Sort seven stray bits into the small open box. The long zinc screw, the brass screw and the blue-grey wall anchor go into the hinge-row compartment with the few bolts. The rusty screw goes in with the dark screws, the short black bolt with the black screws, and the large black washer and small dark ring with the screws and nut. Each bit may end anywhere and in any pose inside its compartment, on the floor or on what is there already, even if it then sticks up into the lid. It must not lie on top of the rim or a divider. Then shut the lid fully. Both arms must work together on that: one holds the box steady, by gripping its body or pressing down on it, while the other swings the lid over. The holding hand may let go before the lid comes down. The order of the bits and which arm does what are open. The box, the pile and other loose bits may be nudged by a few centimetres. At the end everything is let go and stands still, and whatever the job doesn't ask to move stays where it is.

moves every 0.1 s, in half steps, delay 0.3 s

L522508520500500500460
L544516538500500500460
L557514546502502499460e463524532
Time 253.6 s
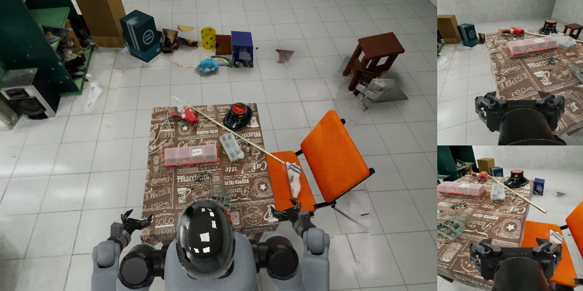C558 R573815369472557577594501534103e575775224 L405816359521558579597497477102e409768212

L556514544497500499460e451524539
L560518542493500499468
L554512541495500498480
L543510533482496501493e319448602
L538512527468492504500e249402670
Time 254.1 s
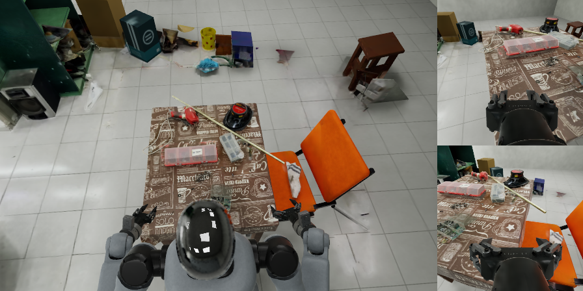C558 R573815369472557577594501534103e575775224 L416821369519560578598497478034e398771222

L540520523456490508500e262396734
L541526521450490509500e325428763
L533530518445488512500e389462767
L520530519444486515500e443488753
L515524524445486517500e491514731
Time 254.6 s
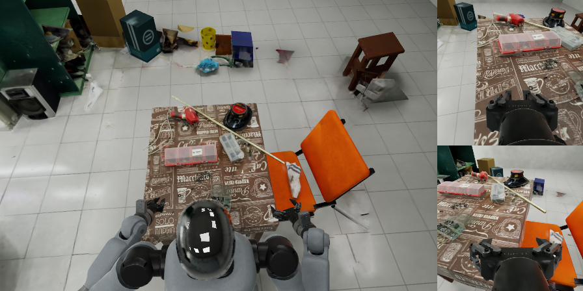C558 R573815369472557577594501534103e575775224 L428822378517573567598490486028e370768253

L518518529449486515500e526536709
L527516536451488511500e536512702
L531512544458488507500e523448691
L518518540465488508500
L505522529473490508500
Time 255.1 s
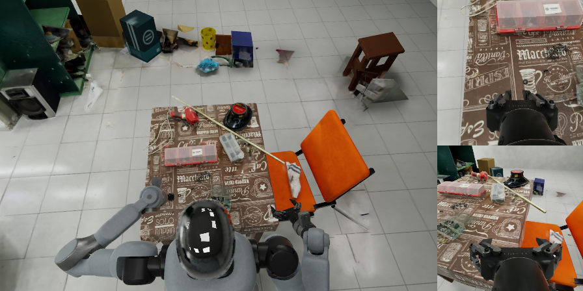C558 R573815369472557577594501534103e575775224 L436828382507595531600493500028e363767299

L506520519478492505500
L502518515486494503500
L500518512492494502500
L500518504492496502500e505472525
L502514504494498501500e502464524
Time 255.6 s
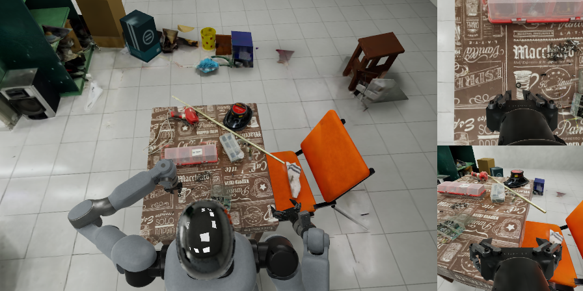C558 R573815369472557577594501534103e575775224 L441833388501600508600498510028e368755329

L498510505496498500500
L501512502
L503512505496498500500e506476519
L504510503e506466524
L497504504
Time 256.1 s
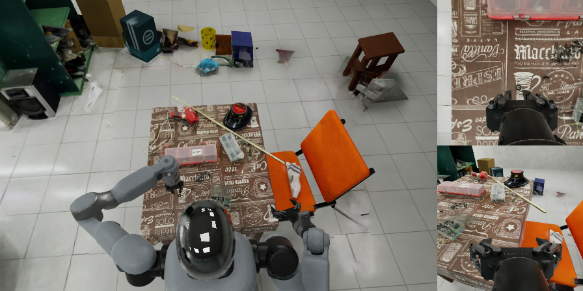C558 R573815369472557577594501534103e575775224 L441836389501600503599499512028e370751333

hold
hold
hold
hold
L502504499
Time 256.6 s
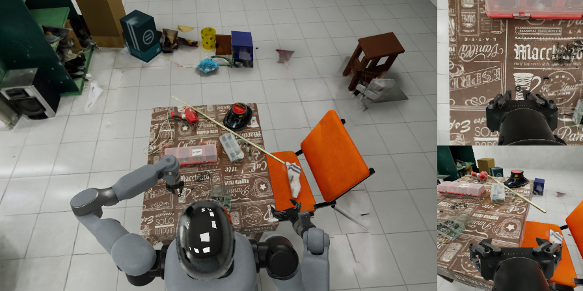C558 R573815369472557577594501534103e575775224 L441837389501600502599499512028e370747336

L504508498
L503510496e502478512
L505514493e504472516
L501510497
L501510497
L502510499
L502514499e507484512
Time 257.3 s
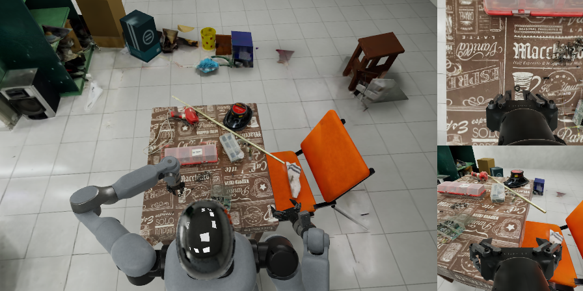C558 R573815369472557577594501534103e575775224 L442840388501600502599499512028e370744337

L501512497e506480515
L498506501
L500506500
L500508500
L500508500e506490511
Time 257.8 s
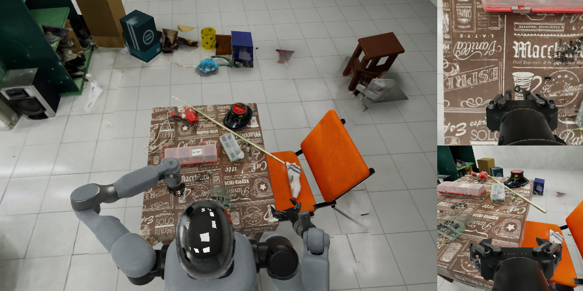C558 R573815369472557577594501534103e575775224 L442842388501600502599499512028e371742339

L501510497e506488511
L500506500
L501508497
L500500500
hold
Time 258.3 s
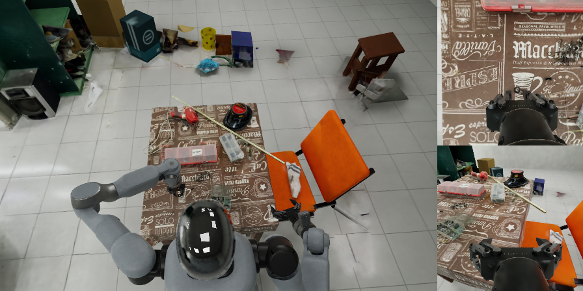C558 R573815369472557577594501534103e575775224 L442843388501600502599499512027e371740339

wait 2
L500502500
L500504500
L500504500500500500495
L500504500500500500495
L499502498500500500494
L499502498500500500494
L499502498500500500494
L499502498500500500494
L499502498500500500494
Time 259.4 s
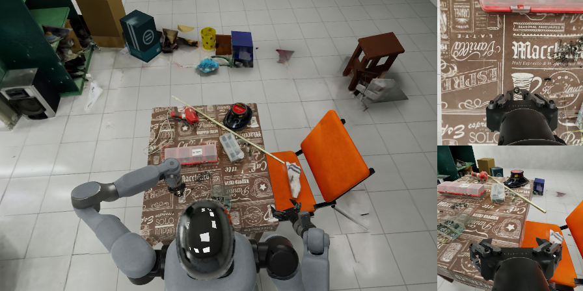C558 R573815369472557577594501534103e575775224 L443843389501600502599499512019e371740340

L499502498500500500494
L499502498500500500495
L499502498500500500495
L498492496500500500507
L500484496
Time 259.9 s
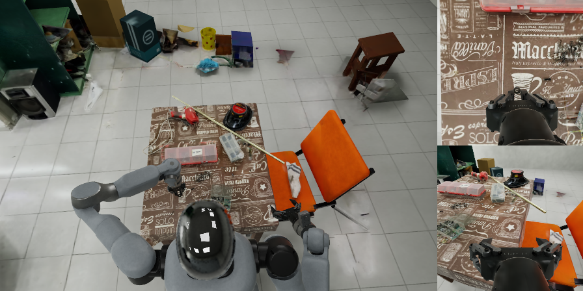C558 R573815369472557577594501534103e575775224 L442843388501600502599499512017e371740339

L509462488
L515442482
L513458491
L509482500e499484503
L504494503e503488505
L504494503
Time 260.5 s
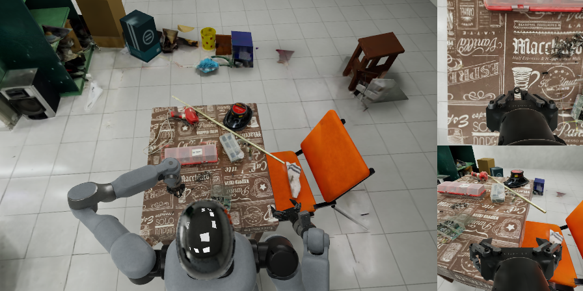C558 R573815369472557577594501534103e575775224 L443836385501600502599499512017e370738338

L505496502
L505496502
L504496503
L504496503
hold
hold
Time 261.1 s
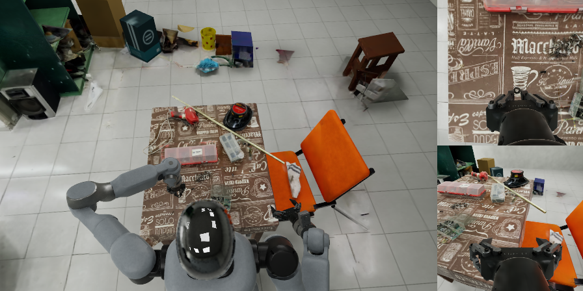C558 R573815369472557577594501534103e575775224 L444835385501600502599499512017e370736339

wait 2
L525486495
L552472490
L558468489
L558480489
L563488486
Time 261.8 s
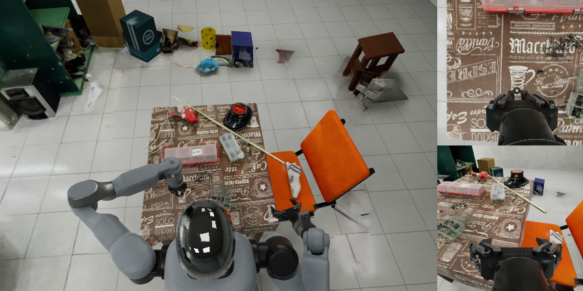C558 R573815369472557577594501534103e575775224 L450832384501600502599499513017e373736342

L566490484
L565494485
L568500483
L566502484
L565502485498500501500
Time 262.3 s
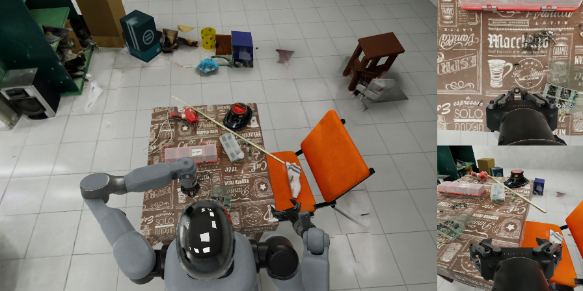C558 R573815369472557577594501534103e575775224 L467828380501600503599499512017e383738351

L566502484
L565502485
L565502485
L566502487
L561502487
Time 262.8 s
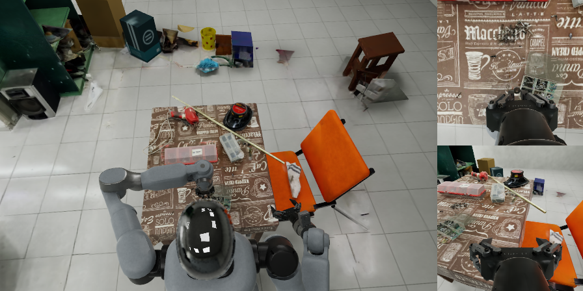C558 R573815369472557577594501534103e575775224 L485828376501600502599499512017e397742359

L533502493
L527504494
L530506493
L534504491
L522504495
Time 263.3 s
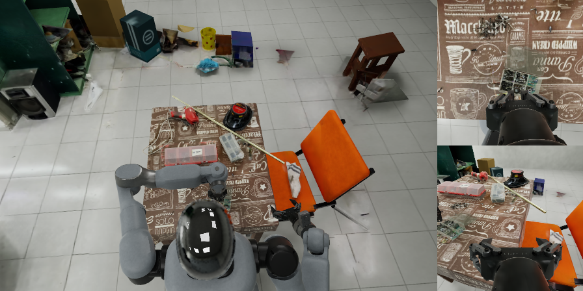C558 R573815369472557577594501534103e575775224 L498828374501600502599499512017e408744364

L516504496
L511510496
L508514498
L506514499
L506512499
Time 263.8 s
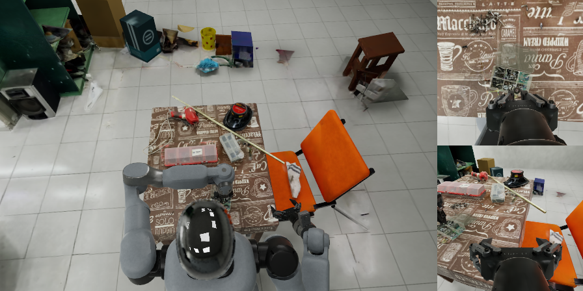C558 R573815369472557577594501534103e575775224 L503828372501600502599499512017e413745366

L505512497
L505514497
L504512498
L499508498
L497506499
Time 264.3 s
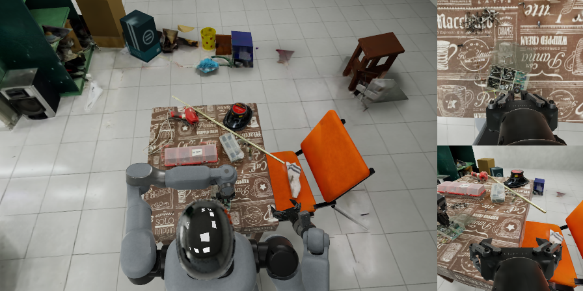C558 R573815369472557577594501534103e575775224 L505830372501600502599499512017e415746366

L497504499
L497504499
L497504499
L497504499
hold
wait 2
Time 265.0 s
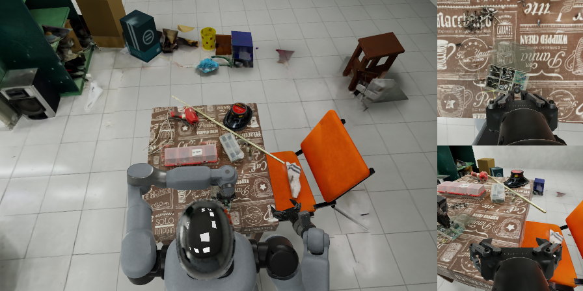C558 R573815369472557577594501534103e575775224 L505831372501600502599499512017e416747366

L504512498498510501500
L508522498498520501500
L507524496498512501500
L504520498
L502518499
L502516499
L502508499500502500514
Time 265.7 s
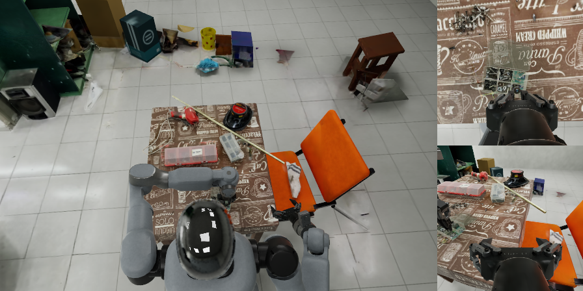C558 R573815369472557577594501534103e575775224 L506836372500600501600500504017e418748366

hold
hold
L500500500500500500494
L500500500500500500494
L500500500500500500494
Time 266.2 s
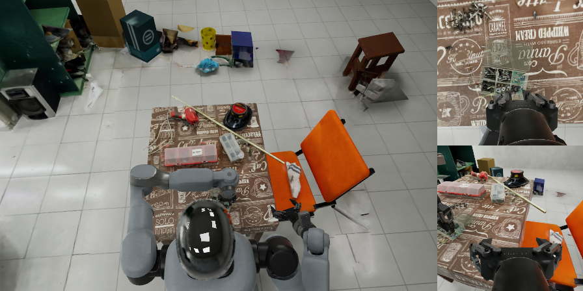C558 R573815369472557577594501534103e575775224 L506838371500600501600500504029e418749366

hold
hold
hold
hold
hold
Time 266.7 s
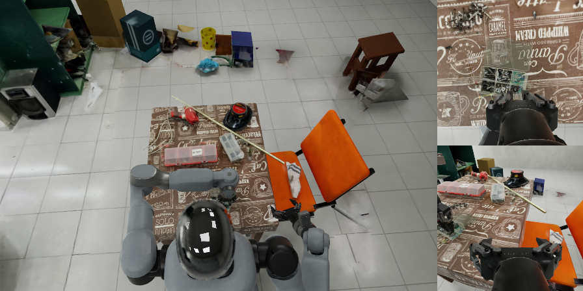C558 R573815369472557577594501534103e575775224 L506838371500600501600500504022e418749366

L500486500
L500472500
L504458503e496492502
L502456504e496492502
L503474501
L503490501
hold
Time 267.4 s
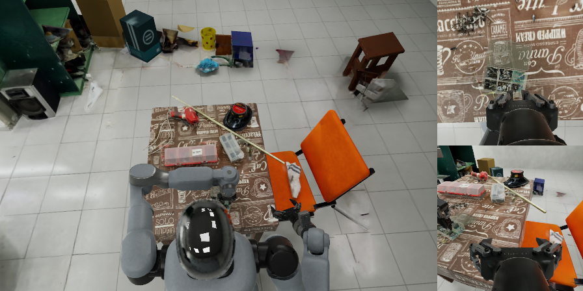C558 R573815369472557577594501534103e575775224 L506831372500600501600500504022e417748366

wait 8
L477500520
L453500540
L444500552
L467500532
L467502532500498500495
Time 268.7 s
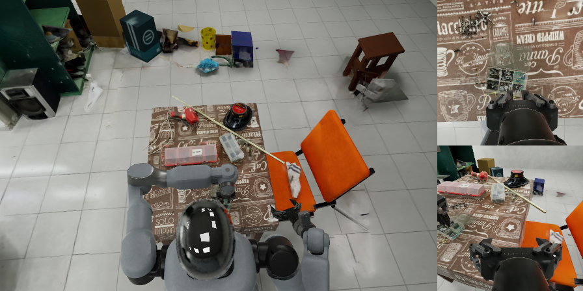C558 R573815369472557577594501534103e575775224 L502830375500600501600500503022e414747366

L458502539500500500495
L443502554502498499494
L465500535
L464502534
L457502542
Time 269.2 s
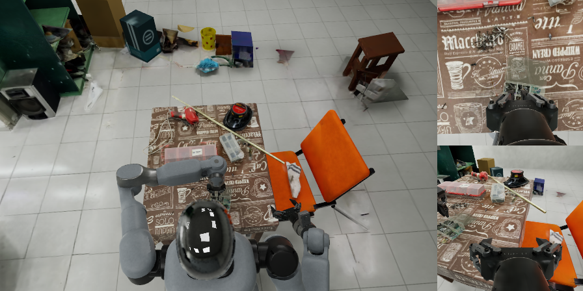C558 R573815369472557577594501534103e575775224 L491830385500600501600500503017e405745363

L442502552
L463500536
L464500534
L456502540
L442502552
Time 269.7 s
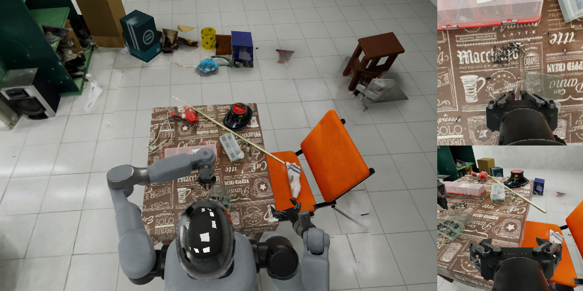C558 R573815369472557577594501534103e575775224 L480831395500600501600500504015e398743360

L463502536
L463504536
L458506539
L451506543e487476498
L462504535e494472501
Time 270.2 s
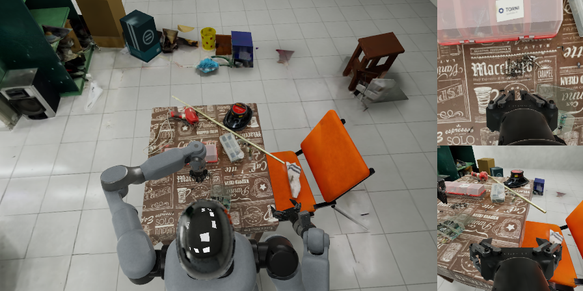C558 R573815369472557577594501534103e575775224 L470831403501600501600499503015e394741358

L475504521
L482514512
L489522509
L487526505
L489522501e502492504
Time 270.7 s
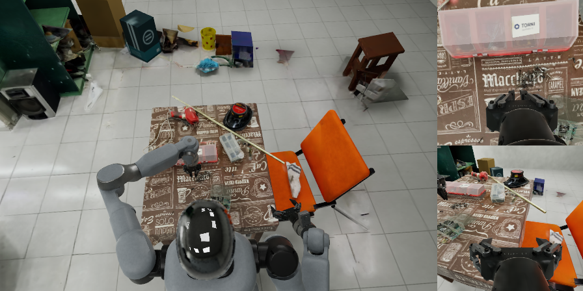C558 R573815369472557577594501534103e575775224 L462832411501600502600499504015e392738358

L490518503e503486505
L492512507
L494512506
L495512503
L494516501
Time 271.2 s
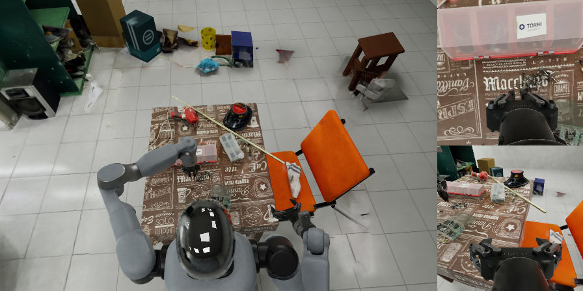C558 R573815369472557577594501534103e575775224 L460836413501600502600499504015e392738358

L495514498
L496508497
L499506498
L499506498
L499506498
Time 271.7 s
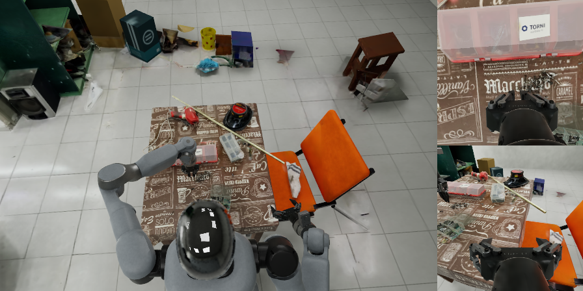C558 R573815369472557577594501534103e575775224 L459837413501600502600499504015e392738358

L499506498
L499504498
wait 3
L499512498
L496524497
L498526496
L499518498
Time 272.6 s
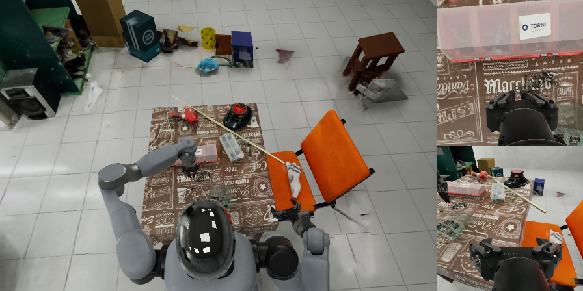C558 R573815369472557577594501534103e575775224 L459839413501600502600499504015e393739358

L501512502
L498510501
L500504500500500500495
L499504498500500500495
L497504499500500500495
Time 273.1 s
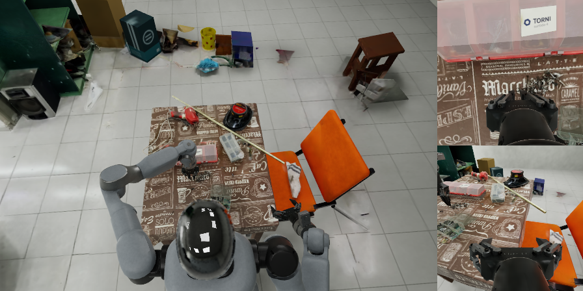C558 R573815369472557577594501534103e575775224 L459843413501600501600499504014e393741358

L496504500498500501495
L495502498499500503495
L495502498501500502495
L495502498500500500495
L495502498500498500495
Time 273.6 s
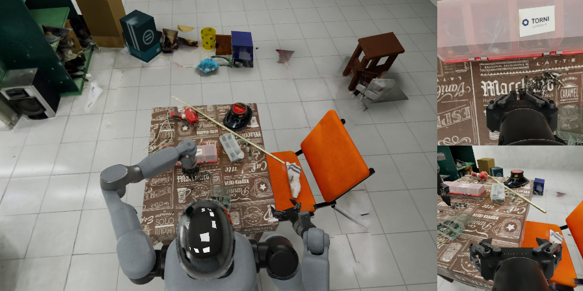C558 R573815369472557577594501534103e575775224 L459843413501600501600499503008e393741358

L496494497498498501507
L498484496
L505462488
L510442481
L512458489
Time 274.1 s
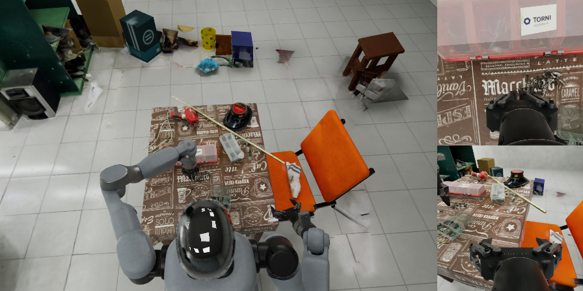C558 R573815369472557577594501534103e575775224 L459842411500600500600500504009e393740358

L509480500
L503494501
L503494501
L502494504
L502494504
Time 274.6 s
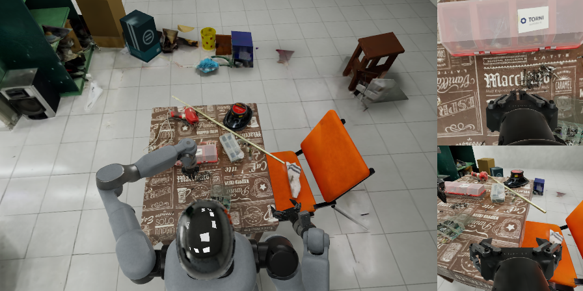C558 R573815369472557577594501534103e575775224 L460836409500600500600500504009e391737357

L502496504
L501496502
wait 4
L529480477
L555460456
L572468444
L568488444
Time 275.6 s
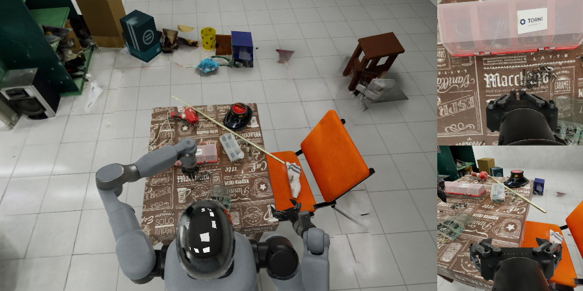C558 R573815369472557577594501534103e575775224 L462832407499600501600501505009e392739358

L557494450
L558498452
L560500451
L555502451e529498516
L553502450e531496515
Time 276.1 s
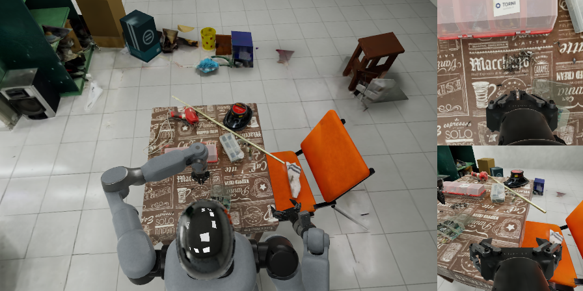C558 R573815369472557577594501534103e575775224 L476828397500600501600500505009e396744359

L554504449
L555502451500504500500
L553504450e539496517
L554504449e544496517
L553500455
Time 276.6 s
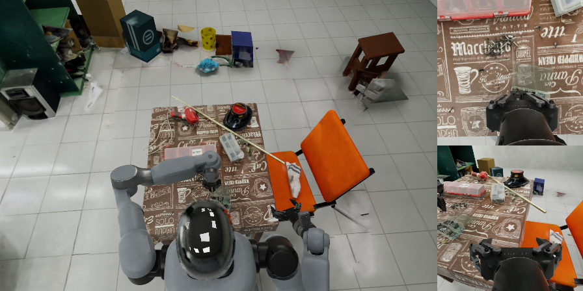C558 R573815369472557577594501534103e575775224 L492828384501600501600499504009e405745363

L551508456
L551520456
L531518469
L515526485
L508536493
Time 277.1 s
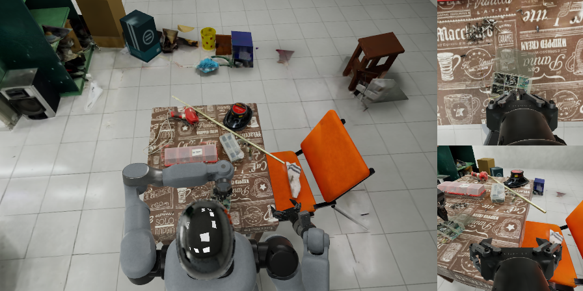C558 R573815369472557577594501534103e575775224 L505830373501600501600499503009e414747365

L504542491
L500538496
L499528498
L500522496
L502512499500500500514
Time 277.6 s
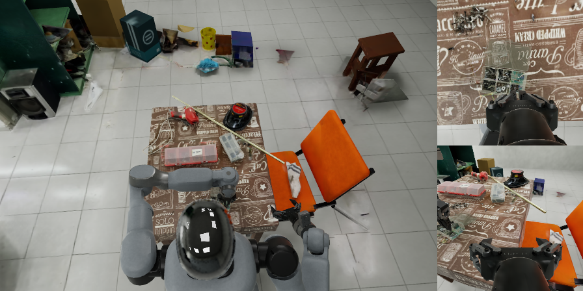C558 R573815369472557577594501534103e575775224 L506836372501600501600499503009e417750365

L501508497501500502507
L502504499
L501504497
L499504498
L499504498
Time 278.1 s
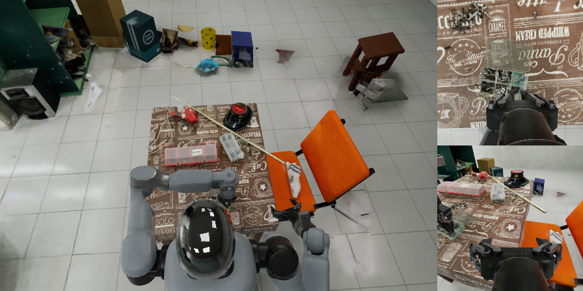C558 R573815369472557577594501534103e575775224 L507839372500600502600500503016e418751365

hold
L501488497
L501474497
L503454501
L504444503
L502464504
L502488504
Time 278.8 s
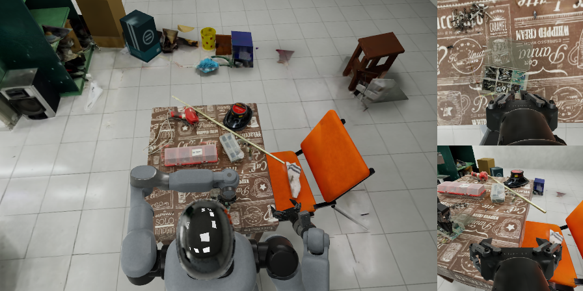C558 R573815369472557577594501534103e575775224 L506835371499600501600501503016e418750366

hold
hold
L479498512499484498500
L460500522496466497500
L452500529495460496500
L456500524497462495500
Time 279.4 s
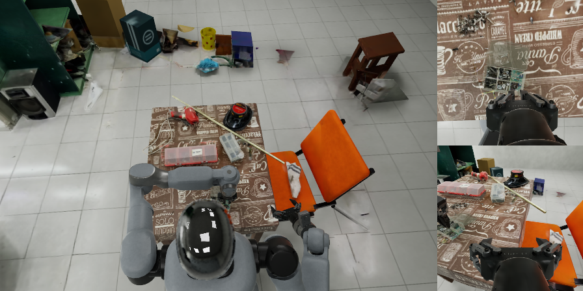C558 R573815369472557577594501534103e575775224 L504830373500600501599500512016e414748365

L454500525497462495500
L456500524495462496500e453526473
L457500526495460496500e457528471
L456500524496460497500
L453500526496462497500
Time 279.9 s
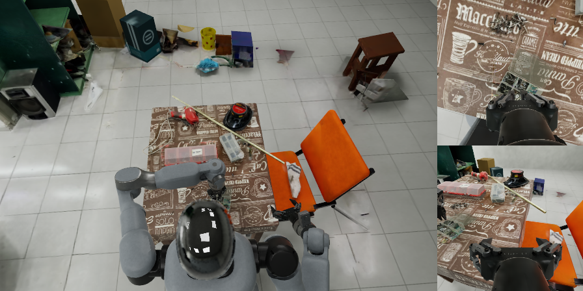C558 R573815369472557577594501534103e575775224 L492831379503600499590498543016e403750360

L454500528497462495500
L453502531498460496500e463526466
L454500528496460497500e468530467
L454500525495460496500
L452500529497460495500
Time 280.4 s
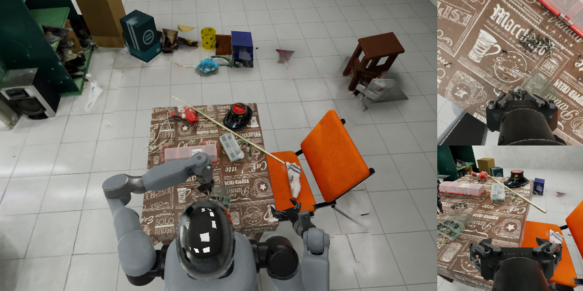C558 R573815369472557577594501534103e575775224 L479831386507600498567497575016e391754352

L454502528498460496500
L454502528496460497500e476522470
L457506526496464497500e483530468
L463510520496468497500
L470510516498476496500
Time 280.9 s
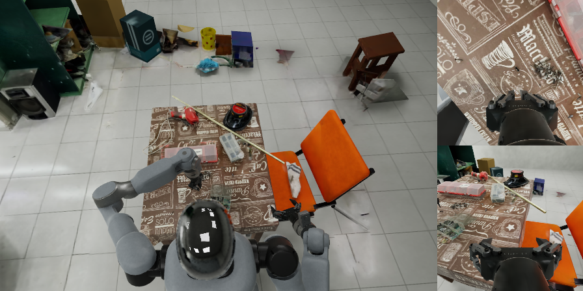C558 R573815369472557577594501534103e575775224 L469831392510599498539498592016e385758346

L482514512499486498500
L488518507500492500500e504526486
L494516506e507530487
L498514501499496498500
L497510504
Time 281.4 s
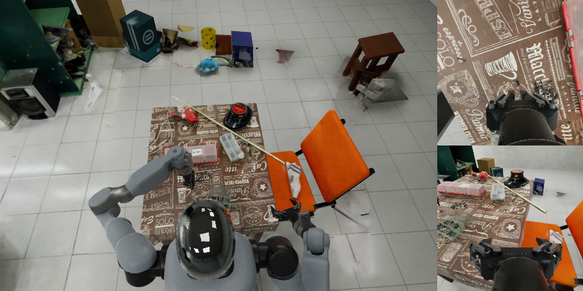C558 R573815369472557577594501534103e575775224 L462835395512599499521499598016e382762341

L496510505499496498500
L496510505
L494510506
L495508503500498500500e505516493
L497502504e505516493
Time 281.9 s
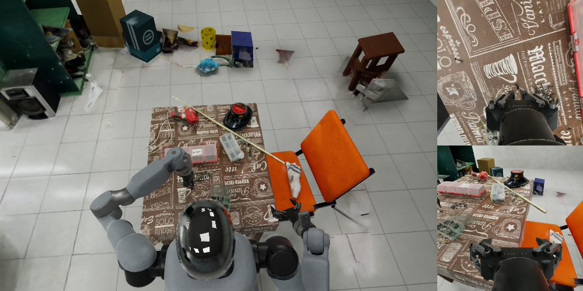C558 R573815369472557577594501534103e575775224 L461838396513599498518500598016e383766339

L504500500
hold
hold
hold
hold
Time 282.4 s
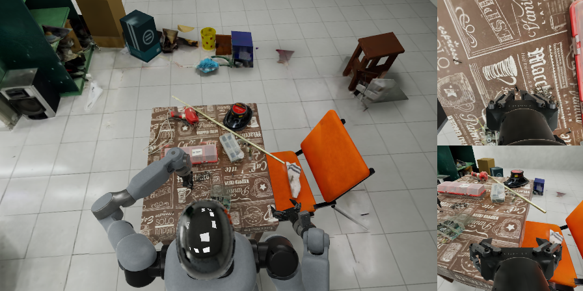C558 R573815369472557577594501534103e575775224 L461839396513599498517500598016e383768338

hold
L502508499
L501518497
L501522497
L500520500
L500514500e507518492
L499512498e506518490
L502506499500500500495
L498502501500500500495
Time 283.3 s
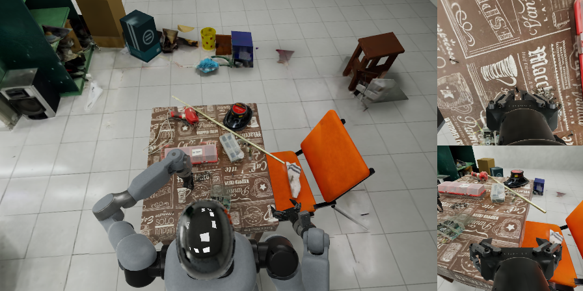C558 R573815369472557577594501534103e575775224 L461843396512599498518500598016e384770337

L498502501500500500495
L500500500500500500495
L500500500500500500495
L500500500500500500495
L500500500500500500495
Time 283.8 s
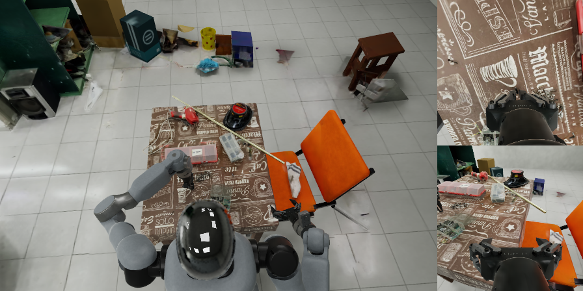C558 R573815369472557577594501534103e575775224 L461843396513599498518500598008e385771337

hold
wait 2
L499492498500500500507
L501482497
L505460488
L509444479
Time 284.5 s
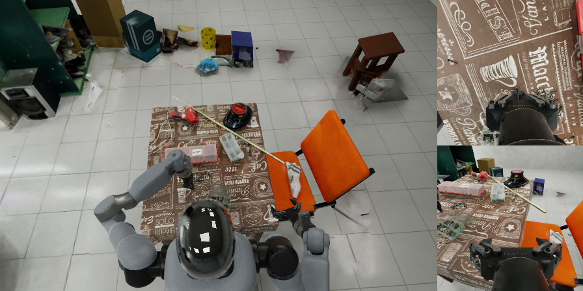C558 R573815369472557577594501534103e575775224 L461843396513599498518500598004e384770337

L507462487
L503488496
hold
hold
hold
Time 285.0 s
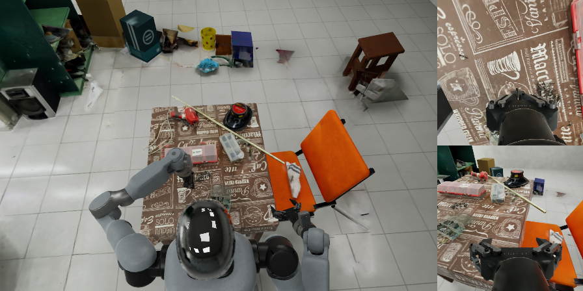C558 R573815369472557577594501534103e575775224 L463835393513599498518500598004e382764340

L512484489502514504500
L525468479505530504500
L538466474505538504500
L540476469503538505500
L542486465504538507500
L543490467506536506500
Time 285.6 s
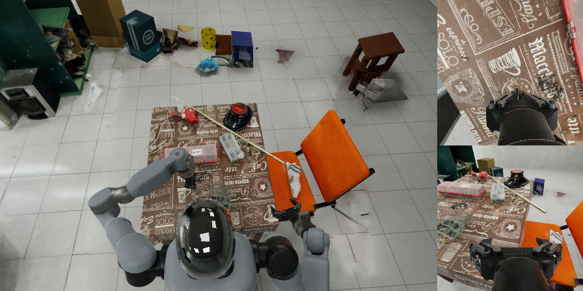C558 R573815369472557577594501534103e575775224 L467831389510599498534499594004e383760343

L546494463505536504500
L545496466505538504500
L545498466504538507500
L545496466504536507500
L543504467503536505500
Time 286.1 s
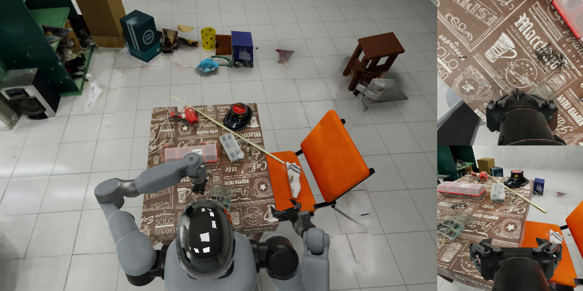C558 R573815369472557577594501534103e575775224 L477829381505600499563498578004e389753351

L539514467503538505500
L526528477503524505500
L517534489503508501500
L506524494
L501518497
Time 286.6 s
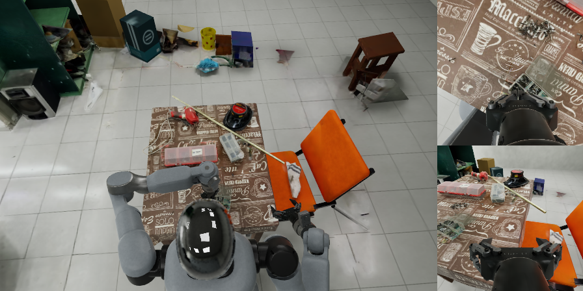C558 R573815369472557577594501534103e575775224 L487831373500600501583500555004e398751358

L501518502
L500516500498500501514
L500506500498502501508
hold
hold
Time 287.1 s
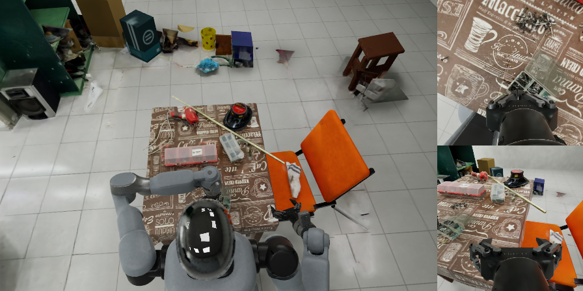C558 R573815369472557577594501534103e575775224 L488837373500600501584499555010e399753358

hold
hold
L500486500
L500472500
L502464504
L502466504
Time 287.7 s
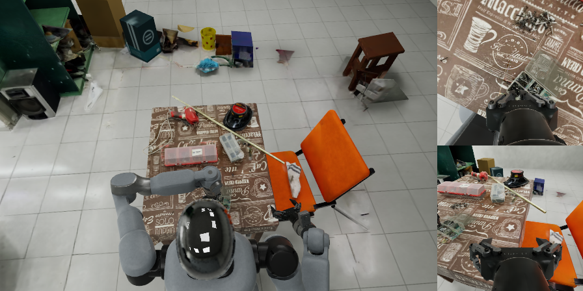C558 R573815369472557577594501534103e575775224 L488836372499600501584500554012e400753358

L501480502
L500492504
L498498501
hold
L486498528502510499500
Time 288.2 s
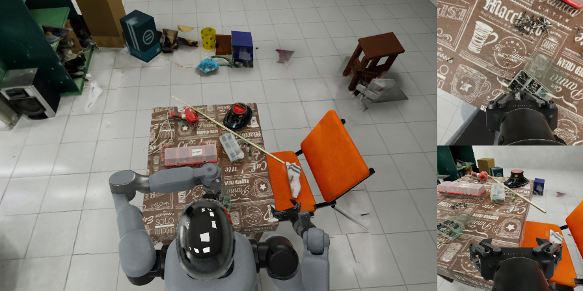C558 R573815369472557577594501534103e575775224 L488830373500600501584500554012e399750359

L474500556502522499500
L476500556503516501500
L475500555501516502500
L472500561500524500500
L474500556500516500500
L474498556502516499500
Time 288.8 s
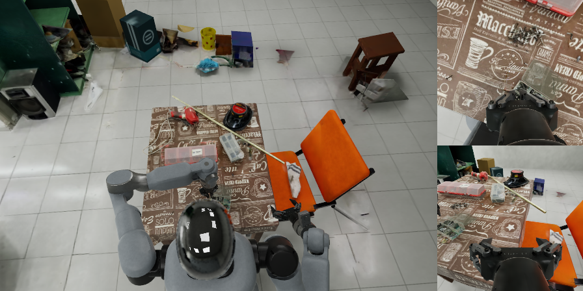C558 R573815369472557577594501534103e575775224 L483831382499600501592500540012e397748358

L473500563502524499500
L474500556500518500500
L477504549500514500500
L480506547502516499500
L479508546502514499500
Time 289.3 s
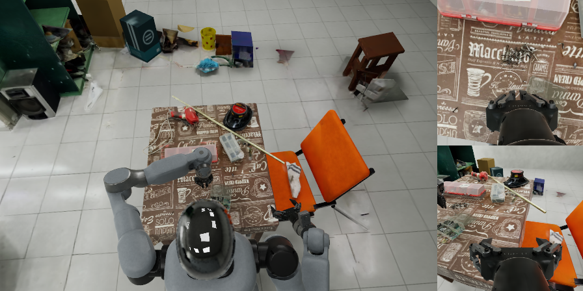C558 R573815369472557577594501534103e575775224 L476831398500600501598500520012e396746358

L483508535500512500500
L488514523501508502500
L494516515e506484506
L498518508500502500500e504482507
L496512509500504500500
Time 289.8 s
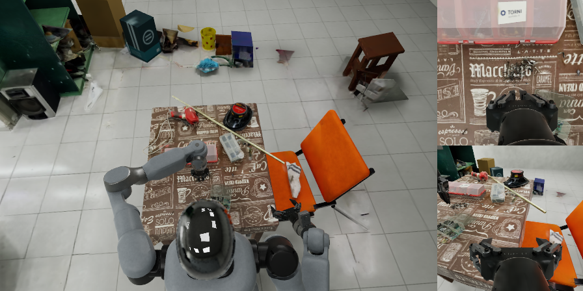C558 R573815369472557577594501534103e575775224 L472834406500600502600500509012e397745359

L497510506
L498510505
L497512504
L497514504500504500500e505492504
L499512503e505488504
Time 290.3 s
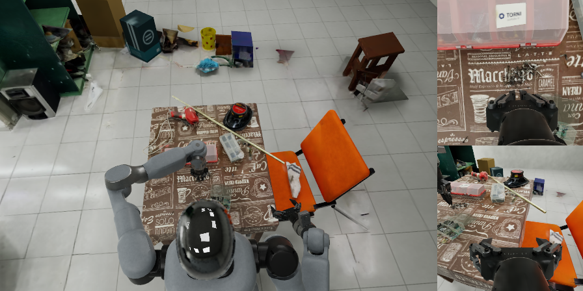C558 R573815369472557577594501534103e575775224 L471836408500600502600499507012e397743360

L499504503
hold
hold
hold
L503512501
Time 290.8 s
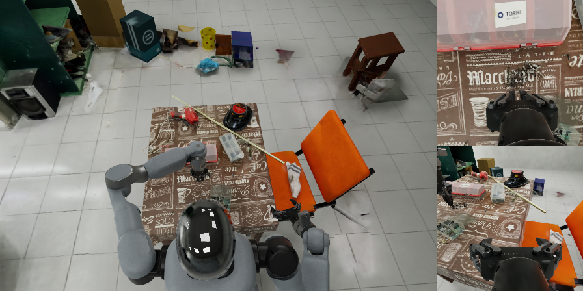C558 R573815369472557577594501534103e575775224 L471838408500600502600500505012e398743360

L502524499
L500526496
L498522496
L500516500
L499514498
L498510496498500501495
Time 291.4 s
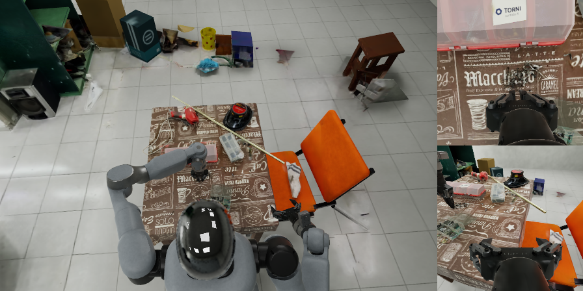C558 R573815369472557577594501534103e575775224 L471842408501600502600499505012e398744360

L498506496498500501495
L501504497498500501495
L500502496498500501495
L498502496
hold
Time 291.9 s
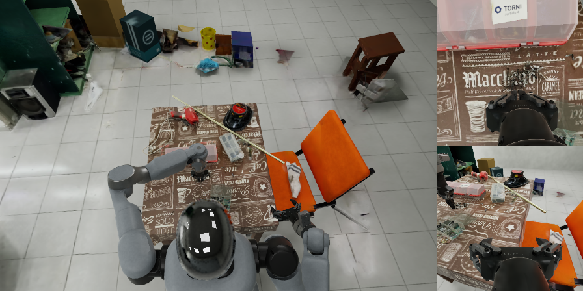C558 R573815369472557577594501534103e575775224 L471843408500600502600500506004e399744360

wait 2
L499494498500500500507
L500484496
L507460487
L515440482
L516456491
L509484500
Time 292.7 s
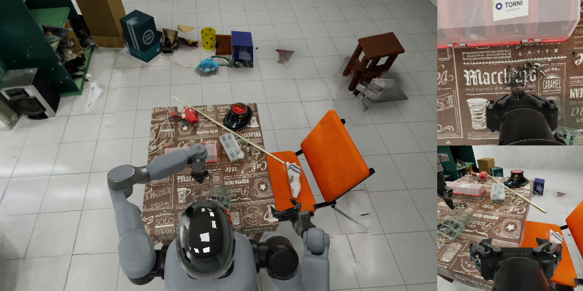C558 R573815369472557577594501534103e575775224 L471841406499600500600501506004e399744360

L502496504
L500496504
L500496504
L502496504
L502496504
L501496502
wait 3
L519474473
L536450446
L552460433
L551488431
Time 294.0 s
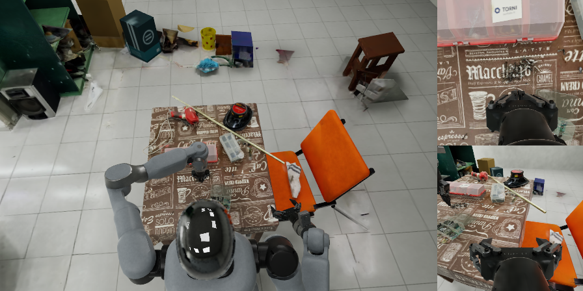C558 R573815369472557577594501534103e575775224 L473834403499600501600501507004e398742360

L545500432
L544508435
L541518434
L527516453
L513524474
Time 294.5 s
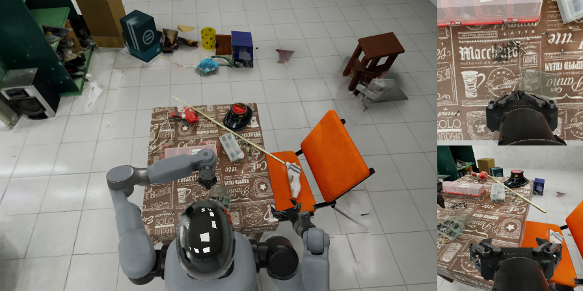C558 R573815369472557577594501534103e575775224 L486829387500600502600500507004e400745361

L507538487e505506502
L506540485e505504502
L500530496
L500522500
L500522496
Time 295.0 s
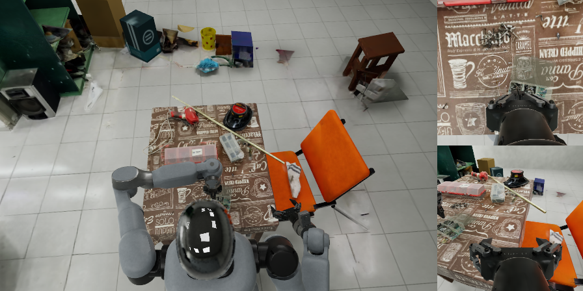C558 R573815369472557577594501534103e575775224 L489835382500600502600500505004e402747361

L502514495499500498514
L502508495499500498507
L500504496
L501504497
L501504497
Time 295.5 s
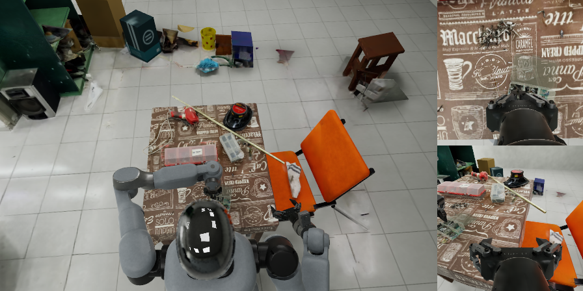C558 R573815369472557577594501534103e575775224 L489838382501600502600499506012e403748361

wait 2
L499486498
L500472500
L502456504
L502450504
L499468503
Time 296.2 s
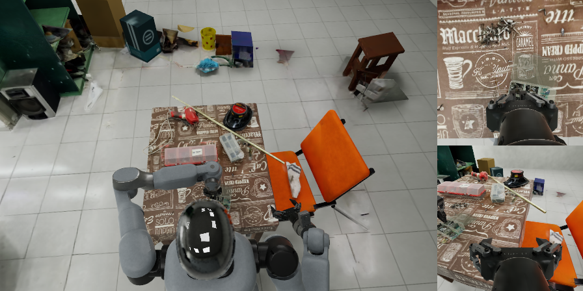C558 R573815369472557577594501534103e575775224 L489836381501600501600499506011e402747361

L500488504
hold
hold
hold
L496498530504508500500
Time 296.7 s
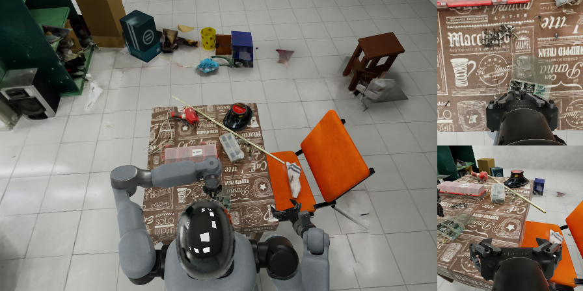C558 R573815369472557577594501534103e575775224 L489830382501600502600499504011e402744362

L493500561509516500500
L492500568509514500500
L491502567509512500500
L491502571512514500500
L491502567510514501500e504474507
L494504563509514500500e505474509
L491506562509514500500
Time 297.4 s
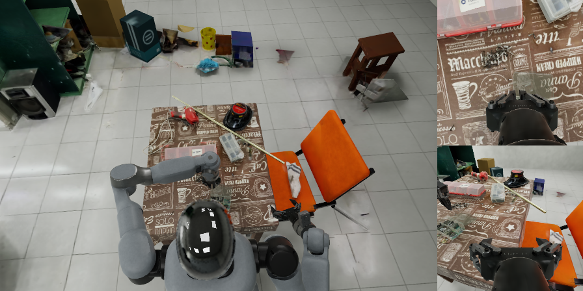C558 R573815369472557577594501534103e575775224 L487831399502599510599499490011e402742362

L489510550507510501500
L493508541506508499500
L498504522504506498500e505478504
L498512513e506478506
L496514514503502501500
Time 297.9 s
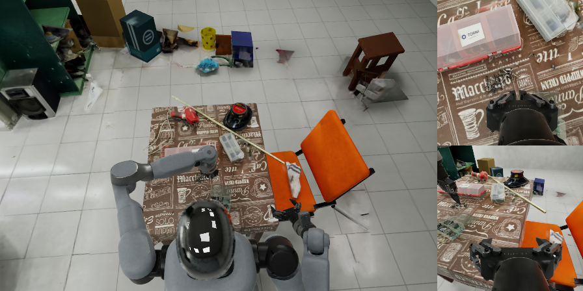C558 R573815369472557577594501534103e575775224 L486832412505599517598499479011e403739363

L499518510
L500516504501502502500
L499514503
L502512504500502500500
L500514504e505488504
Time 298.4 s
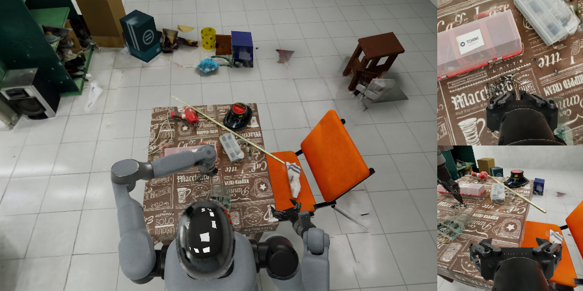C558 R573815369472557577594501534103e575775224 L485835414505598518597500478011e404737364

L499514503502502499500e505486504
L498506505
hold
hold
hold
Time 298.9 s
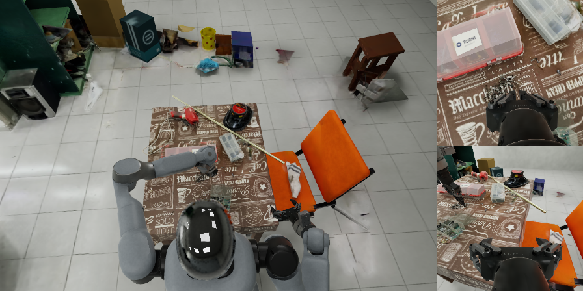C558 R573815369472557577594501534103e575775224 L485838415505598519597500476011e405737364

hold
L500512500
L502524499
L500528496
L500524496
L499516498e509492504
L501512497e510486506
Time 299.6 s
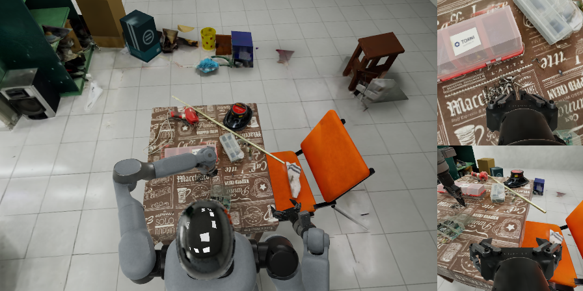C558 R573815369472557577594501534103e575775224 L485841415505598519597500476011e405737364

L498504501498502501495
L499504498498502501495
L497502499501500502495
hold
hold
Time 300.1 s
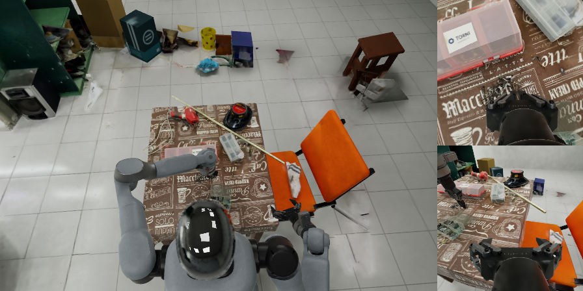C558 R573815369472557577594501534103e575775224 L485843415505598518597499475004e406736365

hold
L501492497500500500507
L501484497
L507462487
L512444480
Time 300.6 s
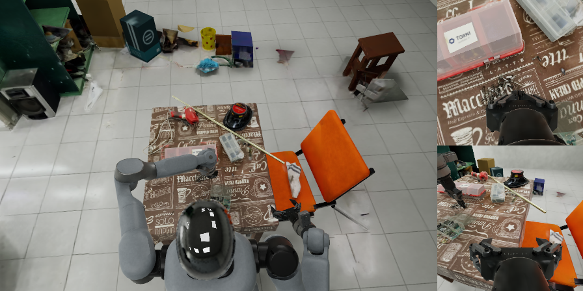C558 R573815369472557577594501534103e575775224 L485843415505598519597500475004e406736365

L513458486
L507484496
hold
hold
hold
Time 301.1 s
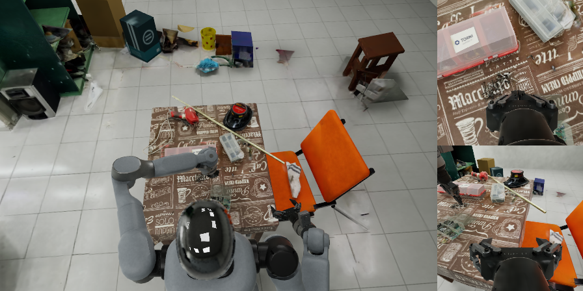C558 R573815369472557577594501534103e575775224 L487835412505598519597500475004e406731365

L519476471494494501500
L537452443489488501500
L553458439490490499500
L545482441491492500500e524520507
L539494442492492502500e523532505
L548496437490492499500
L546496438490492499500
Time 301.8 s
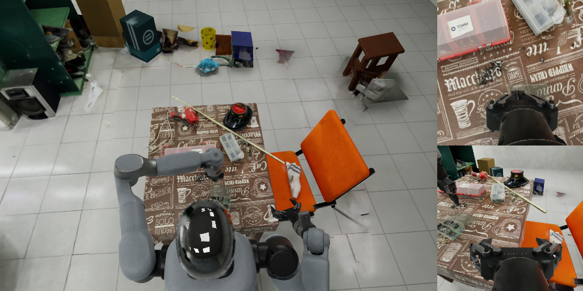C558 R573815369472557577594501534103e575775224 L493829400502599512599500484004e410731367

L542498440491492500500
L543508437491492500500
L544514439490492499500
L527512462493494499500
L514520483
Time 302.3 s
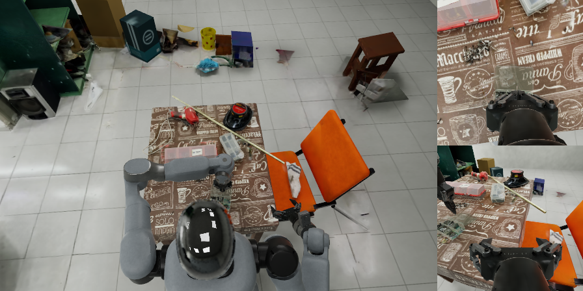C558 R573815369472557577594501534103e575775224 L504829385500600504600500493004e416741367

L508532493
L504540491
L502538495
L502528499
L502520499
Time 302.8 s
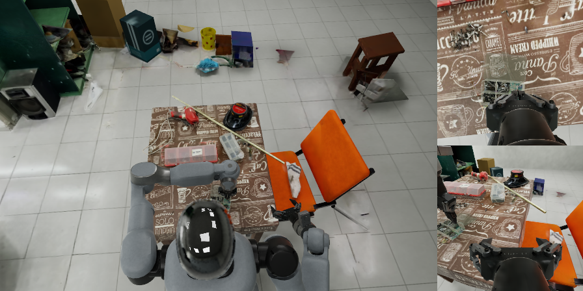C558 R573815369472557577594501534103e575775224 L507835379500600501600500495004e420747367

L502510499500502500514
L502504499500502500508
L503502501500500500505
hold
hold
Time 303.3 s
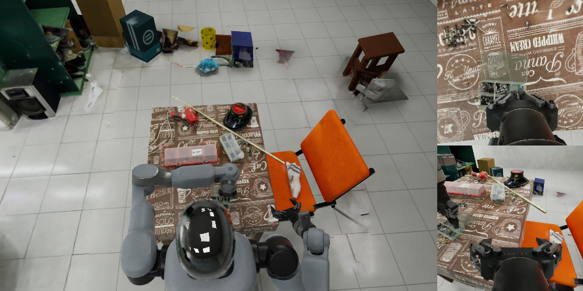C558 R573815369472557577594501534103e575775224 L507839379500600501600500495013e420749366

hold
L502486499
L502472499
L501452502
L502440504
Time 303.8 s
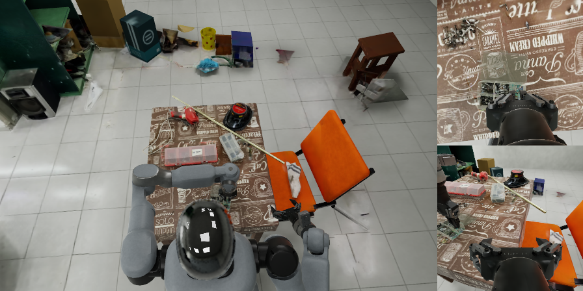C558 R573815369472557577594501534103e575775224 L507838379500600501600500495013e420748367

L500460504
L502484504
L498498501
hold
hold
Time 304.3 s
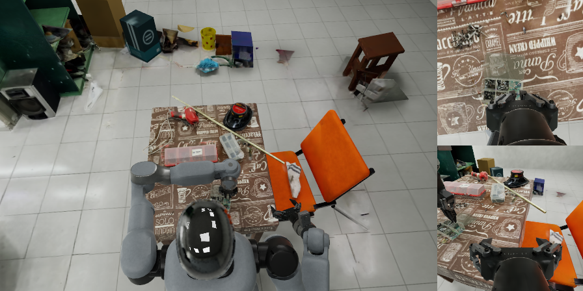C558 R573815369472557577594501534103e575775224 L508830379500600501600500495013e419746367

L485498527500484500500
L472500549500468500500
L464502563500460500500
L468502561500462500500
L466502562500462500500
L466502562500462500500
L466504562500462500500e488524491
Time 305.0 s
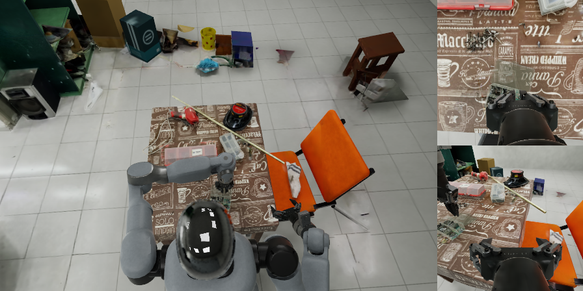C558 R573815369472557577594501534103e575775224 L501830391500600501597500523013e416747366

L468502561499462498500e492522490
L467504560499460498500
L466502562500460500500
L480502538500478500500
L484506534500482500500
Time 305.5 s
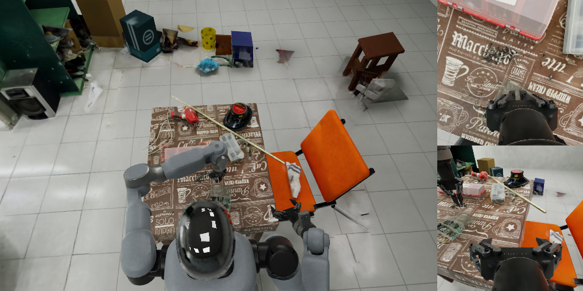C558 R573815369472557577594501534103e575775224 L494830404500600501585499552013e414750365

L484508536500478500500
L482508537500476500500
L489506522500486500500e504516495
L495512512499492498500e505526493
L498518505
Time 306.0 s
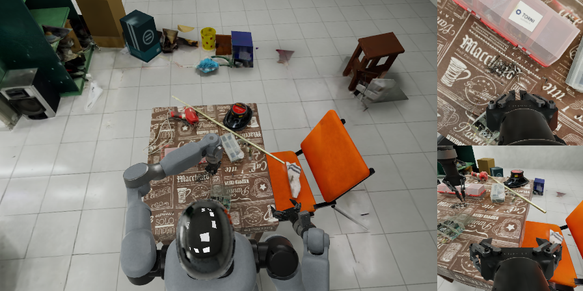C558 R573815369472557577594501534103e575775224 L488832414499600501572500569013e414751364

L497520506500496500500
L499514507502496499500
L500512504500496500500
L497512506e508522493
L497512506500496500500e508524493
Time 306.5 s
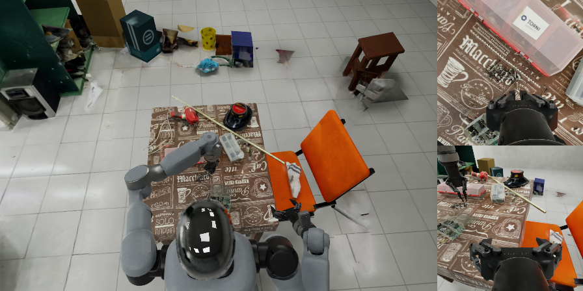C558 R573815369472557577594501534103e575775224 L487835416500600501569499572013e415754363

L501514502
L499508503
L501504502
hold
hold
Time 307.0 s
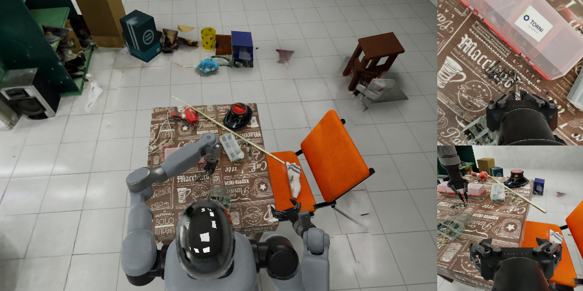C558 R573815369472557577594501534103e575775224 L487838417500600501567499574013e416757362

hold
L503512501
L502524499
L501524497
L499520498
L500514500
L497512499
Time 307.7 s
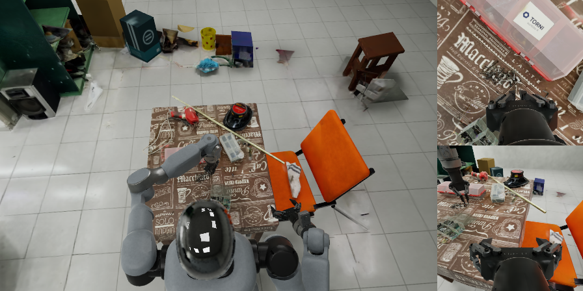C558 R573815369472557577594501534103e575775224 L487841417500600501567499574013e416758362

L497508499501500502495
L499504498501500502495e504510495
L501502497500500500495e503510496
L503500496497500499495
L501500497498500501495
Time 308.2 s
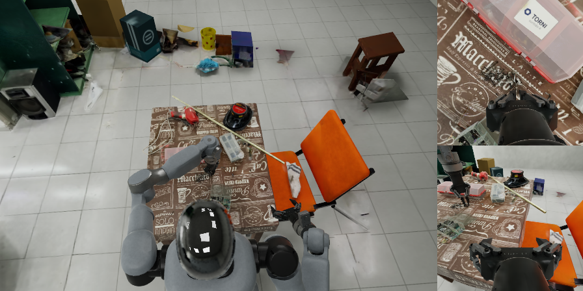C558 R573815369472557577594501534103e575775224 L487843418499600502567499574006e417760362

hold
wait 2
L499490498500500500507
L501482497
L508460489
L512444480
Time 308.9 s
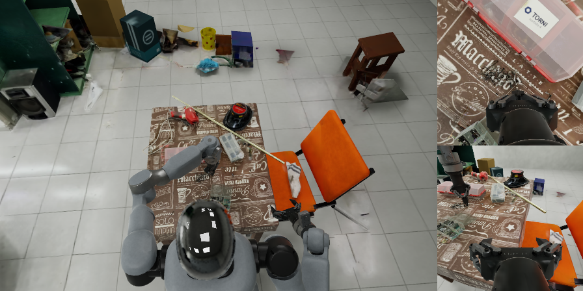C558 R573815369472557577594501534103e575775224 L487843417499600501567500574001e417759362

L508462486
L501488497
L496502497
L497502499
hold
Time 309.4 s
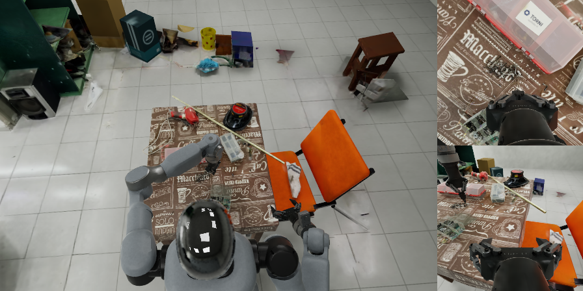C558 R573815369472557577594501534103e575775224 L489835414500600501567499574001e415754363

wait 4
L512480477500516500500
L525460454500532500500
L536460446502538499500
L536476441503536501500
L521490456501524502500
L524492457500524500500
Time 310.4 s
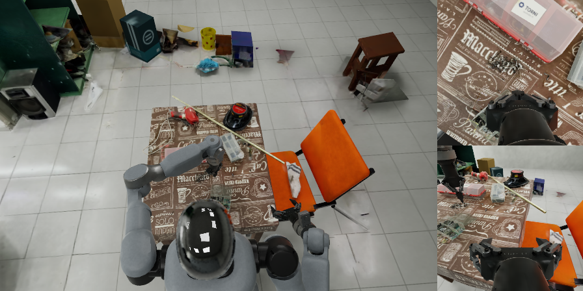C558 R573815369472557577594501534103e575775224 L493830407500600501579499562001e414750364

L531494449500530500500
L528496455500524500500
L528494455502526499500
L530496447502532499500
L529496457500524500500
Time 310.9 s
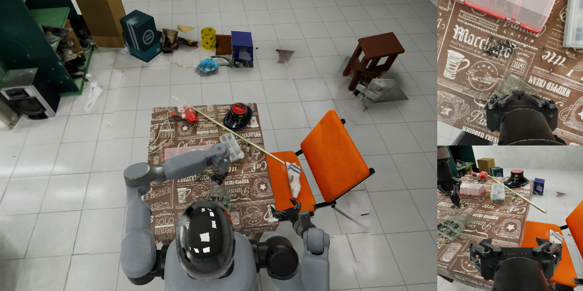C558 R573815369472557577594501534103e575775224 L499829395500600501591500542001e415748365

L528504455500524500500
L529510450502532499500
L525508459502524499500
L513522479500508500500
L509536491
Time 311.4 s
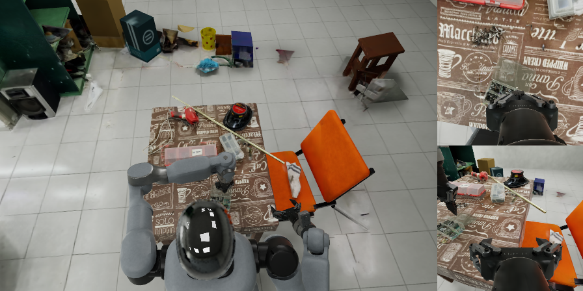C558 R573815369472557577594501534103e575775224 L506830382500600501599499517001e418749366

L504540491
L503534496
L501524502
L502518499
L503508501500502500515
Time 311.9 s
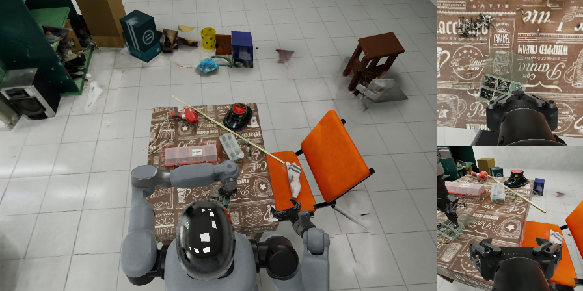C558 R573815369472557577594501534103e575775224 L507837380500600501599499515001e419751365

L503504501500502500515
L503500501500500500511
hold
hold
hold
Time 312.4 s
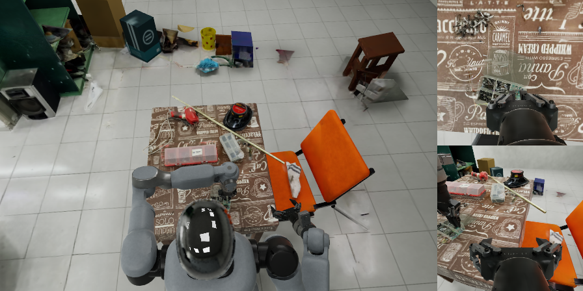C558 R573815369472557577594501534103e575775224 L507839380500600501599500515015e420752365

hold
L501486502
L500472500
L502452504
L502444504
L500462504
L502486504
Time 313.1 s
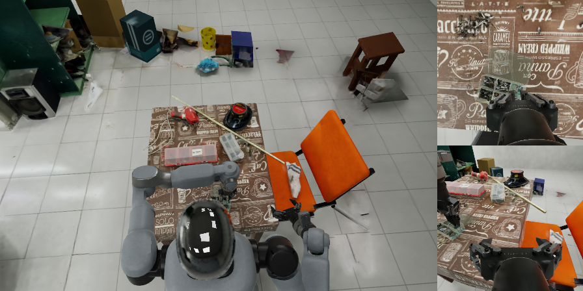C558 R573815369472557577594501534103e575775224 L507833379500600500599500515015e420751366

hold
hold
L506498531504498500500
L511500560507498501500
L515500576507498501500
L508500552
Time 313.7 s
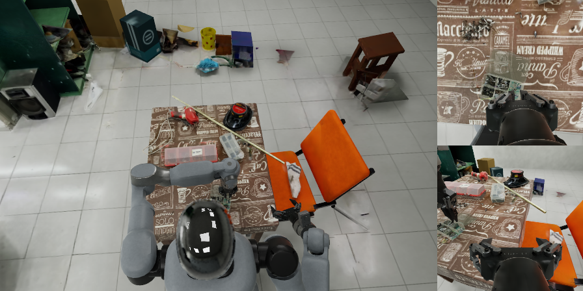C558 R573815369472557577594501534103e575775224 L508830381500600502599500515015e420749367

L508498552505496502500
L513498566507496501500
L515498576507496501500e533504502
L508500555e523508501
L509504550503498501500
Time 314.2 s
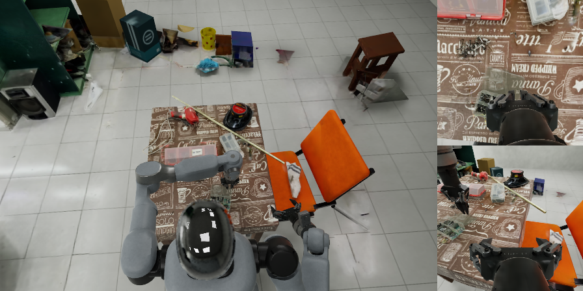C558 R573815369472557577594501534103e575775224 L512831396499600507599500516015e426748368

L511506558504498500500
L511504560505496502500
L506502552505496502500
L505502534e515508498
L499510523e510514497
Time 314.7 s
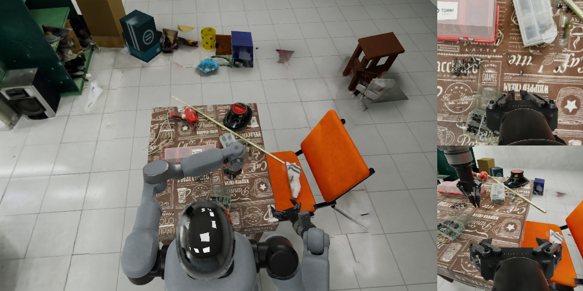C558 R573815369472557577594501534103e575775224 L514831411498599511598500518015e433748368

L503518514
L504520511
L501516511
L502514508503500501500
L502512508
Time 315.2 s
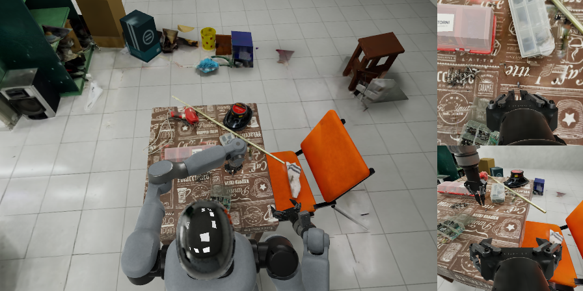C558 R573815369472557577594501534103e575775224 L515834417498599512598499519015e437749368

L502512504
L499512507
L499512507
L502508504
L501504502
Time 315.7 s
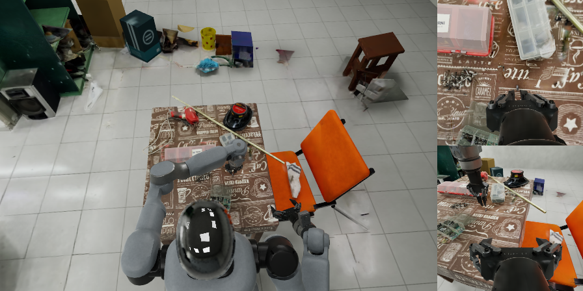C558 R573815369472557577594501534103e575775224 L515837419498599513598499519015e439750368

hold
hold
hold
hold
hold
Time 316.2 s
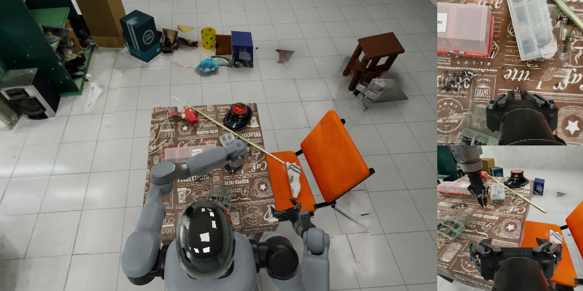C558 R573815369472557577594501534103e575775224 L515838419498599514598499519015e438750368

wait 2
L501510502503500496500
L504520503505500493500
L497526499
L497522495
L498516496e499520494
L499514498e501520493
L500508496497500499495
L499502498499500498495
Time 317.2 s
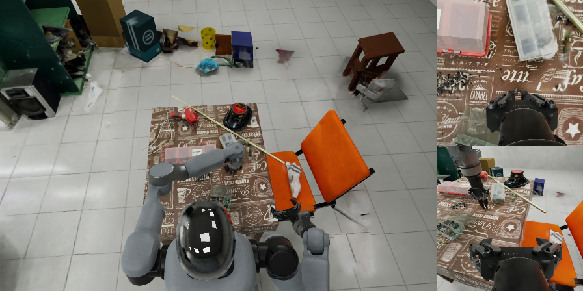C558 R573815369472557577594501534103e575775224 L516842420501599516598496519015e437752367

L499502498500500500494
L499502498500500500495
L499502498500500500495
L499502498500500500495
L500502500500500500495
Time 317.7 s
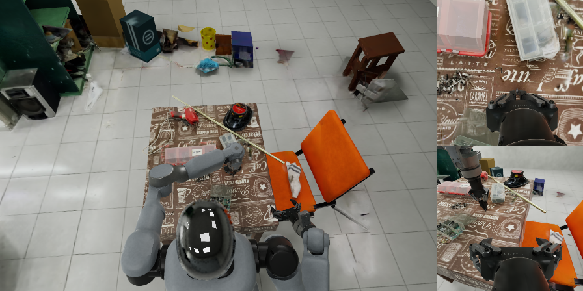C558 R573815369472557577594501534103e575775224 L516843420502599516598495518007e437754367

L500502500500500500495
L500502500500498500495
L499492498500500500507
L498482496
L499460487
L500442479
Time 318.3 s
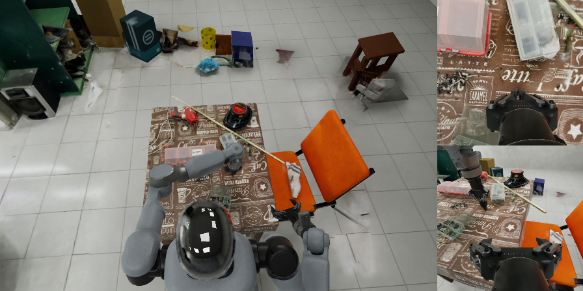C558 R573815369472557577594501534103e575775224 L516843419502599516598495519006e436754367

L504458486
L504482495
L498496501
L499496503
L499496503
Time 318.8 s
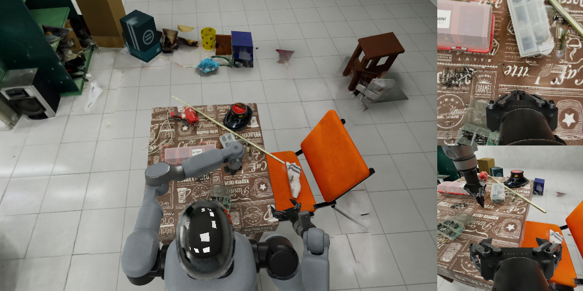C558 R573815369472557577594501534103e575775224 L516835416502599516598495518006e433752367

L499496503
L499496503
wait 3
L493478467496500500500
L487456434491502500500
L492462427491504500500
L493482429493506499500
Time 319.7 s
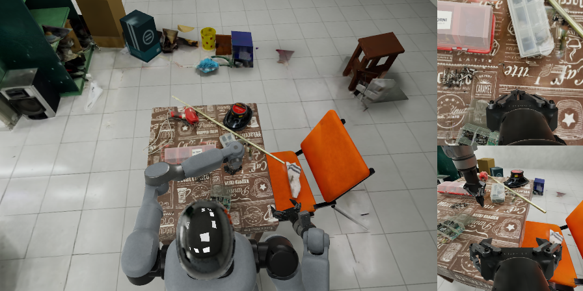C558 R573815369472557577594501534103e575775224 L514834413501599514598496519006e432751367

L490494432494504501500
L488498429494504501500
L487498427494506501500
L485500435494504501500
L487508439494504501500
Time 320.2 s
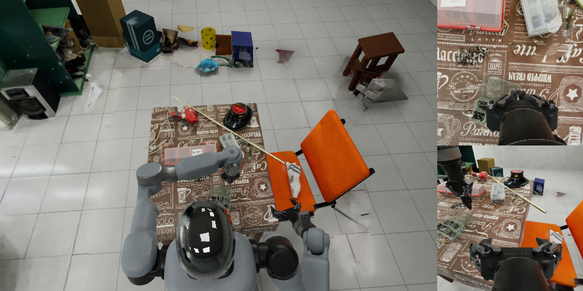C558 R573815369472557577594501534103e575775224 L511828396501600507599498517006e425750367

L488518436492504502500
L492530452494502501500
L494540473
L497538490
L500532496
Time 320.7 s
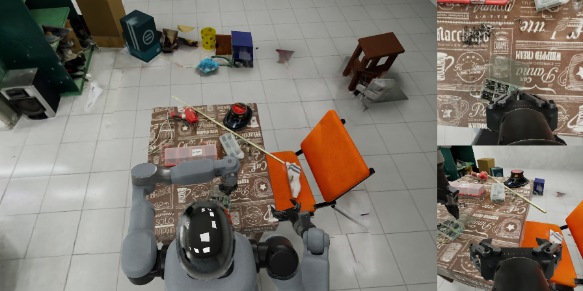C558 R573815369472557577594501534103e575775224 L508831381500600501599500515006e420749366

L502524499
L501522497
L501514497500502500514
L501506497500502500506
hold
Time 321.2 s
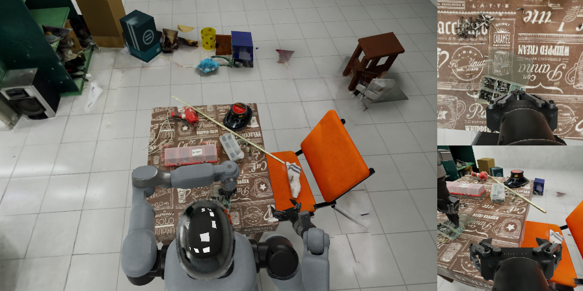C558 R573815369472557577594501534103e575775224 L507837380500600501599500515006e420752365

hold
hold
hold
hold
L502488499
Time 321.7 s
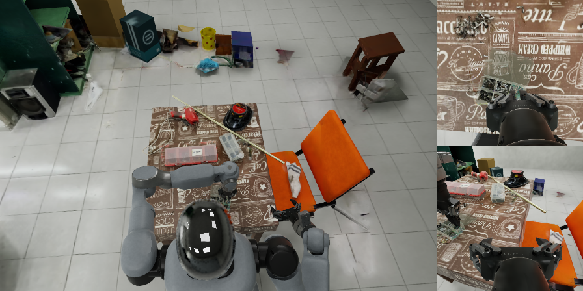C558 R573815369472557577594501534103e575775224 L507838380500600501599500515012e420752365

L502474499
L503456501
L502448504
L500466504
L500488504
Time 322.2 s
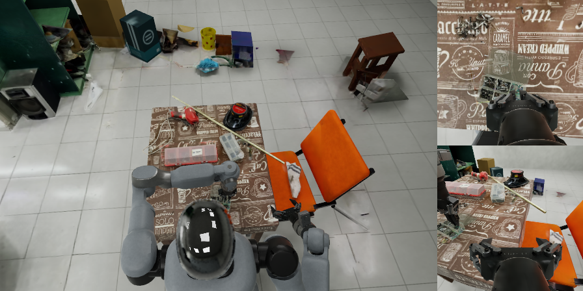C558 R573815369472557577594501534103e575775224 L507834379500600501599500514012e420751366

hold
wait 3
R470504499498486496500 L489498506508512493495
R439508497493470492500 L481498511513524486495
R423508497492464490494e589474529 L474498507515530485494
R424508499494464489494e592472538 L479498503516530484495
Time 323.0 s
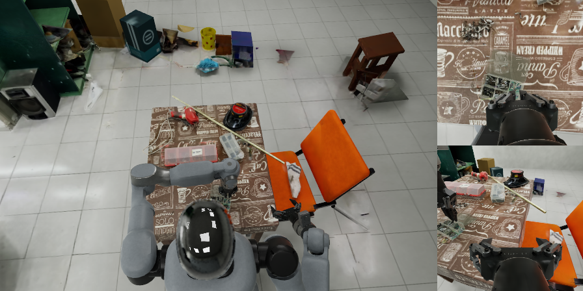C558 R569816369468559574592500540103e581774226 L507830381504600505600496508008e414749365

R424510494492464490488 L479500500516530484500
R425510496493464492488 L477502499515530485500
R453502498497478495488 L488502495507518492500e462486485
R455504497497478495488e564478549 L487500498509518491500e461486483
R436508496493470492488e584472577 L486496508516526487500
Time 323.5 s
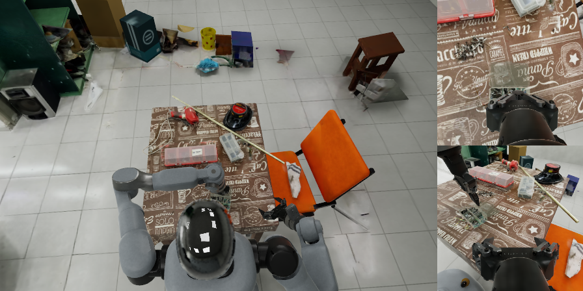C558 R552818368453565559577496564091e598770235 L501830384519597516597484482000e400748360

R427510497494462489488 L472502507516528487500
R428510498495464491488 L478502498514530483500
R430512497492464490488 L477502499514530483500
R427510497492464490488e568466640 L476502502513530486500e446478459
R428508498494464489488e557464649 L476502502513528486500e450468464
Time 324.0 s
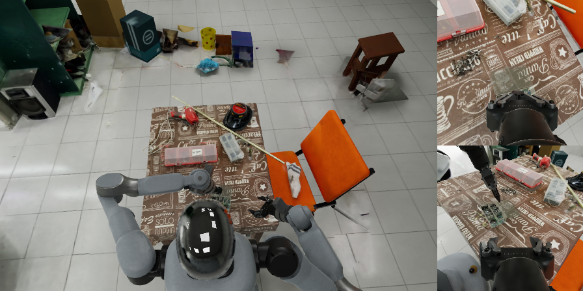C558 R535821367444572540554496584070e617765260 L497829387537590522586475456000e384745350

R432514497495464487488 L474500507516528487500
R435518502494464489488 L474502503516528487500
R442528502494464489488 L475502505515528485500
R448540506495468491488 L472506504513528486500e471464473
R455546509498474492488 L471506509513528486500e479460482
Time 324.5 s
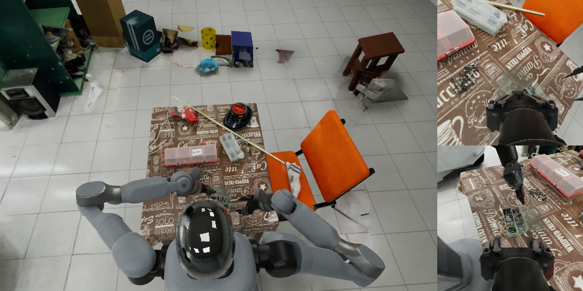C558 R516824366440578517525498597051e626761292 L492828389555580522567473430000e372740340

R473530506498488496488e482512551 L469502515516528487500
R493508504499498498488 L469504515516526487500
R504500503499500498488 L471506514515526485500
R501500502500500500488 L469510515515526485500
R501502502500500500489 L469516515516526487500
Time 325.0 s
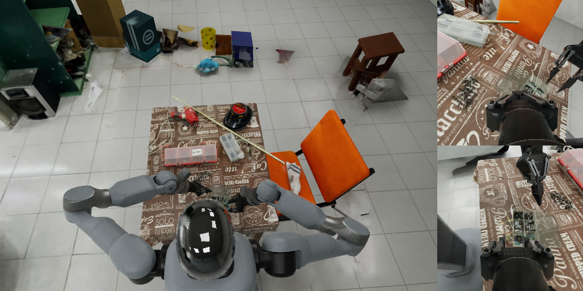C558 R508831367442581507511499599032e624762310 L488828390571568514540477412000e366737334

R502502499500500500492 L473520513516528487500
Re505482509 L477524513516528487500
Re506480511 L480526513516526487500
L483530511514526488500
L487528509512522489500
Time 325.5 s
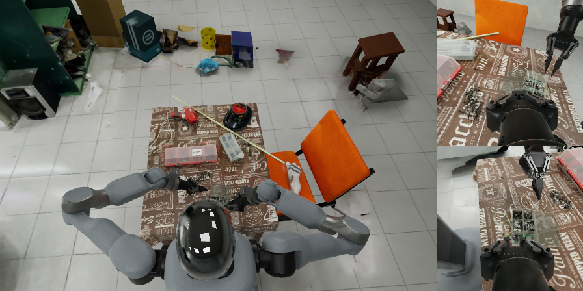C558 R509831367442581506511500599019e624760311 L483830392583555503512487402000e367739334

L490522508508514493500e516528512
L492518507505510497500
Re504480511 L499512507506510494500
Re505478513 L500514504506508494500
L497516504504508495500
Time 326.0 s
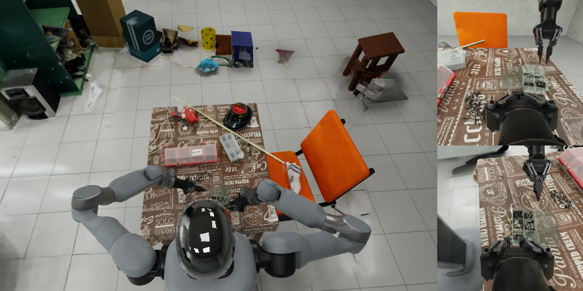C558 R509831367442581507511500599019e625758312 L482835393587548493495496400000e371744338

L499514503503508496500
L498510505504506498500
L496506502
hold
hold
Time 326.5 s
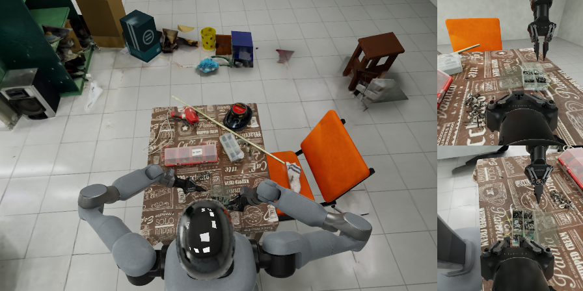C558 R509831367442581507510499599019e625756313 L482837394588546489488500401000e374747340

hold
hold
hold
R495510498 L509512500
R489520497 L515524498
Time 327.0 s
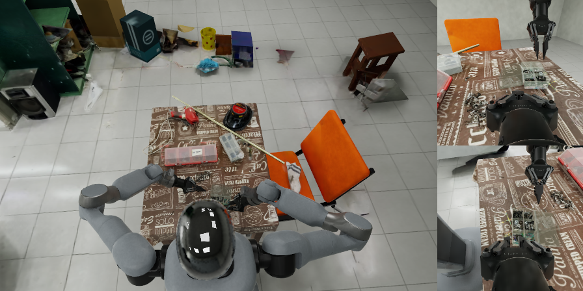C558 R509831367442581507511499599019e625757314 L482838394588546489488500401000e375748341

R486530496 L517524498
R486532499 L512518500
R491524500 L509510500
R496514500e498494513 L506506499
R500508500500500500494e501490511 L504504498
R503504501499500498494 L502504499
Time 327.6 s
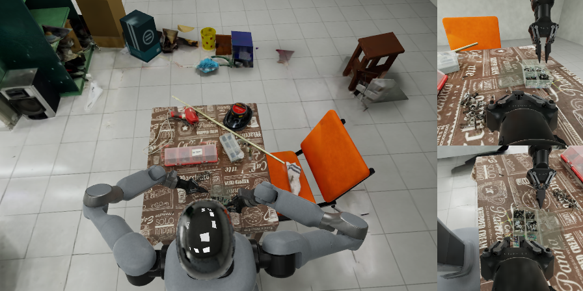C558 R505836366442581507510499599019e624759315 L485842393588545489488500401000e377750342

R504502503499502498491
R501502502500500500492
R500502500500500500493
R500502500500500500495
hold
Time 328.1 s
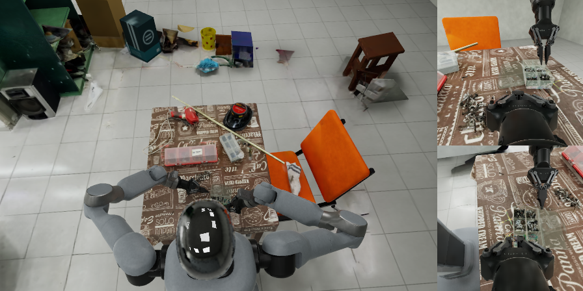C558 R506837367442581507511499599005e624759316 L486842393588545489488500401000e377750342

hold
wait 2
R500500500500500500504 L509500500
L518500499
L522498499
L521496500
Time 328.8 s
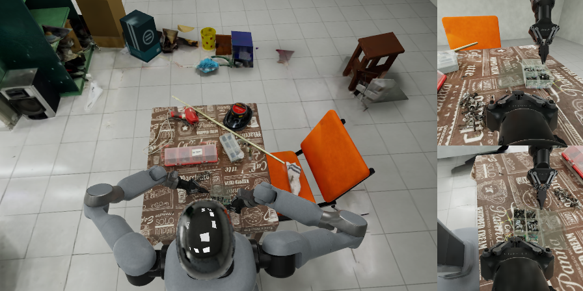C558 R506837367442581507511499599002e624758316 L486842394588546489488500401000e377750343

Re503484510 L516490507
Re502482512 L512484514
L510470518
L507458521
L507448512e486490492
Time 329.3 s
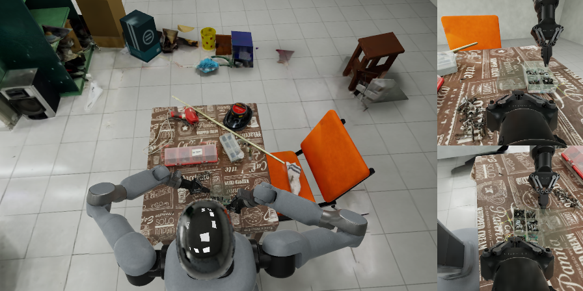C558 R505837367442581507510499599002e624757317 L490841395588546489488499401000e378750344

L504444503e480488484
L504446486
Re502480512 L504450475
Re503480514 L503458473
L502464471
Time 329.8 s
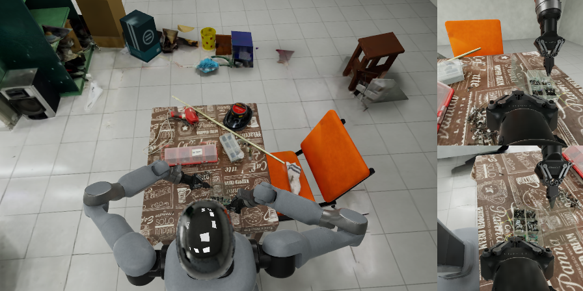C558 R505837367442581507511500599002e624756318 L491830395588546489488499401000e375747342

L503474473
L503482476
R500500500500500500514 L503490480
R500500500500500500511e502482512 L501494486
R500500500500500500508e502482512 L501494490e493506488
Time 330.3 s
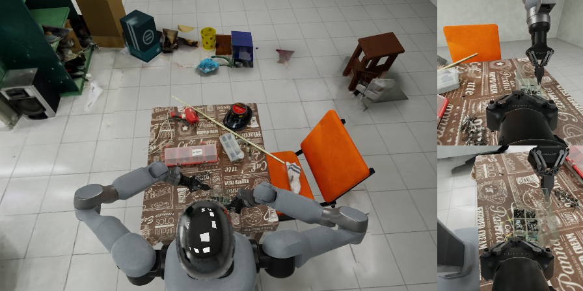C558 R506837366442581506511500599003e624754319 L491825389588546489488500401000e371744338

L501496493e494506489
R504490500 L502496492
R511482499 L502496492
R522464499 L501498490
R533448498 L502500487
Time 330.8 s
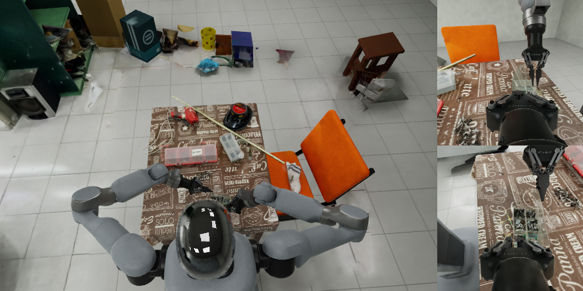C558 R506837366442581506511500599012e625751319 L492824386588546489488500401000e370744336

R538438499 L504502482
R539436497 L506504478
R529452498 L505502481
R527454499503500501528 L506504478
R528452496501500502528 L506508478
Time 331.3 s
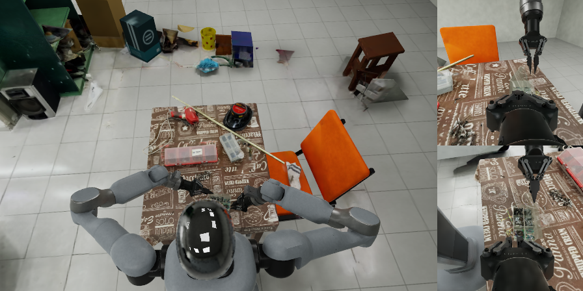C558 R515825365442582506510500599012e629743313 L493825383588546489488500401000e369745335

R523460501501502502520 L506508478
R508480502500502500506 L509510479
R498492501 L512514477
R495496498 L510514476
R495498498 L508512482e500516491
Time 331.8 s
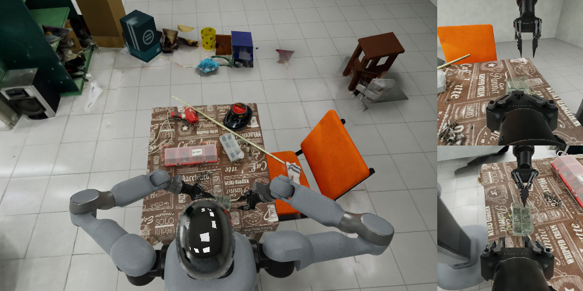C558 R521816365443582507511500599039e632736306 L494826379588546490488500401000e368746334

R496498500 L509512488e501516493
Re500488504 L509510491
Re502488504 L506506494
L504504495
L504506495
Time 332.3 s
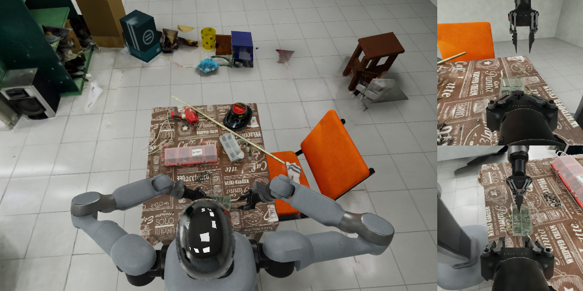C558 R520816365442581506511500599039e632736306 L496831375588546489488500401000e368748333

L504508495
L505510497
L502508499
L499506498
L497506499
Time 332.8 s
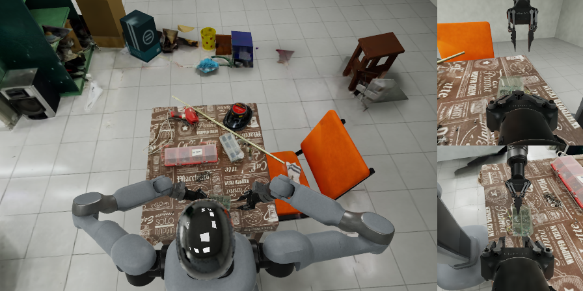C558 R520816365443582507511500599039e632735307 L498832374589545489488500401000e369749333

L497506499
L496506497
L496506497
L497506499
L497506499
L491490500
L485474502
L462448514500500500540
L450426525502500499540
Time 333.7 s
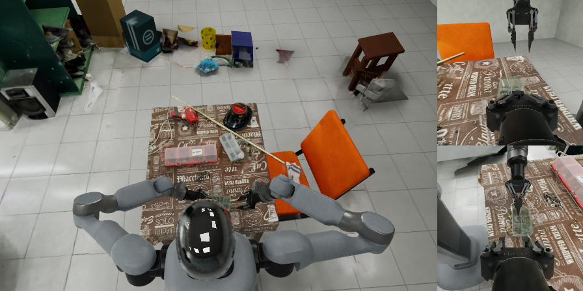C558 R520816365442582507511500599039e632735307 L498832374588545489488500401000e368748332

L443426538502498499531
L448432538502500499511
L469460526e489494483
L490482515e494506489
L502496499
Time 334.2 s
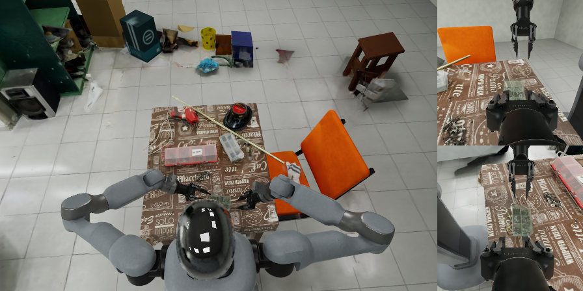C558 R520816365442582507511500599039e632735307 L485818379588546488487499401039e363743328

L500496500
L501494502
L500494500
L500496500
hold
hold
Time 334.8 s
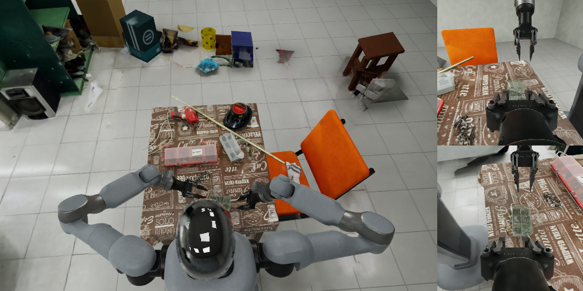C558 R520816365442582507511500599039e632735307 L484816381588546489488500401039e362742326

hold
hold
hold
hold
hold
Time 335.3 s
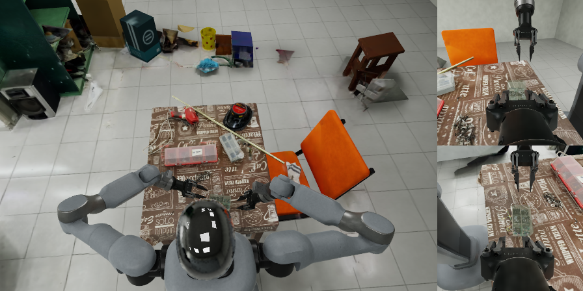C558 R520816365442582507511500599039e632735307 L484816380588546489488500401039e362742326

hold
hold
hold
hold
hold
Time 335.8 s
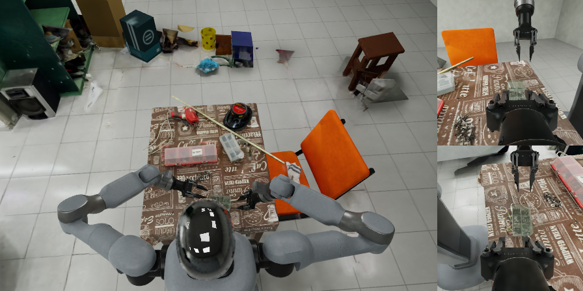C558 R520816365442582507511500599039e632735307 L484816380588546489488500401039e362742326

hold
hold
hold
hold
hold
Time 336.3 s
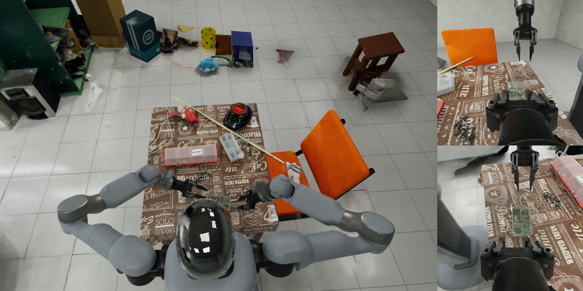C558 R520816365442582507511500599039e632735307 L484816380588546489488500401039e362742326

done
